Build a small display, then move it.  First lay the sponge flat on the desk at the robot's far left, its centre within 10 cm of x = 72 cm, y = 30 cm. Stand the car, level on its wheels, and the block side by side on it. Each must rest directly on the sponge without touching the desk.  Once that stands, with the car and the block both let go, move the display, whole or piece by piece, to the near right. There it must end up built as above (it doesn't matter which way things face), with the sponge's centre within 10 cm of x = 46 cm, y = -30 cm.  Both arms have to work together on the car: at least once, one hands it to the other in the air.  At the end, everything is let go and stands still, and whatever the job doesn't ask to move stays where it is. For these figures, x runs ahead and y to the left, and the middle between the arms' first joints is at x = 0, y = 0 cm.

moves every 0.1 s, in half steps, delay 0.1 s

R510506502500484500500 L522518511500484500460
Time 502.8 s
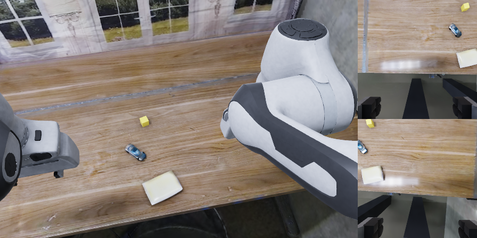C554 R548645343502600499597498525078e573558231 L428645317501600501598499520078e451559204

R518512503500468500500 L543536519500468500460
R518512503500470500500 L543538519500470500468
R524516505500464502500 L557554523498464498490
R526522505500456502500 L562564527497458495508
R520522504500462500500 L551556522497466495500
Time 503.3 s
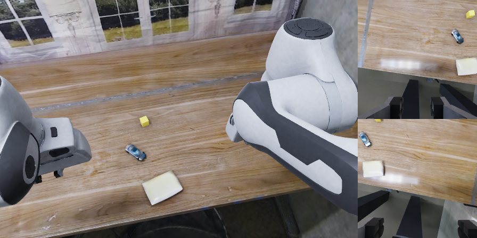C554 R551645344502600499591499542078e574558232 L435649320499600503593500538030e452558207

R520526504500460500500 L556560525496462497500
R520530504500454500500 L564564529497458495500
R515526505500462500500 L553552523497464495500
R517528505500460500500 L558558524497462495500
R521530508500456500500 L564562527497456495500
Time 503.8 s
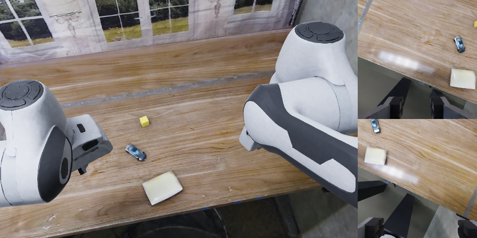C554 R555647344502600500577499564078e577558232 L445659324499600502580500559030e453555217

R515528507500464500500 L553550523499464496500
R517530507500460502500 L558556526497462495500
R519532508500454500500 L563560531497456495500
R515528505500462500500 L552548527497464495500
R517530505500460500500 L557554530497462495500
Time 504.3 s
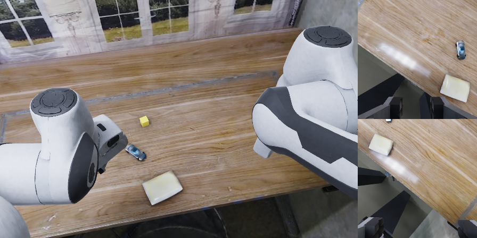C554 R559649345501600500561499579078e579558233 L454666327498600502566500575030e453554225

R519530506500456500500 L562558535497456493500
R515526507500462500500 L549548530497464493500
R517528507500460500500 L555556531497460493500
R521530508500454500500 L560560534495456493500
R515528507500462500500 L547550530497464495500
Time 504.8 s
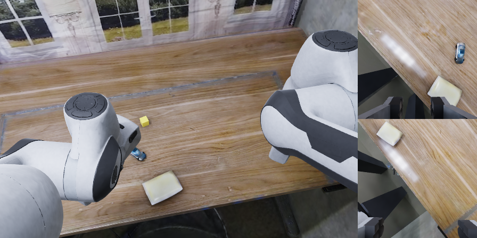C554 R563652346500600501539499592078e581558235 L464674332499600502545499589030e453553238

R509524504498476500500 L555556531497462495500
R502520502498488500500 L556562536496458497500
R497516504498492498500 L545550529496466497500
R497516504500494498500 L553558531496462497500
R499516504500494498500 L558562536496458497500
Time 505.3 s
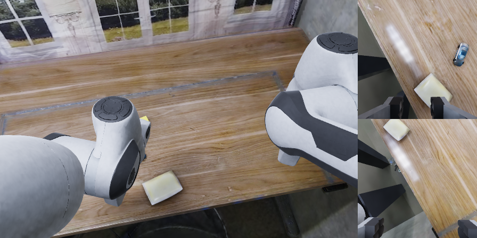C554 R564653346500600500533500594078e582558236 L472681335499600502526499597030e452554250

R500514502 L547552530496466497500
R500510502 L557558532497464495500
R500506500 L560562534497458495500
L551552529497466495500
L556554527497466495500
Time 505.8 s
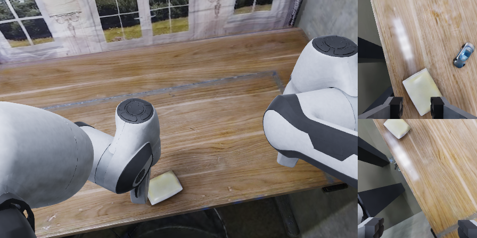C554 R564655346501600500531500595078e582558237 L481689340498600502501498600030e449557264

L552554527497468495500
L550552526496466497500
L539544520496476497500
L533540519498480500500
L527536518498482500500
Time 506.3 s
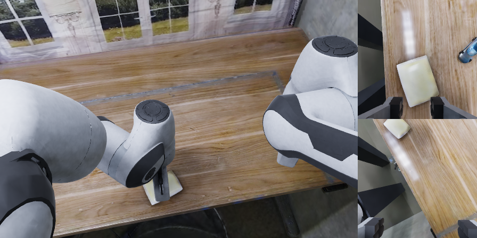C554 R564655346501600500531500595078e582558237 L489696343500600500485500599030e448561274

L525534517500482500500
L524530515500484500500
L522530513500486500500
L520528512500486500500
L520528512500486500500
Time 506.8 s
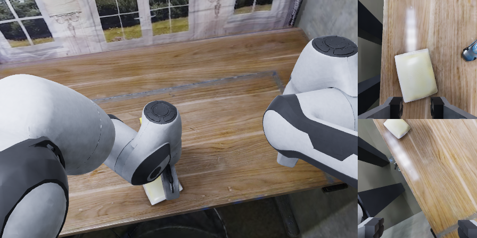C554 R564655346501600500531500595078e582558237 L492699345500600500475500597030e450564278

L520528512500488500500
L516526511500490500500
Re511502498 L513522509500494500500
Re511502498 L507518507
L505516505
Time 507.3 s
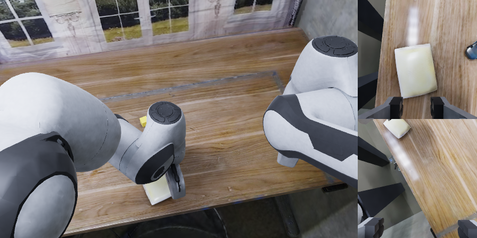C554 R564655347501600500531500595078e582558238 L494700346500600500471500596030e451565281

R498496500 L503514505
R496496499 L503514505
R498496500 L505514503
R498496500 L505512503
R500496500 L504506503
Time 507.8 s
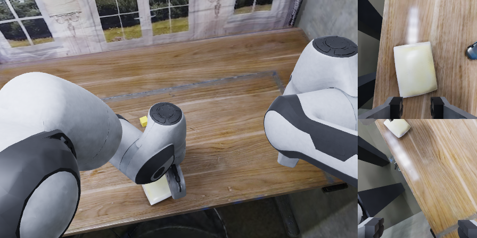C554 R564655347500600500530499595078e583558237 L495702346500600500470500595030e451566282

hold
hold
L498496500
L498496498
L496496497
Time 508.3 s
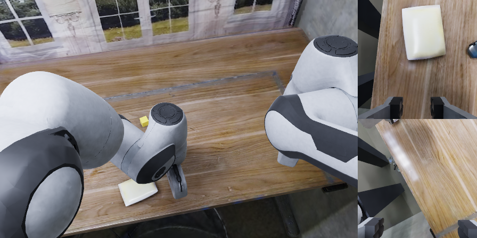C554 R564655347500600501531499595078e583558237 L495703347500600500470500595030e451567283

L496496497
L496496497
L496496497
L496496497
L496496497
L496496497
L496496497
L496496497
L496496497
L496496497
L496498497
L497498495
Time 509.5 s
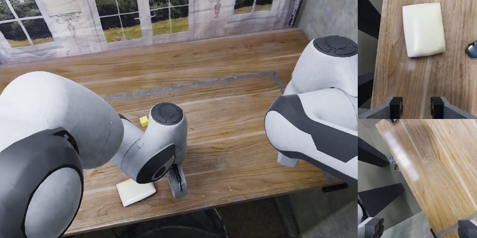C554 R564655346500600500531499595078e583558237 L495702347500600500470500595030e451566283

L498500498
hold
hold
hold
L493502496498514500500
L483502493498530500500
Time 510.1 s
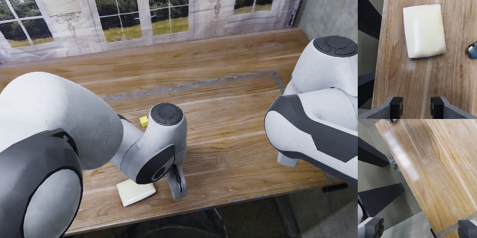C554 R564655346500600500531499595078e583558237 L494702346500600500472500596030e450566282

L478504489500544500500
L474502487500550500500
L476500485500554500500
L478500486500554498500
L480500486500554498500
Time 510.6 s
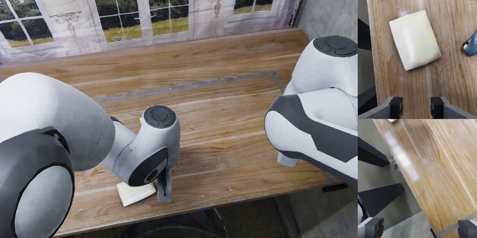C554 R564655346500600500531499595078e583558237 L489703344499600499498501600030e448566282

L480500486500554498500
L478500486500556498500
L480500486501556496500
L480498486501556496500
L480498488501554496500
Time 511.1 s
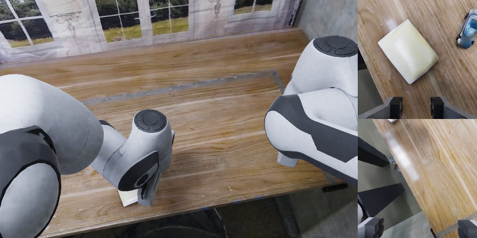C554 R564655346500600500531499595078e583558237 L484704342499600499531501595030e445565281

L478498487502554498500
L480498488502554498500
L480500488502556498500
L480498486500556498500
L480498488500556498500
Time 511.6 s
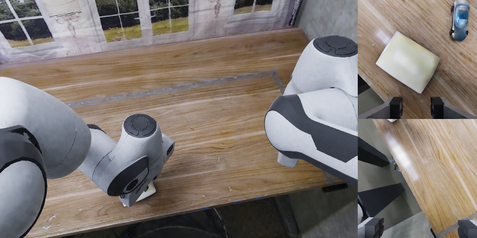C554 R564655346500600500531499595078e583558237 L479704339499600499563502577030e442564279

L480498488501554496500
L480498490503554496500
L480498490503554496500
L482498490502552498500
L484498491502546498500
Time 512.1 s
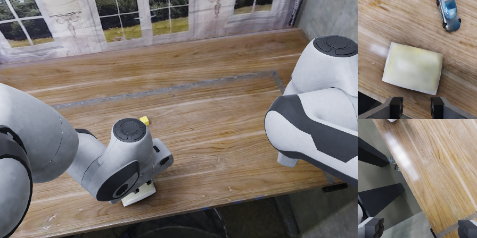C554 R564655346500600500531499595078e583558237 L473705337499600499584501554030e439563278

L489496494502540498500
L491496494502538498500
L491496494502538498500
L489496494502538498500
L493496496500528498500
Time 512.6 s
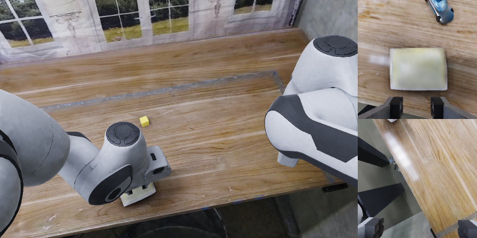C554 R564655346500600500531499595078e583558237 L471705335499600499593501536030e438563277

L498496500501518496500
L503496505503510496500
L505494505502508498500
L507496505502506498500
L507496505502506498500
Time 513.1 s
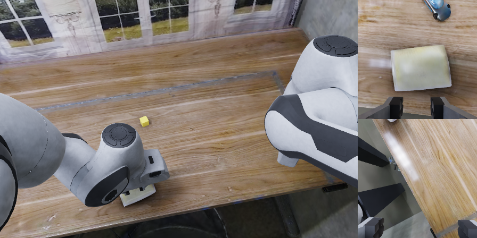C554 R564655347500600500531499595078e583558237 L470705335499600499596501530030e437563277

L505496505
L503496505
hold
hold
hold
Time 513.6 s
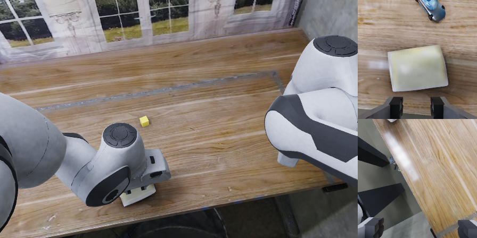C554 R564655346500600500531499595078e583558237 L471705335500600500596500528030e437563277

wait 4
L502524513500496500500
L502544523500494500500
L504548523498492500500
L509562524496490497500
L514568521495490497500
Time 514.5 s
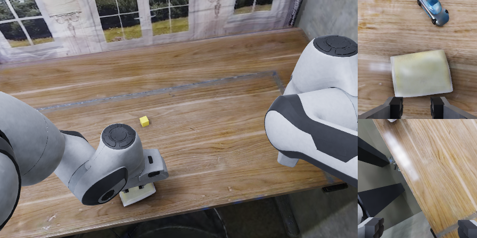C554 R564655346500600500531499595078e583558237 L469707337499600502596501528030e437565280

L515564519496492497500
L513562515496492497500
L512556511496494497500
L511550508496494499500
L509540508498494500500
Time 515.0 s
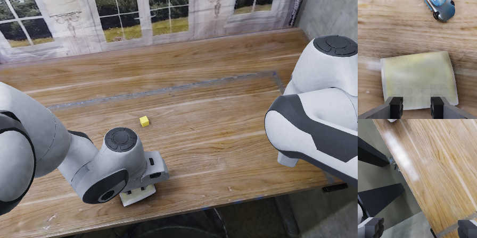C554 R564655346500600500531499595078e583558237 L470714338500600501596500529030e436569286

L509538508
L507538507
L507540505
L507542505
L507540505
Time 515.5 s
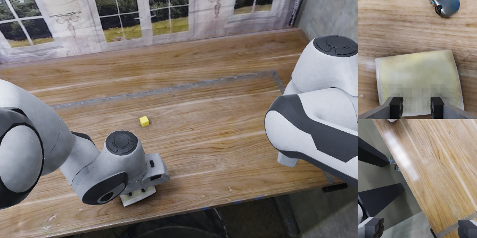C554 R564655346500600500531499595078e583558237 L470717338500600501595500530030e437571289

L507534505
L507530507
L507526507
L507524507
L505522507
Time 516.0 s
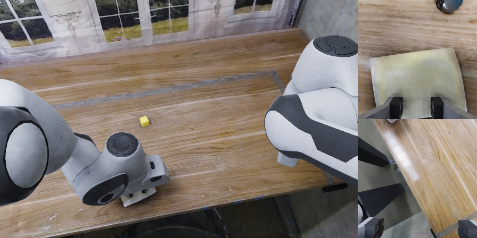C554 R564655346500600500531499595078e583558237 L470719338500600501595500530030e437573291

L507522505
L505518505
L505512503
L504510503
L504510503
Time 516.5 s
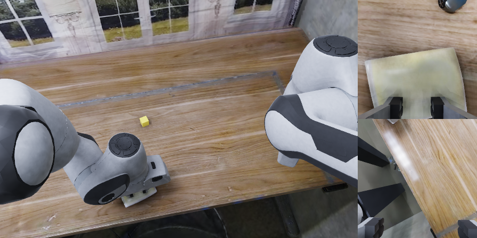C554 R564655346500600500531499595078e583558237 L470720339499600501595500532030e438574292

L504510503
L501510504
L496510507
L487510516498498498500
L475510522498494498500
L459510533498488498500
L445510540496484499500
L429512551496474499500
L419512557494468499500
L414514563494464499500
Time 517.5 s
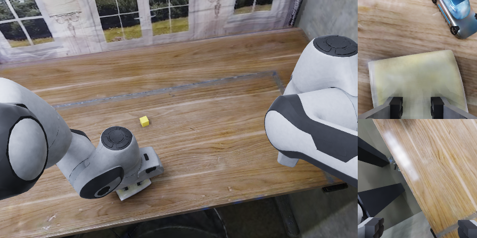C554 R564655346500600500531499595078e583558237 L461719348500600503590499544030e434575293

L414514564494460499500
L438514545492472498500
L440514547492468498500
L441512551492464498500
L453512540492470498500
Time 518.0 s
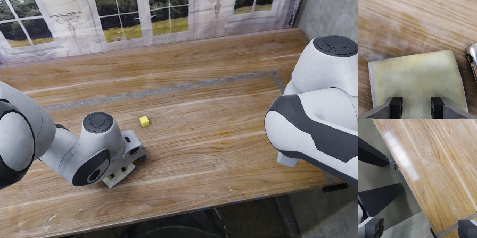C554 R564655346500600500531499595078e583558237 L450720358499600503579499562030e429578295

L446512548495466497500
L442512554495458497500
L437512563495450497500
L433512572495446497500
L432512574495446497500
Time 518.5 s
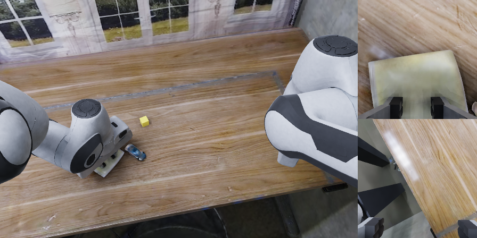C554 R564655347500600500531499595078e583558237 L441720369498600503560499580030e427581297

L434512577495446497500
L436512577495446495500
L436512577495446495500
R475516505501502504486 L441512570495452495500
R449530512503506507486 L445510562495456495500
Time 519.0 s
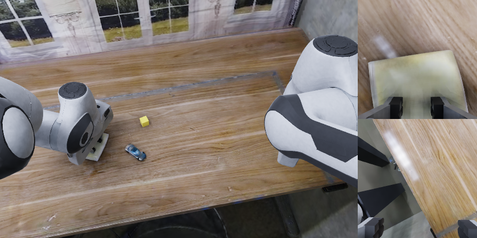C554 R564655346501600500531500595070e583557239 L430720382498600502535499594030e425586300

R425544520504508511494 L452510556495460495500
R410556523506512513507 L453510552495464495500
R406562522507514516500 L453510550497466495500
R410564521507514516500 L453510550497466495500
R413562519507514516500 L451510550497468495500
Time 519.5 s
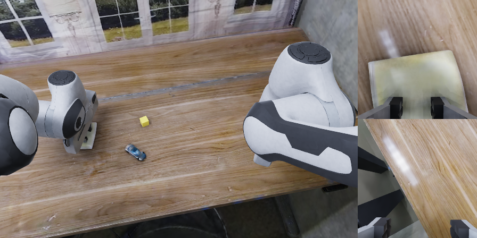C554 R548663351495600504534498594062e580554250 L420720392498600502512499599030e423592304

R415558520507516516500 L452510548497470495500
R416556520507516516500 L452510548497472495500
R416556520507516516500 L455510542497476493500
R416556522507516516500 L458510539497478493500
R418554524507516514500 L459510533497480493500
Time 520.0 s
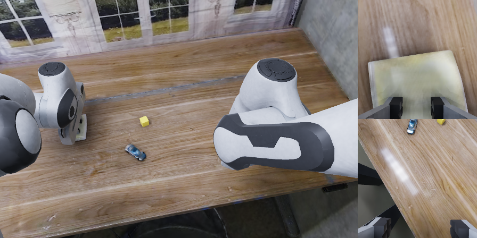C554 R533672353488599507539499592062e573553263 L413720399497600502500498600030e422597306

R419552529507516514500 L464508528497482493500
R420552533507516514500 L467508524497484493500
R422552535508516512500 L471508521497486493500
R426552536510514512500 L477508514497490493500
R429554539510512510500 L482508511497492493500
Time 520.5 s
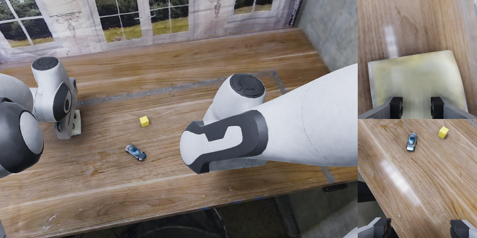C554 R516681356480597510547501588062e561554276 L407720404497600501493498600030e421600308

R431552539511512508500 L484508507497492493500
R431552541511512508500 L489504504497492493500
R431552541513512509500 L491500502497494493500
R433552542513512509500 L492496500495494493500
R434552544513512509500 L494478499495494493500
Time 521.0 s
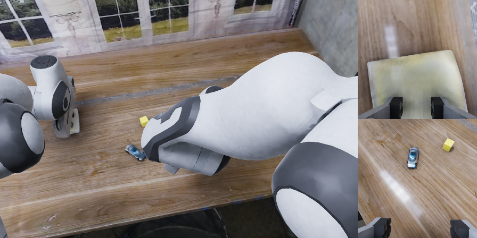C554 R498692360472595515552502586062e542560287 L406720405497600501491499600030e421601308

R438552547511512508500 L494462499497494493500
R446548548511514506500 L496448497497496493500
R469534545509512504500 L499450496498496491500
R477526542509512504500 L505434493498496491500
R484518538509510504500 L510428492498496491500
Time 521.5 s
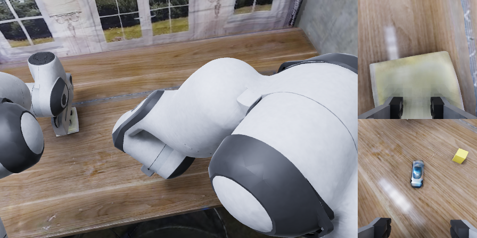C554 R486700363469593518555502583062e532567295 L405717406497600501490499600030e421600308

R487512536511510504500 L514424491498498491500
R491510533510510502500 L517428487496498491500
R496508532510508500500 L519436485496498491500
R502506529508508500500 L522444482496500491500
R507504526508508500500 L520452482498500491500
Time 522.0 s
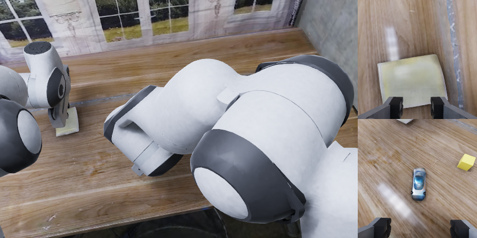C554 R479704365466592521557503582062e528572299 L405708407496600501490498599030e422596306

R509502526508508500500 L520454480498498491500
R509500526508508500500 L521456478496498491500
R509500526508508500500 L519454477496498491500
R511498525507508497500 L518458479496498491500
R518496522507506497500 L516462479496498489500
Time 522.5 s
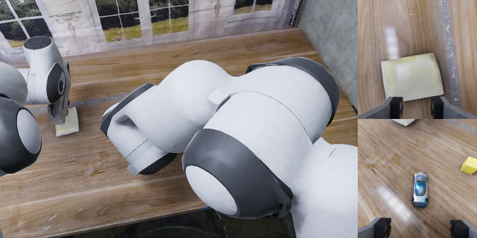C554 R477705366464591522558503582062e526574301 L406705408496600501490498599030e422595305

R522494521507506495500 L516468479496498489500
R525492519507506497500 L516472479498498489500
R525490519507506497500 L514474478498498491500
R525488519507506497500 L514474478498498491500
R521490516505506497500 L512476480498500491500
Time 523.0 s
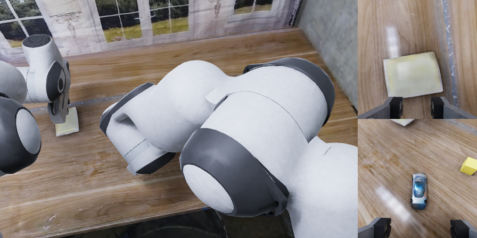C554 R478705368466591524559501581062e526574302 L407703406498600500488499599030e423593304

R515492509 L507480485499502494500
R506494501 L502488490
R500494498 L497498495
R499494496 L496506499
R498494498 L497508504
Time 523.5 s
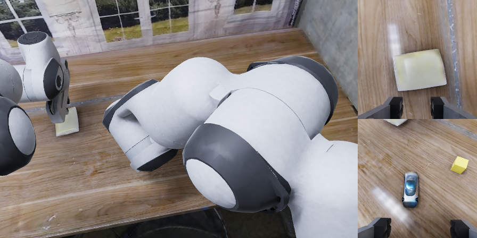C554 R480705369467591525560500580062e526574302 L408700404500600500489500599030e423590302

R498496498 L499508506
R500496498 L500506508
R500496498 L500506508
R500496498 L500506508
R500496498 L498506508
R500496498 L498506508
R500496498 L498504508
R500496498 L498502508
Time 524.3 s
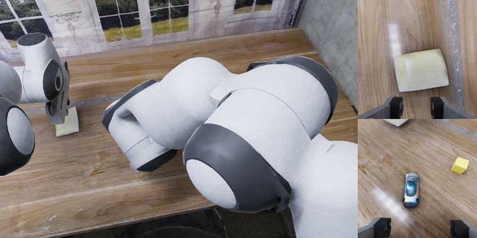C554 R479705369467591525560500580062e526574302 L408701404500600500489500599030e422590302

L498500508
L499500506
R503500496
R503502496
R503502496
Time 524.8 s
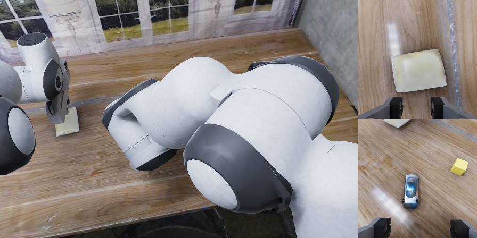C554 R479705369467591526560500580062e527574302 L408701405500600500489500599030e422591303

R503502496
hold
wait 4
R478514506
R457530512500498500500
R442546517
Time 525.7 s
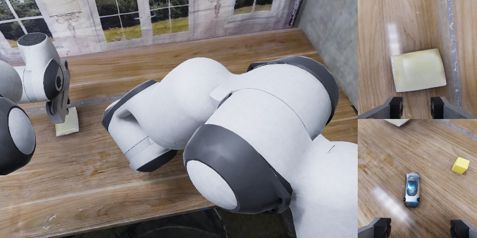C554 R479705368466591525560500580062e526575302 L408701405500600500489500599030e422591303

R434558524
R441566529
R457572530
R472572529
R480566527
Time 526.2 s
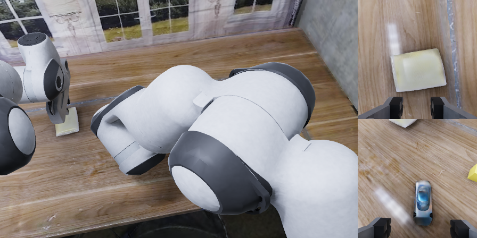C554 R470710369465591524559501581062e521579304 L408701405500600500489500599030e422591303

R487552524
R489544522
R490540520
R490542518
R490544518
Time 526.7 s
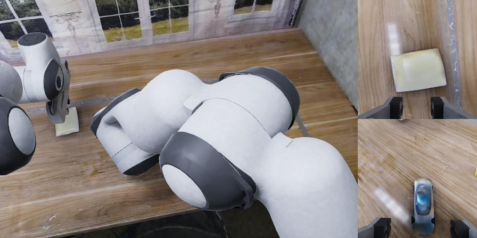C554 R470715369466591524560502580062e518584306 L408701405500600500489500599030e422591303

R490548518
R490544518
R491538516
R493532517
R493528517
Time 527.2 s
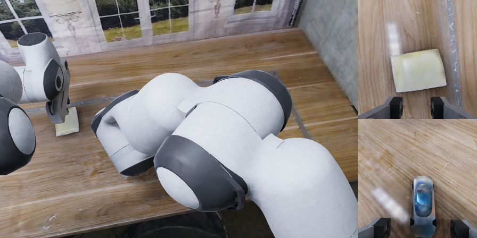C554 R469717370466591524560501580062e517586307 L408701405500600500489500599030e422591303

R493526517
R493526515
R493526513
R496520511
R496512507
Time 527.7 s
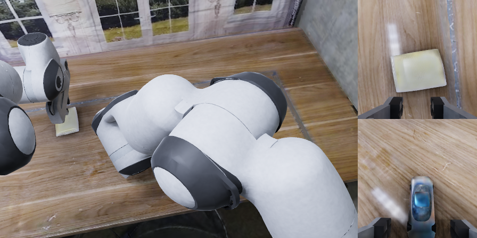C554 R469721371466591525559500581062e516588308 L408701405500600500489500599030e422591303

R497502504
R500496500
R500494498
R502494498
R503494496
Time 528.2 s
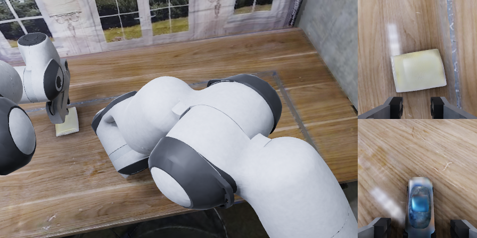C554 R468721372467591525559499580062e515589308 L408701405500600500489500599030e422591303

R503494496
R503496496
R503496496
R501496496
R501496496
R501496496
R501496496
R503496496
R503496496
R503496496
R503496496
R503496496
R502496498500498502460
R500496498500498502460
R500498500500498500475
R500500500500498500494
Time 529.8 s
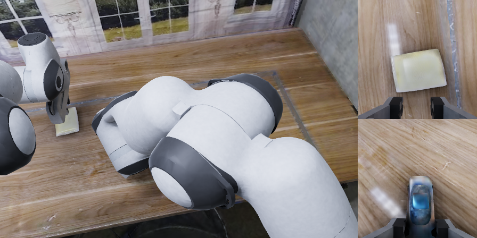C554 R469721372467591525560499580029e515589308 L408701405500600500489500599030e423591303

R498500500500498500494
R498502502500498500494
R498470502500498502504 L505498483499516504526
R498440502 L509496467499530506526
R498442500 L508494469499530506514
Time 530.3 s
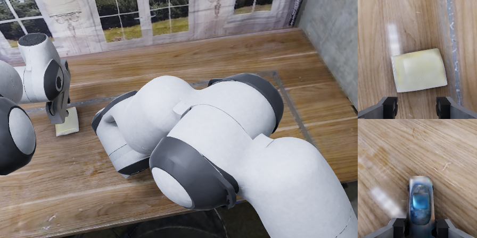C554 R468719372467591525558498582029e516587307 L409702404500600499494501600058e423590302

R494434499498498502500 L510490461502536509500
R491434502498494502500 L511488457504542511500
R491452502496480501500 L512488449504550511500
R492468500496466501500 L515488444504554511500
R493484503494458501500 L518486442506556511500
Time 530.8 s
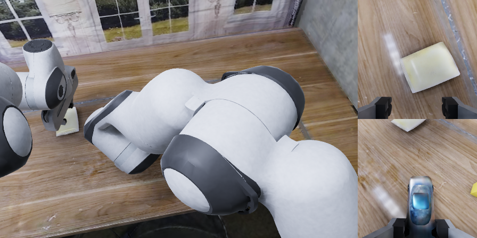C554 R465708372464590523549498587029e520580304 L410701396494600499519502598054e424584299

R496492507496454501500 L518486442508556512500
R496496511496450499500 L518486440508556510500
R493496513498448500500 L518486440508556510500
R489494516498446500500 L516484440508556510500
R484494517500446502500 L518484442509558508500
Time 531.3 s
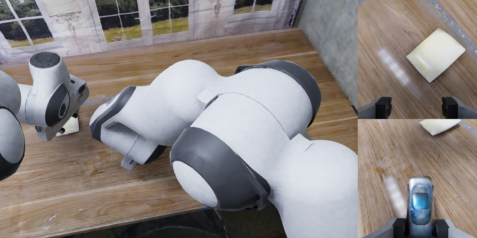C554 R464706372459591506516500599029e524578305 L414700385488599506553501585054e426577292

R482494521500446502500 L519484443509558508500
R479496524500446502500 L519484443509558506500
R480498527500446500500 L523484443511556506500
R480500529502446500500 L525484444511556506500
R478504530502446500500 L527482446511558504500
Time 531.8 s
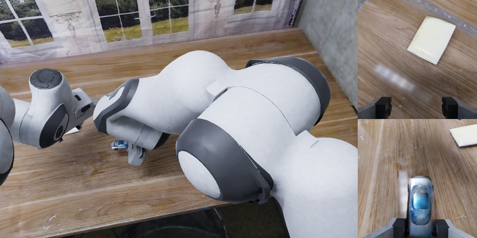C554 R461704373459591493485501599029e525578306 L417699377487598514576501565054e427571287

R478510530502446500500 L527482446511558504500
R477514532500448500500 L527482448511558504500
R478520537500448500500 L529482449513556505500
R478524538500448498500 L532482449514556503500
R478526538500446498500 L534482450514558503500
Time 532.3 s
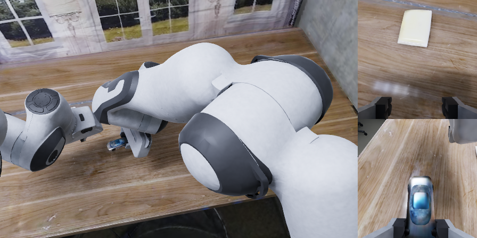C554 R458701374463590479452500588029e526580309 L421698367490597523593501536054e427567281

R476526538500446498500 L534482450512558502500
R476526538500446500500 L536482452512558500500
R476524540502446500500 L541480457514556501500
R478524540502446500500 L545480460514556501500
R478524540500448500500 L549480469515556499500
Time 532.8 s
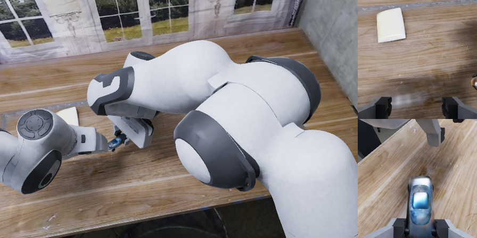C554 R455701375472590468425500566029e524584312 L427697359499595532600500503054e426565276

R478524538500448498500 L556480476515558499500
R481526535500464500500 L556482495515558497500
R486526532500478500500 L553484509515556497500
R490526529500490500500 L548486524513554496500
R495526526 L542492533511548494500
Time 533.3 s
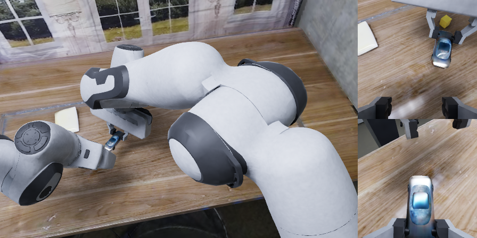C554 R453701377479590463413500548029e523589315 L437694356510593536595501470054e421564273

R497522524 L533500537510542492500
R498522522 L521504537508530491500
R496518520 L517504540508518491500
R495514515 L516502542505512493500
R494506509 L518500542505508495500
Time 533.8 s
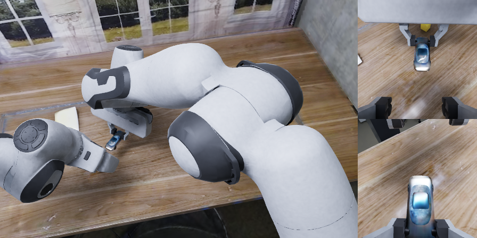C554 R453705380480590462412500547029e522592318 L441694358518592536590500456054e414567273

R495498503 L520498543505508497500
R496494499 L518496542505506497500
R499492496 L519498538505506497500
R501494496 L516498534505504497500
R503496495 L513500529503504496500
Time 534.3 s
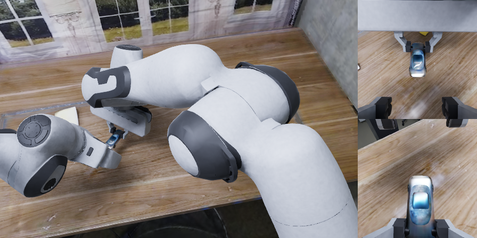C554 R452705381480590462412500547029e522594319 L442693361518591536589501454054e413568274

R503496495 L509502526
R503496495 L507502524
R503496495 L507502524503502495500
R503496495 L507500524503502495500
R503496495 L508500522503502496500
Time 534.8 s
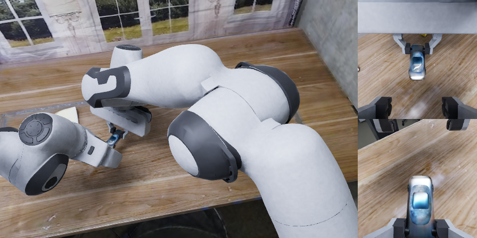C554 R452705381480590462412500547029e522594319 L443694362518591536589501454054e413568275

R503496495 L507500516
R503496495 L504500509
R503496496
R503498496
L499496496
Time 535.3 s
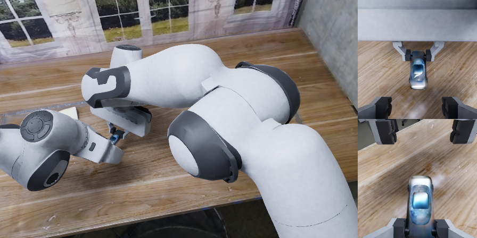C554 R452704380480590462412500547029e522593318 L444694365520591537588499453054e411570277

L497496495
L497496495
L497496495
L497496495
L497496495
L497496495
L497496495
L497496495
L499498496
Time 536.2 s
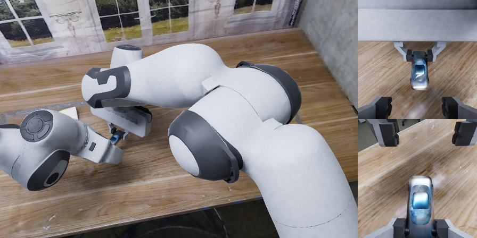C554 R453704380480590462412501547029e523593318 L444694365520591537588499453054e411570276

L499498496
L501498496
L501500496
hold
hold
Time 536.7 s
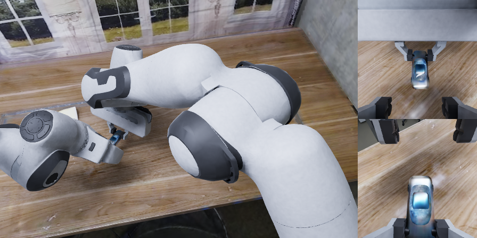C554 R453704380480590462412501547029e522593318 L443694364520591537588500453054e412570276

hold
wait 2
L511516516
L519526526
L522528533
L525530540
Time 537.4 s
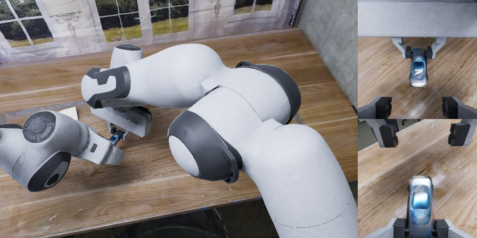C554 R452704380480591462412500547029e522593318 L445696365518592536589501454054e414570278

L522530541
L517534538503502495500
L512536533503502495500
L510538531504502493500
L509540528502502492500
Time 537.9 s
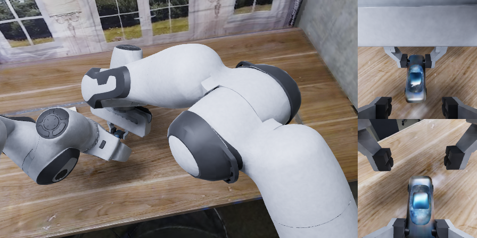C554 R452704380480591462412500547029e522593318 L447698369517591537589502454054e419572284

L509540526502502492500
L511540527501502494500
L509538524501502494500
L510532522501502494500
L508528520501502494500
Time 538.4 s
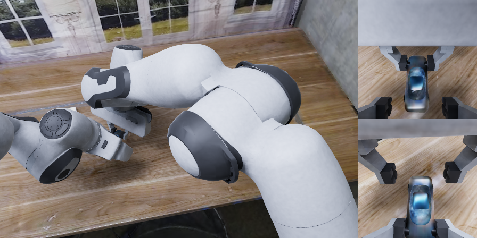C554 R452704380480591462412500547029e522593318 L448701371517591537589502454054e420574287

L505524517501502494500
L503522515501502494500
L504522513501502494500
L504522513501502494500
L504522513501502494500
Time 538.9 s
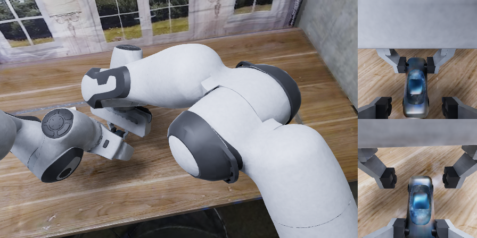C554 R453704380480591462412500547029e522593318 L449702372518591537589501453054e419575288

L502518509
L501512506
L500504502
hold
L498492498
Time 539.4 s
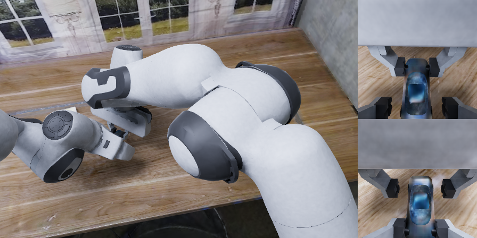C554 R453704380480591462412500547029e522593318 L449705373521591537589499453054e417578290

L496492497
L496492497
L497492495
L497492495
L497492495
L497494495
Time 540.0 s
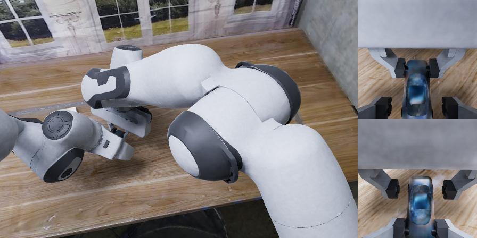C554 R453704380480591462412500547029e522593318 L449704373521590537588499453054e417578290

L499496494
L499498494
L500500492
L499502494
L499502496
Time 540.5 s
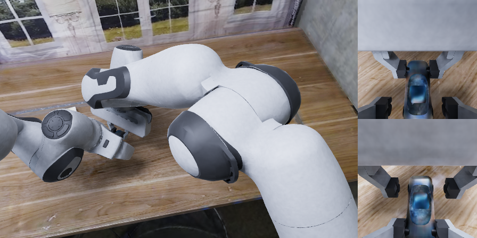C554 R453704380480591462412500547029e522593318 L449704373520590537588500452054e418577290

hold
hold
hold
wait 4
L502500500500500500468
L502500500500500500468
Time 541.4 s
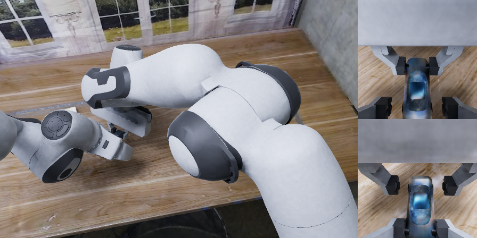C554 R452704380480591463412500547029e522593318 L449704372520591537588500453041e418577290

L502500500500500500482
L502500500500500500494
L502500500500500500494
L502500500500500500494
R500500500500500500527 L502500500500500500504
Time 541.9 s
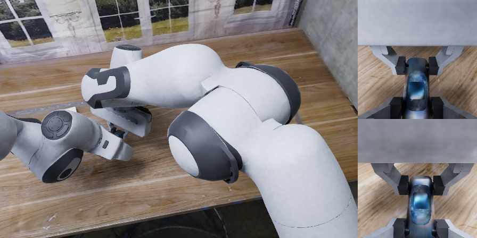C554 R452704380480591463412500547033e522593318 L449704372520591537588500453029e418577290

R500500500500500500527
R500500500500500500519
hold
hold
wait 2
R511484518
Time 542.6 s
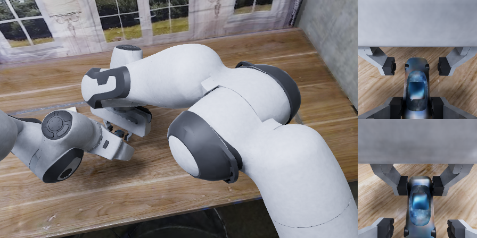C554 R452704380480591463412500547056e523593318 L449704372520591537588500453029e418577290

R521468537
R541452549500502498500 L478500487500496500500
R561444553498504498500 L458500473500490500500
R586448531499510496500 L441500488500480500500
R601452506499514494500 L435498510502472498500
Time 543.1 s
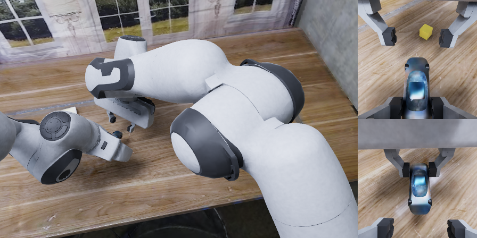C554 R457699389479591465414499551056e525591319 L445705371518591537590500456029e418577289

R612454481500518490500 L438496533502466498500
R590462469500514492500 L463496531502474498500
R589462461502516492500 L467498542503472496500
R592464459504520491500 L461502551503468496500
R604464457504524491500 L450504559503464496500
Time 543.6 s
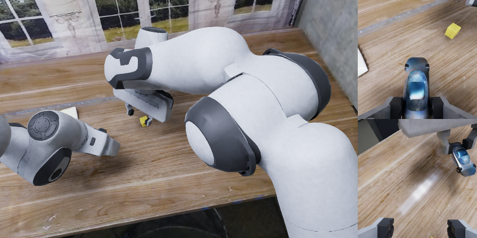C554 R473695389479592468419502558056e531583316 L433703376510591540596501474029e420576289

R587468462502520492500 L460508549500472498500
R591464461502522492500 L457512551500470498500
R594464459502524492500 L455518552499468496500
R604464459504526491500 L448522559501464496500
R583468461502522492500 L459524551501472496500
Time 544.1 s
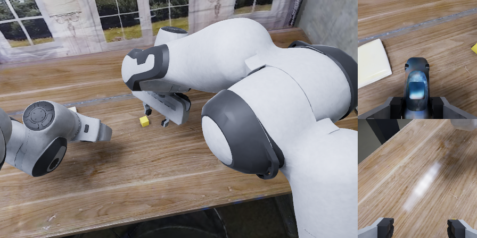C554 R486692387480594472425504566056e536576312 L425701382503591542600501490029e422576291

R588466458502522492500 L457528555501470496500
R590466459504524491500 L454530556499468496500
R602466459504526491500 L447530563499464496500
R583470459504520491500 L459530553498472498500
R588468458504520491500 L456530557500472498500
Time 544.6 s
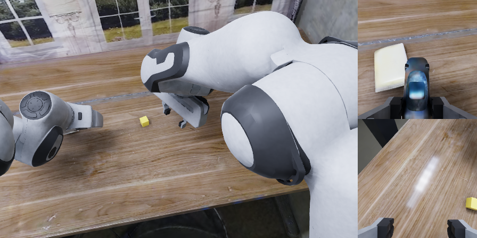C554 R500689385479595476434505575056e541569306 L416702389496591542600501508029e423579294

R592466457504522491500 L452530558500468498500
R602466457504524489500 L442530564500464498500
R583470459502520490500 L455530552500472498500
R588468458502520490500 L472530539500482498500
R590468459504522491500 L487532526500490498500
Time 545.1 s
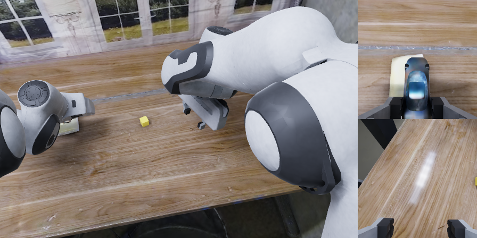C554 R514686382481596479443506582056e547564301 L409702397489591541597501524029e424582297

R598468456504524491500 L495530517500492498500
R580472459504520493500 L495528515500494498500
R582470455504520493500 L495526513500494498500
R586470456504522491500 L495524513
R597468454504524489500 L496518509
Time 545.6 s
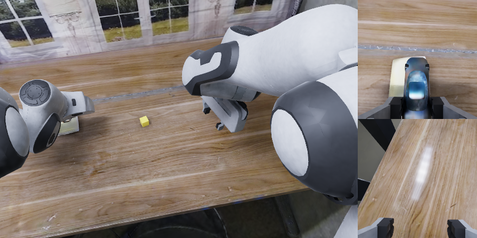C554 R528682380483597483453507588056e553560296 L408704398489591541596500526029e424584298

R578472458504518493500 L496510507
R580472457504520493500
R582470455504522493500 L500494500
R593470453506524491500 L500492498
R574474457505518493500 L501494496
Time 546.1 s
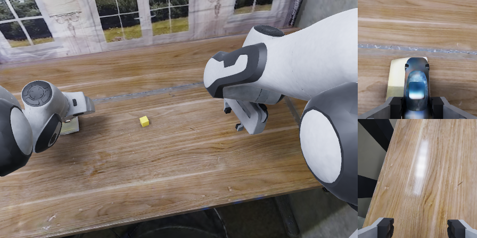C554 R544679377486598487465507593056e559557290 L408706399489591541596500527029e424586300

R576474456505520493500 L501494494
R578472454504522493500 L501494494
R589472454504524493500 L501494494
R570476457503520495500 L501494494
R572476455505520495500 L501494494
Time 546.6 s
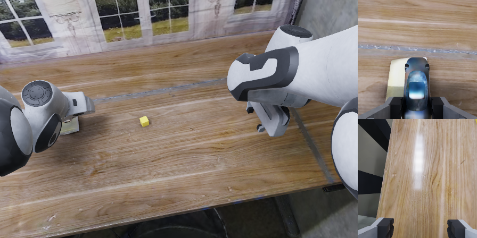C554 R559676375489599490476507597056e565555284 L408706399489591541596500527029e424586300

R574474456505522493500 L499494494
R585474454506524491500 L499496494
R565478458505518495500 L501498494
R568476456505520495500 L501500494
R572476455505520493500 L501500494
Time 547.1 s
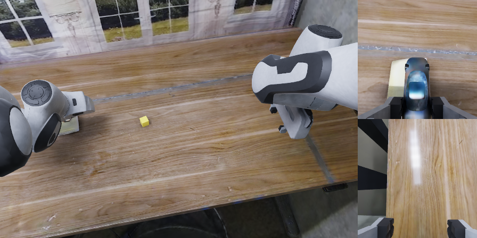C554 R571673373491599493485506599056e569554279 L408706399489591541596500527029e424586300

R583474453506524491500
R563480458505520495500
R565478458505520495500
R568478456505520495500
R574478456505522493500
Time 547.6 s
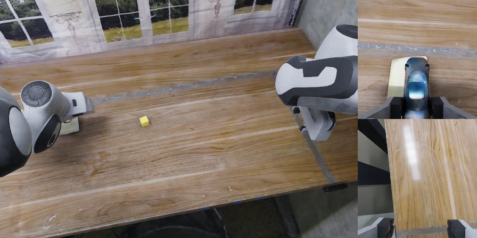C554 R587669370496600496498504600056e573553274 L408706398489591541596500527029e424585300

R559480459505520495500
R551482459505518495500
R540484461505516497500
R536486462503514496500
R532488463503512496500
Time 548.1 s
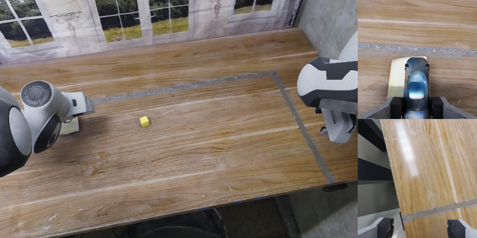C554 R598667368498600498507502600056e575553271 L408706398489591541596500527029e424585299

R525488466503512496500
R519490467503510496500
R516490469503508496500
R514490470502508498500
R514490470502508498500
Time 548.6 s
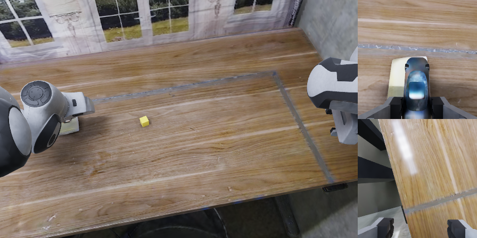C554 R602666366499600499511501599056e576553269 L408706398489591541596500527029e424585299

R514490470502508498500
R510490471502508498500
R505492474502506498500
R499492475
R497494475
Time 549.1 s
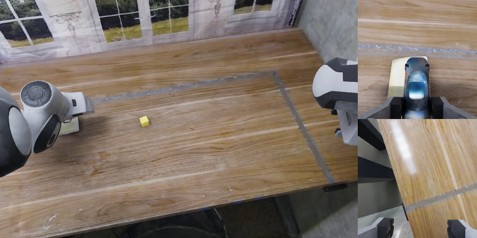C554 R604665366499600499513501599056e576553268 L408706398489591541596500527029e424585299

R497494475
R497494475
R494494476
R494494480
R494496489
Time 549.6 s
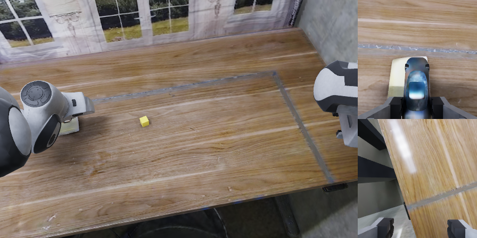C554 R604665363500600500514500599056e576553266 L408706398489591541596500527029e424585299

R497498495
hold
R501504504
R503504507
R503504507
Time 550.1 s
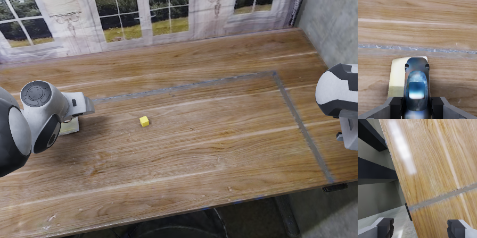C554 R603664362499600500514500599056e577553263 L408706398489591541596500527029e424585299

R503504507
R503504507
R503504507
R503504507
R503504505
R503504505
R505504505
R505504505
R503502505
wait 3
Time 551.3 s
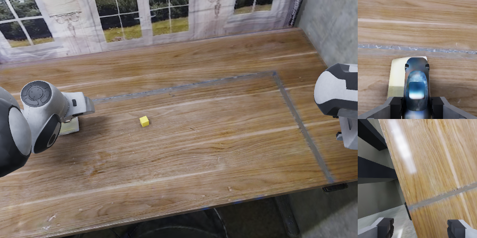C554 R604665363500600500514500599056e577553265 L408705398489591541596500527029e424586300

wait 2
L497516514
L495530526
L495532527
L495544527
L495548526
L496544522
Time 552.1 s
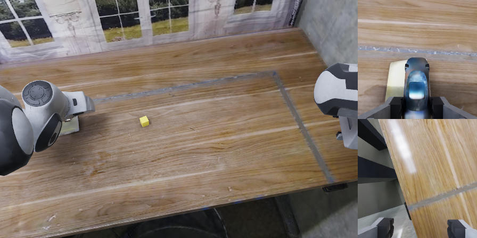C554 R604665363500600500514500599056e576553265 L407709401489590541596500527029e423589302

L497540516
L498536510
L499532506
L499530504
L499530504
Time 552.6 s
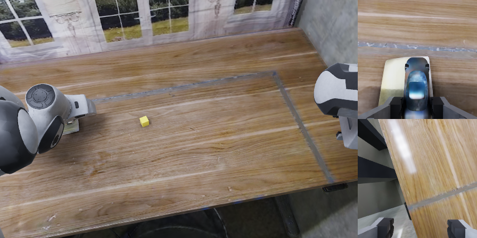C554 R604665363500600500514500599056e576553265 L407714402490591540596499527029e422593304

L499530504
L497526504
L497520505
L498516508
L498512508
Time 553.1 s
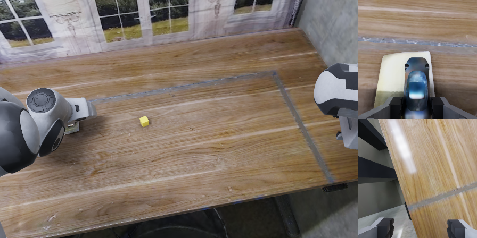C554 R604665363500600500514500599056e576553265 L407716402490591541596498527029e422594305

L498510508
L499510506
L501510506
L501508504
L502506502
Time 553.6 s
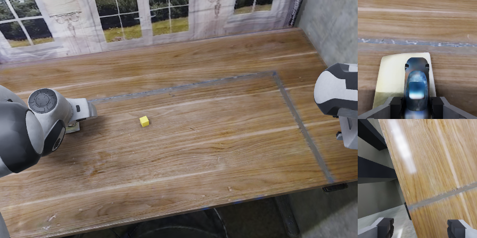C554 R604665363500600500514500599056e576553265 L407717402489591541597500526029e423595306

hold
hold
hold
hold
hold
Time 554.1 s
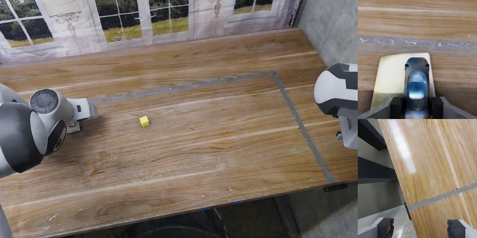C554 R604665363500600500514500599056e576553265 L407718403489591541596500527029e424596306

hold
L500500498498498500516
L500500498498498500516
L500500498498500500512
L500500498
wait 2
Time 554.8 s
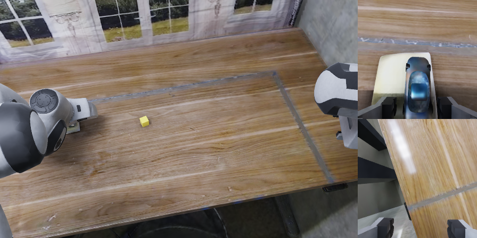C554 R604665363500600500514500599056e577553265 L407718403489591541596500527043e424596306

hold
hold
L501470496
L504442491
L509420487500502500516
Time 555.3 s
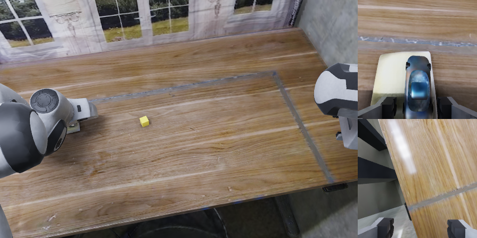C554 R604665363500600500514500599056e577553265 L407717403489591541596499528043e424594305

L514404480500504502516
L534418474493520505508
L551440469487536506500
L569466473482548507500
L574484478482552507500
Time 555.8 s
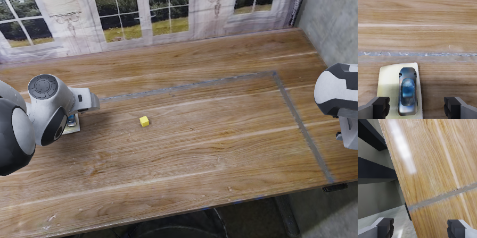C554 R604665363500600500514500599056e577553265 L414705403492592538599502516059e423588301

L573494482484554509500
L572496486484556509500
L572496488484558511500
L571496492486558511500
L568496497486558511500
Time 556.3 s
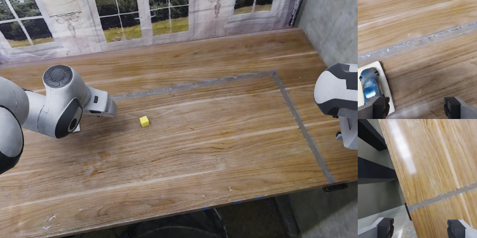C554 R604665363500600500514500599056e577553265 L430705401500596528598505483059e421586299

L567498503486556511500
L566500507486556509500
L565504511488556510500
L567508511488558508500
L565510513486558507500
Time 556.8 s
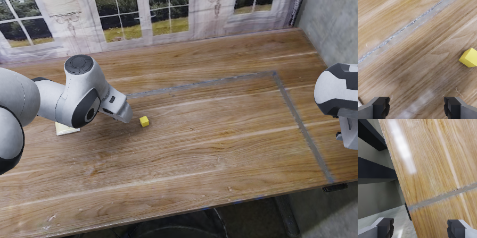C554 R604665363500600500514500599056e577553265 L445704401503598518587506451059e423587300

L567510513486558509500
L566510515486556509500
L564508517488554510500
L558508518490548508500
L548508516492542509500
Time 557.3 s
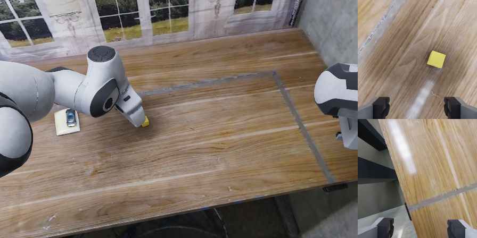C554 R604665363500600500514500599056e577553265 L458704401504600506567502426059e424590303

L527508516496530507500
L518508514498526508500
L514508513499524506500
L514506511499522506500
L516506511499520506500
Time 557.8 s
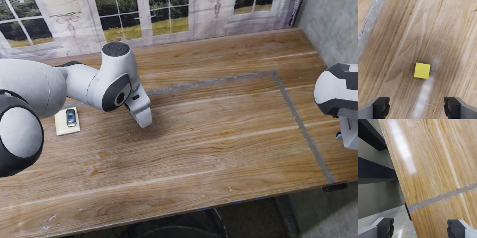C554 R604665363500600500514500599056e577553265 L464705402503600502555500416059e427593306

L516506513498520508500
L516504513498520508500
L516504513498520508500
L510504512499516506500
L504504511501512504500
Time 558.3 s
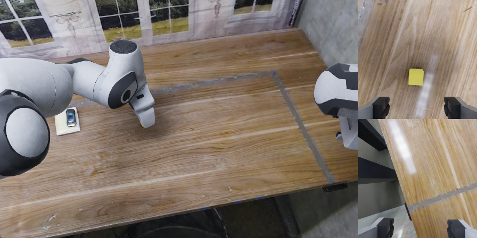C554 R604665363500600500514500599056e577553265 L468705402502600499549498413059e428594307

L498506512501510504500
L494506511503508505500
L494504511503508505500
L494504509503508505500
L496502507502506502500
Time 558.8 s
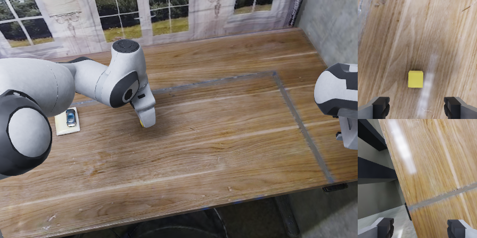C554 R604665363500600500514500599056e577553265 L468705402501600499547499411059e429595307

L499502506
hold
hold
hold
hold
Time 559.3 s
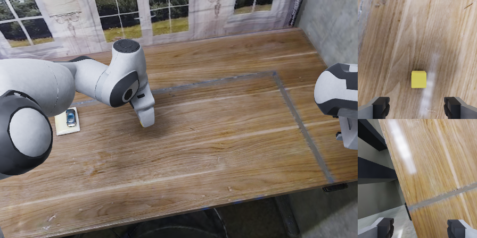C554 R604665363500600500514500599056e577553265 L468706403500600500545500411059e429597308

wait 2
L507518504
L516536509
L516536509
L516544511
L512546513
L506538511
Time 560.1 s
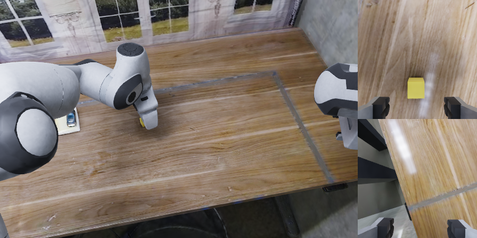C554 R604665363500600500514500599056e577553265 L471711404501600498544498410059e430600310

L502534511
L500530508504496503500
L498526508505496503500
L499518506506496501500
L499518506506496501500
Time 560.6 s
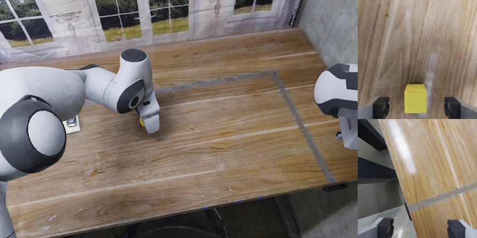C554 R604665363500600500514500599056e577553265 L471717404501600498543497410059e431604312

L499518506506496501500
L497520505506494501500
L499522504506494501500
L499518504504494501500
L499512506504494501500
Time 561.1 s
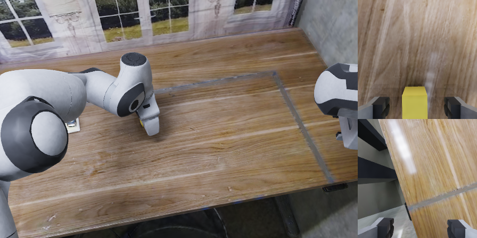C554 R604665363500600500514500599056e577553265 L471720403501600498543498410059e431605312

L500506508505494503500
L498502508505494503500
L500502508505494503500
L499502506506494501500
L499500504504496501500
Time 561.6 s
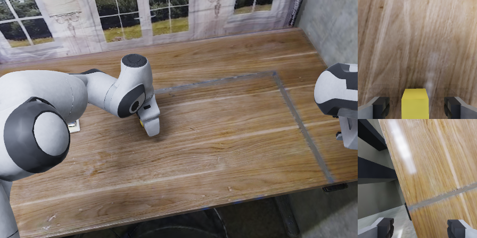C554 R604665363500600500514500599056e577553265 L471720404501600499544499410059e431606313

hold
hold
hold
hold
hold
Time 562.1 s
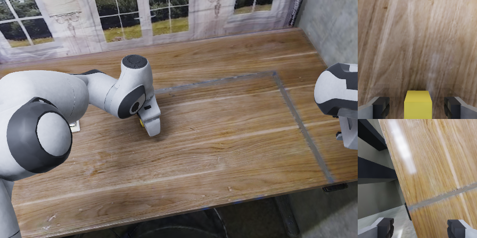C554 R604665363500600500514500599056e577553265 L471720405500600500545500411059e432606313

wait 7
L499500496
L499500496
L499502496
L499500496
hold
hold
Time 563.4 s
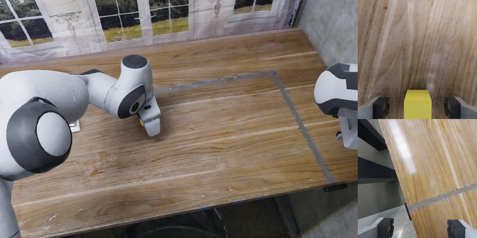C554 R604665363500600500514500599056e577553265 L471720404500600500545500411059e432606313

hold
hold
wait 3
L500502500500500500460
L500502500500500500460
L500502500500500500474
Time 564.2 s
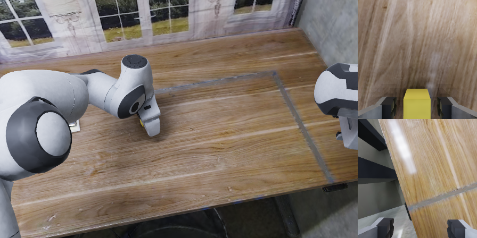C554 R604665363500600500514500599056e577553265 L471720404500600500545500411024e432605312

L502500500500500500494
L502500500500500500495
L502500500500500500495
L502470500500500500504
L502438500
L486412499
L470396496
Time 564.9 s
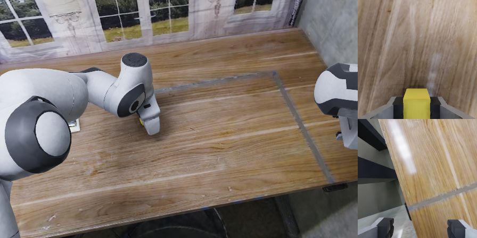C554 R604665363500600500514500599056e577553265 L470714406499600502545502411024e431602311

L441418490496504497500
L419448486495506497500
L405478483493510495500
L430496484493508493500
L433502487494508491500
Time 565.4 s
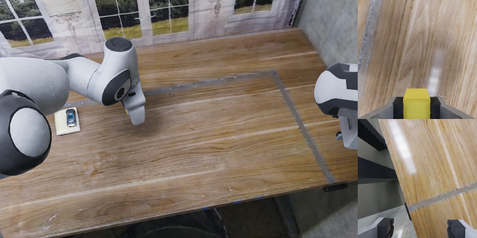C554 R604665363500600500514500599056e577553265 L455705405496600502543503410024e427595307

L437500490496508491500
L430496494496510491500
L446494495498508491500
L440492496498508491500
L433492497498510491500
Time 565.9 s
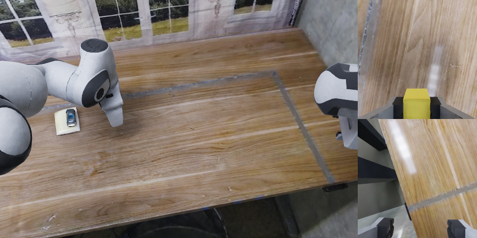C554 R604665363500600500514500599056e577553265 L441706404497600500540502409024e420594304

L425492497500510492500
L440492496500508492500
L435492497499508494500
L433492499499510494500
L425492499499510494500
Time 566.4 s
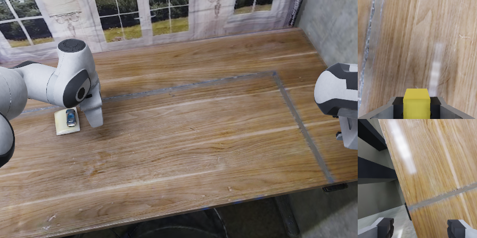C554 R604665363500600500514500599056e577553265 L427706404497600500537501407024e415594302

L438494502499508494500
L432494503500508492500
L427494506500510492500
L421494509499510494500
L433496509499508494500
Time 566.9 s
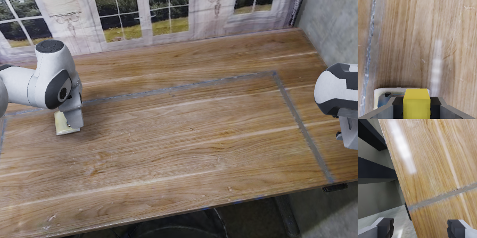C554 R604665363500600500514500599056e577553265 L413705402497600500532501405024e410594300

L441498511499506494500
L451500511497506493500
L459502512498506491500
L465504513498506491500
L471506513498506491500
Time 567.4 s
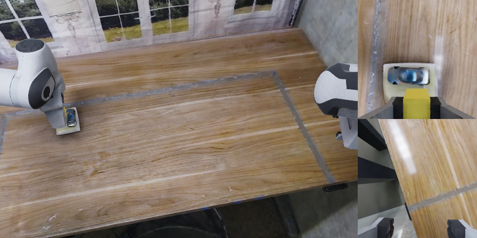C554 R604665363500600500514500599056e577553265 L402703402496600501530502405024e407594298

L475508513498506491500
L479510514498504491500
L481512515498504491500
L481512515498504491500
L481512515498504489500
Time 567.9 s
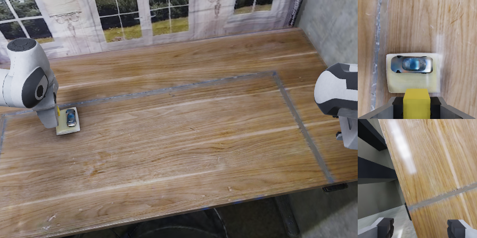C554 R604665363500600500514500599056e577553265 L398703402496600500529501404024e405595298

L485512513498504489500
L491510515498504489500
L495510513500502492500
L499510514500502492500
L501510515500502492500
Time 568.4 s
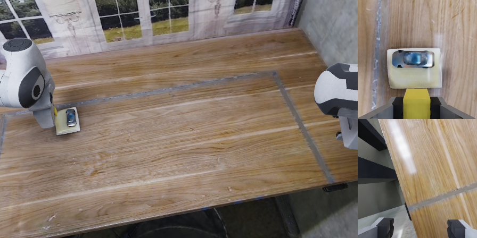C554 R604665363500600500514500599056e577553265 L396703402496600500528501404024e405596298

L501510515500502492500
L502510513500502492500
L502508511499502494500
L503504507
L503500505
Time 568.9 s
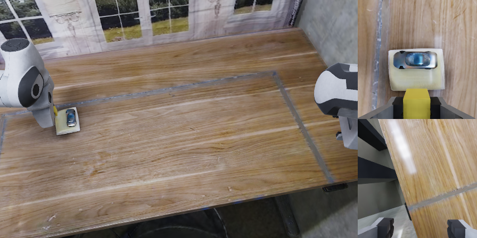C554 R604665363500600500514500599056e577553265 L396705404500600500527500404024e404598298

L504496501
L502494498
L501494496
L499496496
L497496495
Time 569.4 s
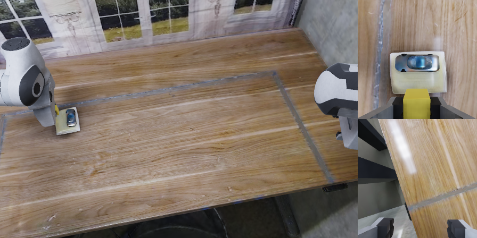C554 R604665363500600500514500599056e577553265 L396705404500600500527500404024e404599299

L497496495
L499496496
L501496496
L501496496
L501498496
L501498496
L501498496
L501498496
L501498496
L501498496
L501500496
hold
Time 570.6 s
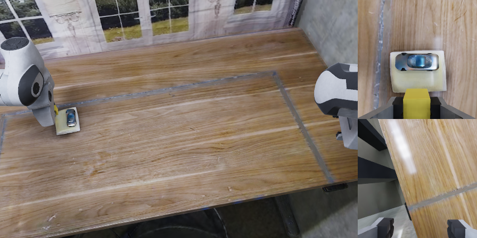C554 R604665363500600500514500599056e577553265 L396704404500600500527500404024e404598299

hold
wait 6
L505518507
L510532512500496500500
L512534513
L513544515
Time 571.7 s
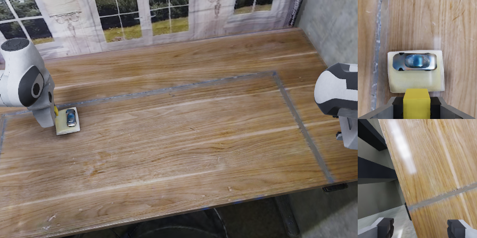C554 R604665363500600500514500599056e577553265 L397706403500600499527499404024e404599299

L513548517
L511544518
L509542518504494501500
L506538520504494501500
L504536519504494503500
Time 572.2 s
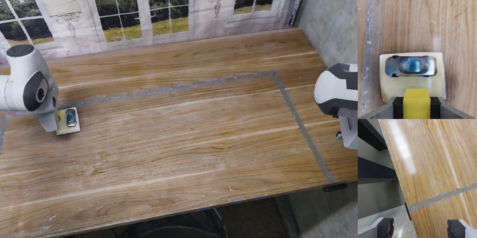C554 R604665363500600500514500599056e577553265 L398711403501600499527498404024e404600300

L505534517
L505536517
L505536517
L505532517
L504526519
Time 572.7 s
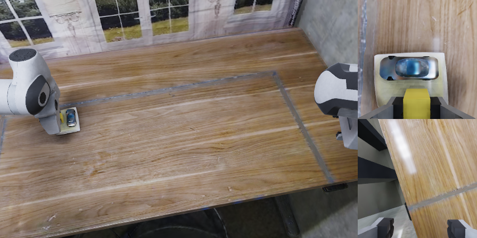C554 R604665363500600500514500599056e577553265 L398714402501600499527498404024e404602301

L502522519
L502518519
L502518521
L502518519
L500516518
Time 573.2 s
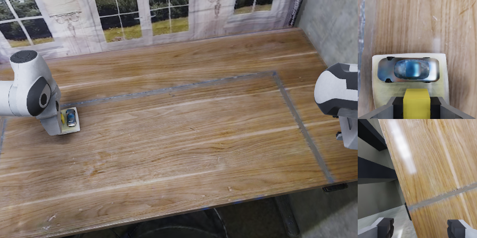C554 R604665363500600500514500599056e577553265 L399715403501600499528499404024e404603301

L499514516
L496508511
L495504507
L496498501
L496496497
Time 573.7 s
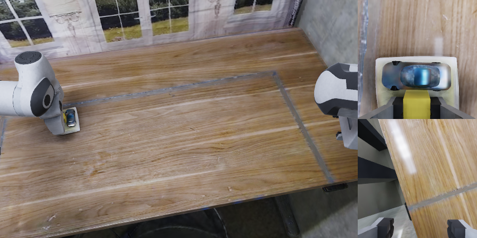C554 R604665363500600500514500599056e577553265 L399717405500600500529500404024e405605303

L499496496
L501496496
L501496496
L501496496
L501496496
L501496496
L501496496
L501496496
L501496496
L501496494
L501496494
L501496494
L501498494
L501498494
L501498494
L501500496
hold
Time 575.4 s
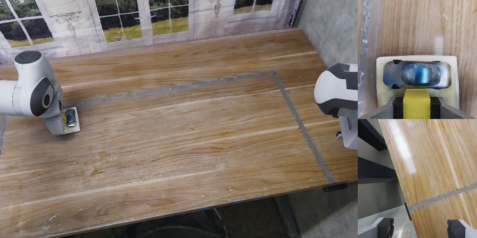C554 R604665363500600500514500599056e577553265 L399717405500600500529500404024e405605303

hold
hold
hold
L500500500500500498526
L500500500500500498526
L500500500500500498518
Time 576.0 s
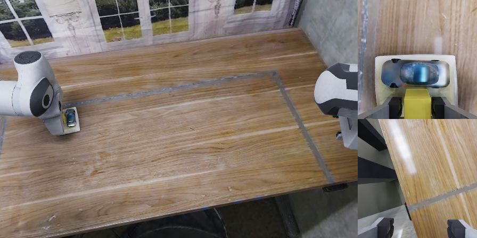C554 R604665363500600500514500599056e577553265 L399717404500600500529500404051e405605302

hold
hold
hold
hold
hold
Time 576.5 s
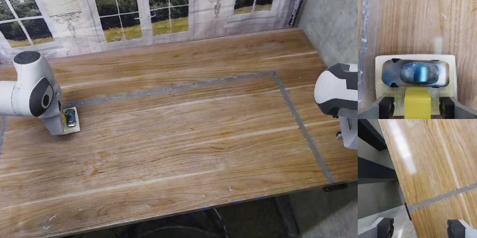C554 R604665363500600500514500599056e577553265 L399716404500600500529500404048e405604302

L500480502
L500458502
L500440500
L500426498
L501442496
L503464495
L504486493
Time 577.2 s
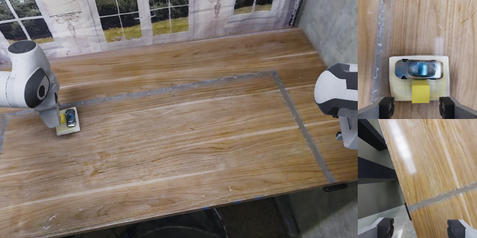C554 R604665363500600500514500599056e577553265 L398706405499600501529501404048e405600300

L503502495
L503506496
L500504498
hold
L497500504
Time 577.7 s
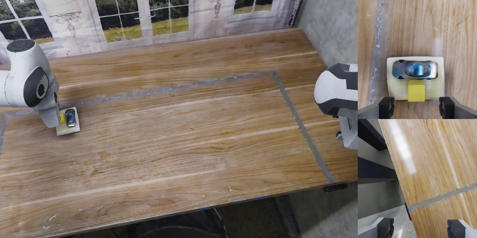C554 R604665363500600500514500599056e577553265 L399706404501600500529499404048e405598300

L497500504
L497500504
L497500504
L499500504
L499500504
L499498506
L499498504
L499500504
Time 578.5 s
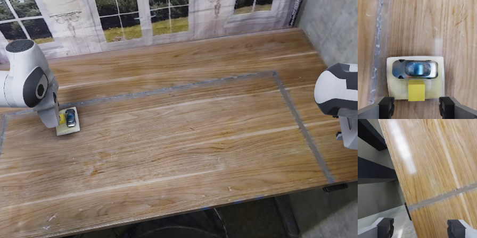C554 R604665363500600500514500599056e577553265 L399706404501600500529500404048e405598300

hold
hold
hold
hold
hold
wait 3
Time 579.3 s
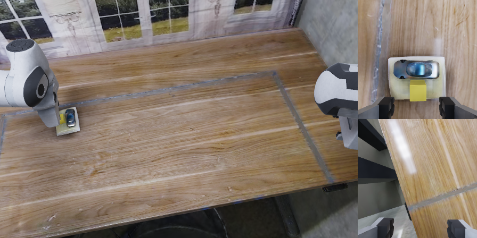C554 R604665363500600500514500599056e577553265 L399706404500600500529500404048e405599300

hold
L500518502500496500500
L497536504500490500500
L499548506500490500500
L501556506500492500500
L504546509500492498500
L504542509500494498500
L502536511502494500500
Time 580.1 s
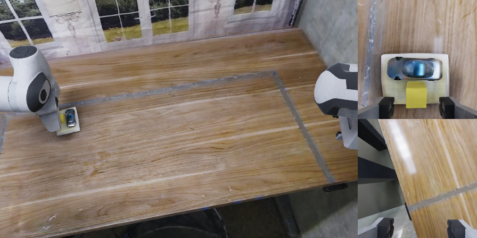C554 R604665363500600500514500599056e577553265 L398713404500600499530499405048e406602302

L500534510502494500500
L500528508502494500500
L502526509
L502526509
L502528509
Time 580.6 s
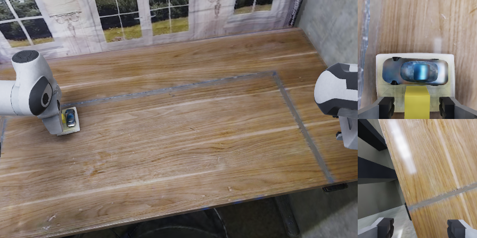C554 R604665363500600500514500599056e577553265 L398716404501600499531499405048e405604303

L500530508
L500528508
L500522508
L500518508
L500512508
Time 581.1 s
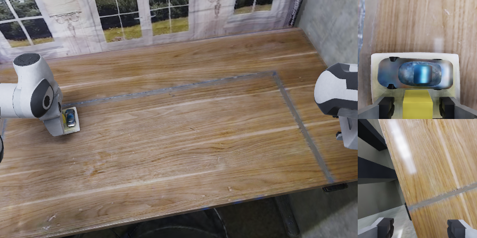C554 R604665363500600500514500599056e577553265 L398719404501600499531499405048e405606303

L501512506
L501510506
L501508504
L500506502
hold
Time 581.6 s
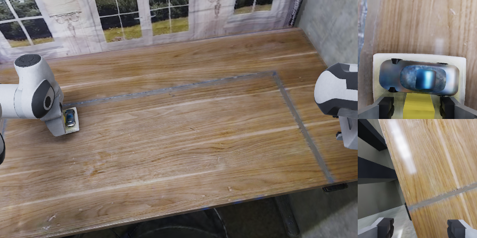C554 R604665363500600500514500599056e577553265 L398720405501600500533500406048e405607304

hold
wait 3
L506500501
L510500502
L520500504500504500500
L531500506500506500500
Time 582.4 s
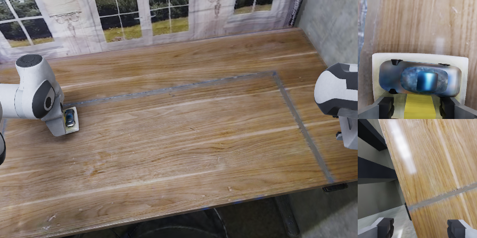C554 R604665363500600500514500599056e577553265 L399720405500600500532500405048e406608304

L547500509500510500500
L559500512498512498500
L575502515498514498500
L583502514498516500500
L591502514498520500500
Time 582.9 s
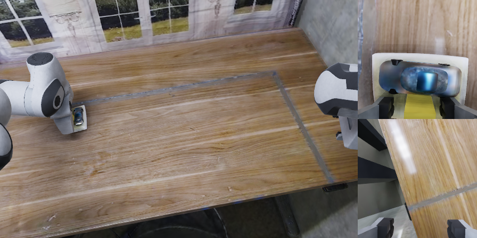C554 R604665363500600500514500599056e577553265 L410720408500600501525501403048e410608306

L597502513498520500500
L576502509498516500500
L576502507498516500500
L576502505498518500500
L563502502498516500500
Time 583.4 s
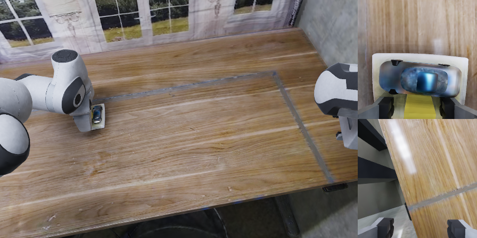C554 R604665363500600500514500599056e577553265 L424720410499600501516501401048e415608309

L571502502498516500500
L580502499496518499500
L567502499496516499500
L576502497496518499500
L582502496496520499500
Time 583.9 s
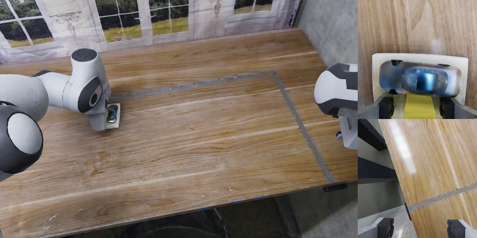C554 R604665363500600500514500599056e577553265 L437720412499600501508501400048e420608311

L566502495496518499500
L575502494496520499500
L579502491496522499500
L565502490496518499500
L573502490496520499500
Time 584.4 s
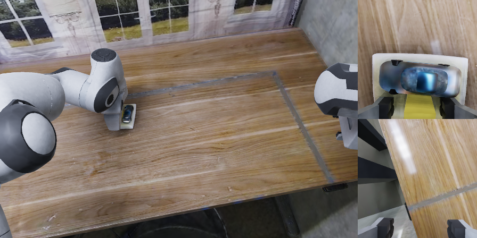C554 R604665363500600500514500599056e577553265 L451720412500600502499502400048e425608312

L580502487496522499500
L565502488496520499500
L573502484494522499500
L579502483494524501500
L564502484494520501500
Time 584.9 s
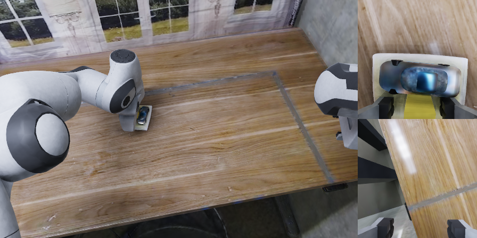C554 R604665363500600500514500599056e577553265 L465720411500600502490502401048e431609313

L573502482496520501500
L580502479496522501500
L565502482496518501500
L572502478496520501500
L576502476494520501500
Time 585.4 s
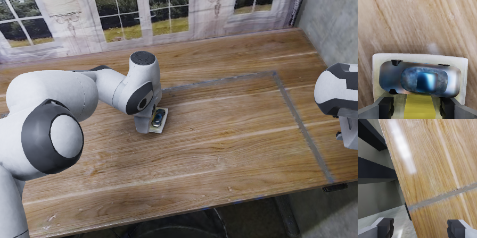C554 R604665363500600500514500599056e577553265 L479720408500600502481502402048e436609314

L562502478494518501500
L568502475494518501500
L575502472496520501500
L562502476496516501500
L569502471496518501500
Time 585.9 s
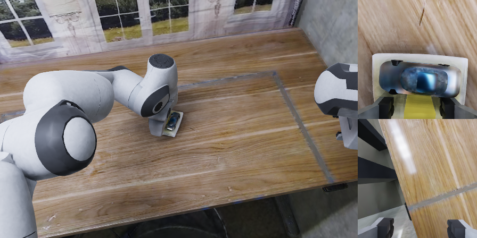C554 R604665363500600500514500599056e577553265 L492720405500600502472502404048e442609315

L576502468496518501500
L561502471496516501500
L568502467496518501500
L572504463496518501500
L559502469496516501500
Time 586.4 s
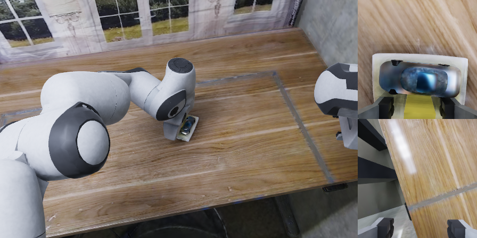C554 R604665363500600500514500599056e577553265 L505720401500600502465502407048e448609315

L566502464494516501500
L573504459494518501500
L560504465496516501500
L565504460495516503500
L570504457495518503500
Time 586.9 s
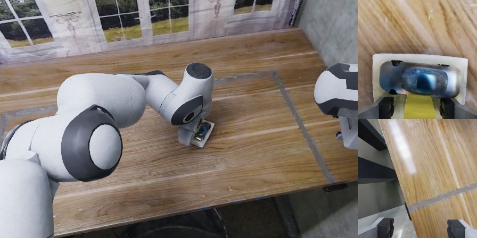C554 R604665363500600500514500599056e577553265 L519720395501600502456502410048e454609314

L558504463495514503500
L566504456495516503500
L571504453495516503500
L555504460495514503500
L558504456495514503500
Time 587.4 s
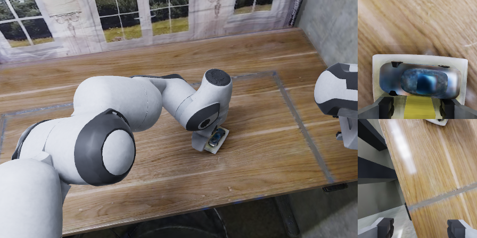C554 R604665363500600500514500599056e577553265 L530720389501600502449502414048e459610313

L560504457495514503500
L558504454495514503500
L558504454495514503500
L549504459495512503500
L540504465495510503500
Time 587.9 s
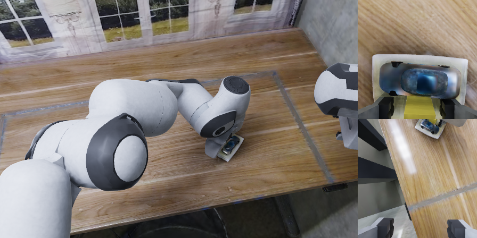C554 R604665363500600500514500599056e577553265 L541720382501600501443502418048e464610312

L525504474495508503500
L516504481495506503500
L509504485
L504504489
L502496488
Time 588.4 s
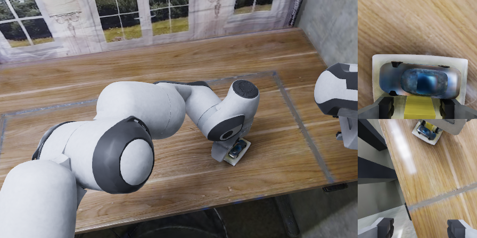C554 R604665363500600500514500599056e577553265 L544720380501600501441501419048e466610312

L502488488
L502466488
L502444490
L498406491
L491374492
L469346502497502504529
L449332510495502503529
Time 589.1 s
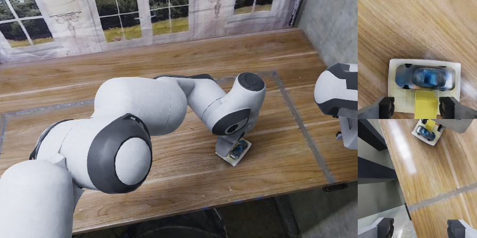C554 R604665363500600500514500599056e577553265 L547708382501600502441502419061e465605310

L447374500495502503516
L454422487493504503500
L469468471491506502500
L483494464489506502500
L489498465490506500500
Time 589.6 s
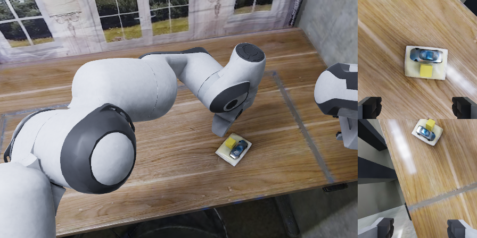C554 R604665363500600500514500599056e577553265 L542693385500600503442503418077e461596307

L489494471490506500500
L488488479494506501500
L488484487
L489484494
L495488497
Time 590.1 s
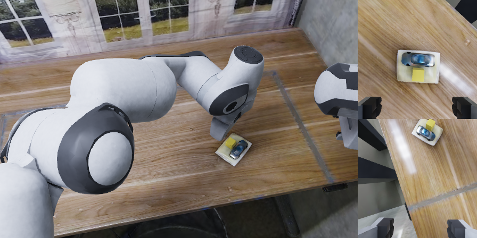C554 R604665363500600500514500599056e577553265 L541693382500600500440500420077e461595307

L498494498
hold
L504506501
L504506503
L504506503
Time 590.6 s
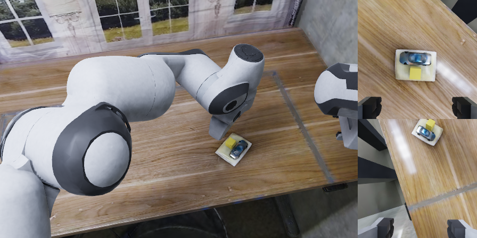C554 R604665363500600500514500599056e577553265 L540691381499600500440500420077e460593306

L503506505
L503506505
L503506505
L503506505
L503504505
L503504505
L503502505
L503502507
L503500507
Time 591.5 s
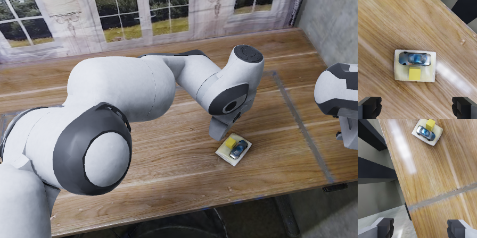C554 R604665363500600500514500599056e577553265 L540692381499600500440499420077e460594306

L503500505
L504500503
hold
hold
hold
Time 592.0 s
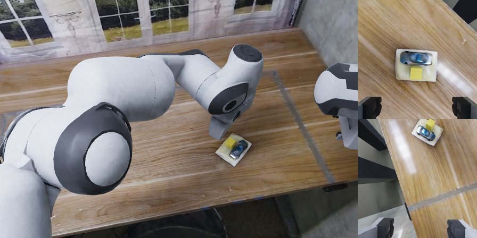C554 R604665363500600500514500599056e577553265 L540692382500600500440500420077e460594306

hold
hold
hold
hold
hold
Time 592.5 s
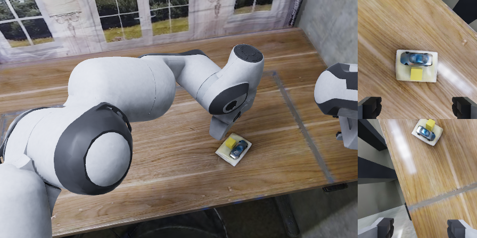C554 R604665363500600500514500599056e577553265 L541692382500600500440500420077e460594306

hold
hold
hold
hold
hold
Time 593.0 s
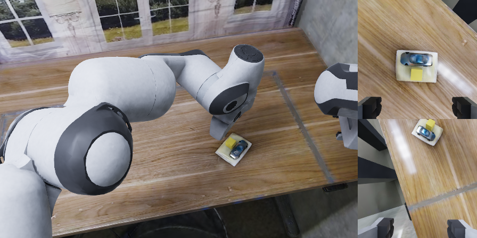C554 R604665363500600500514500599056e577553265 L541692382500600500440500420077e460594306

done
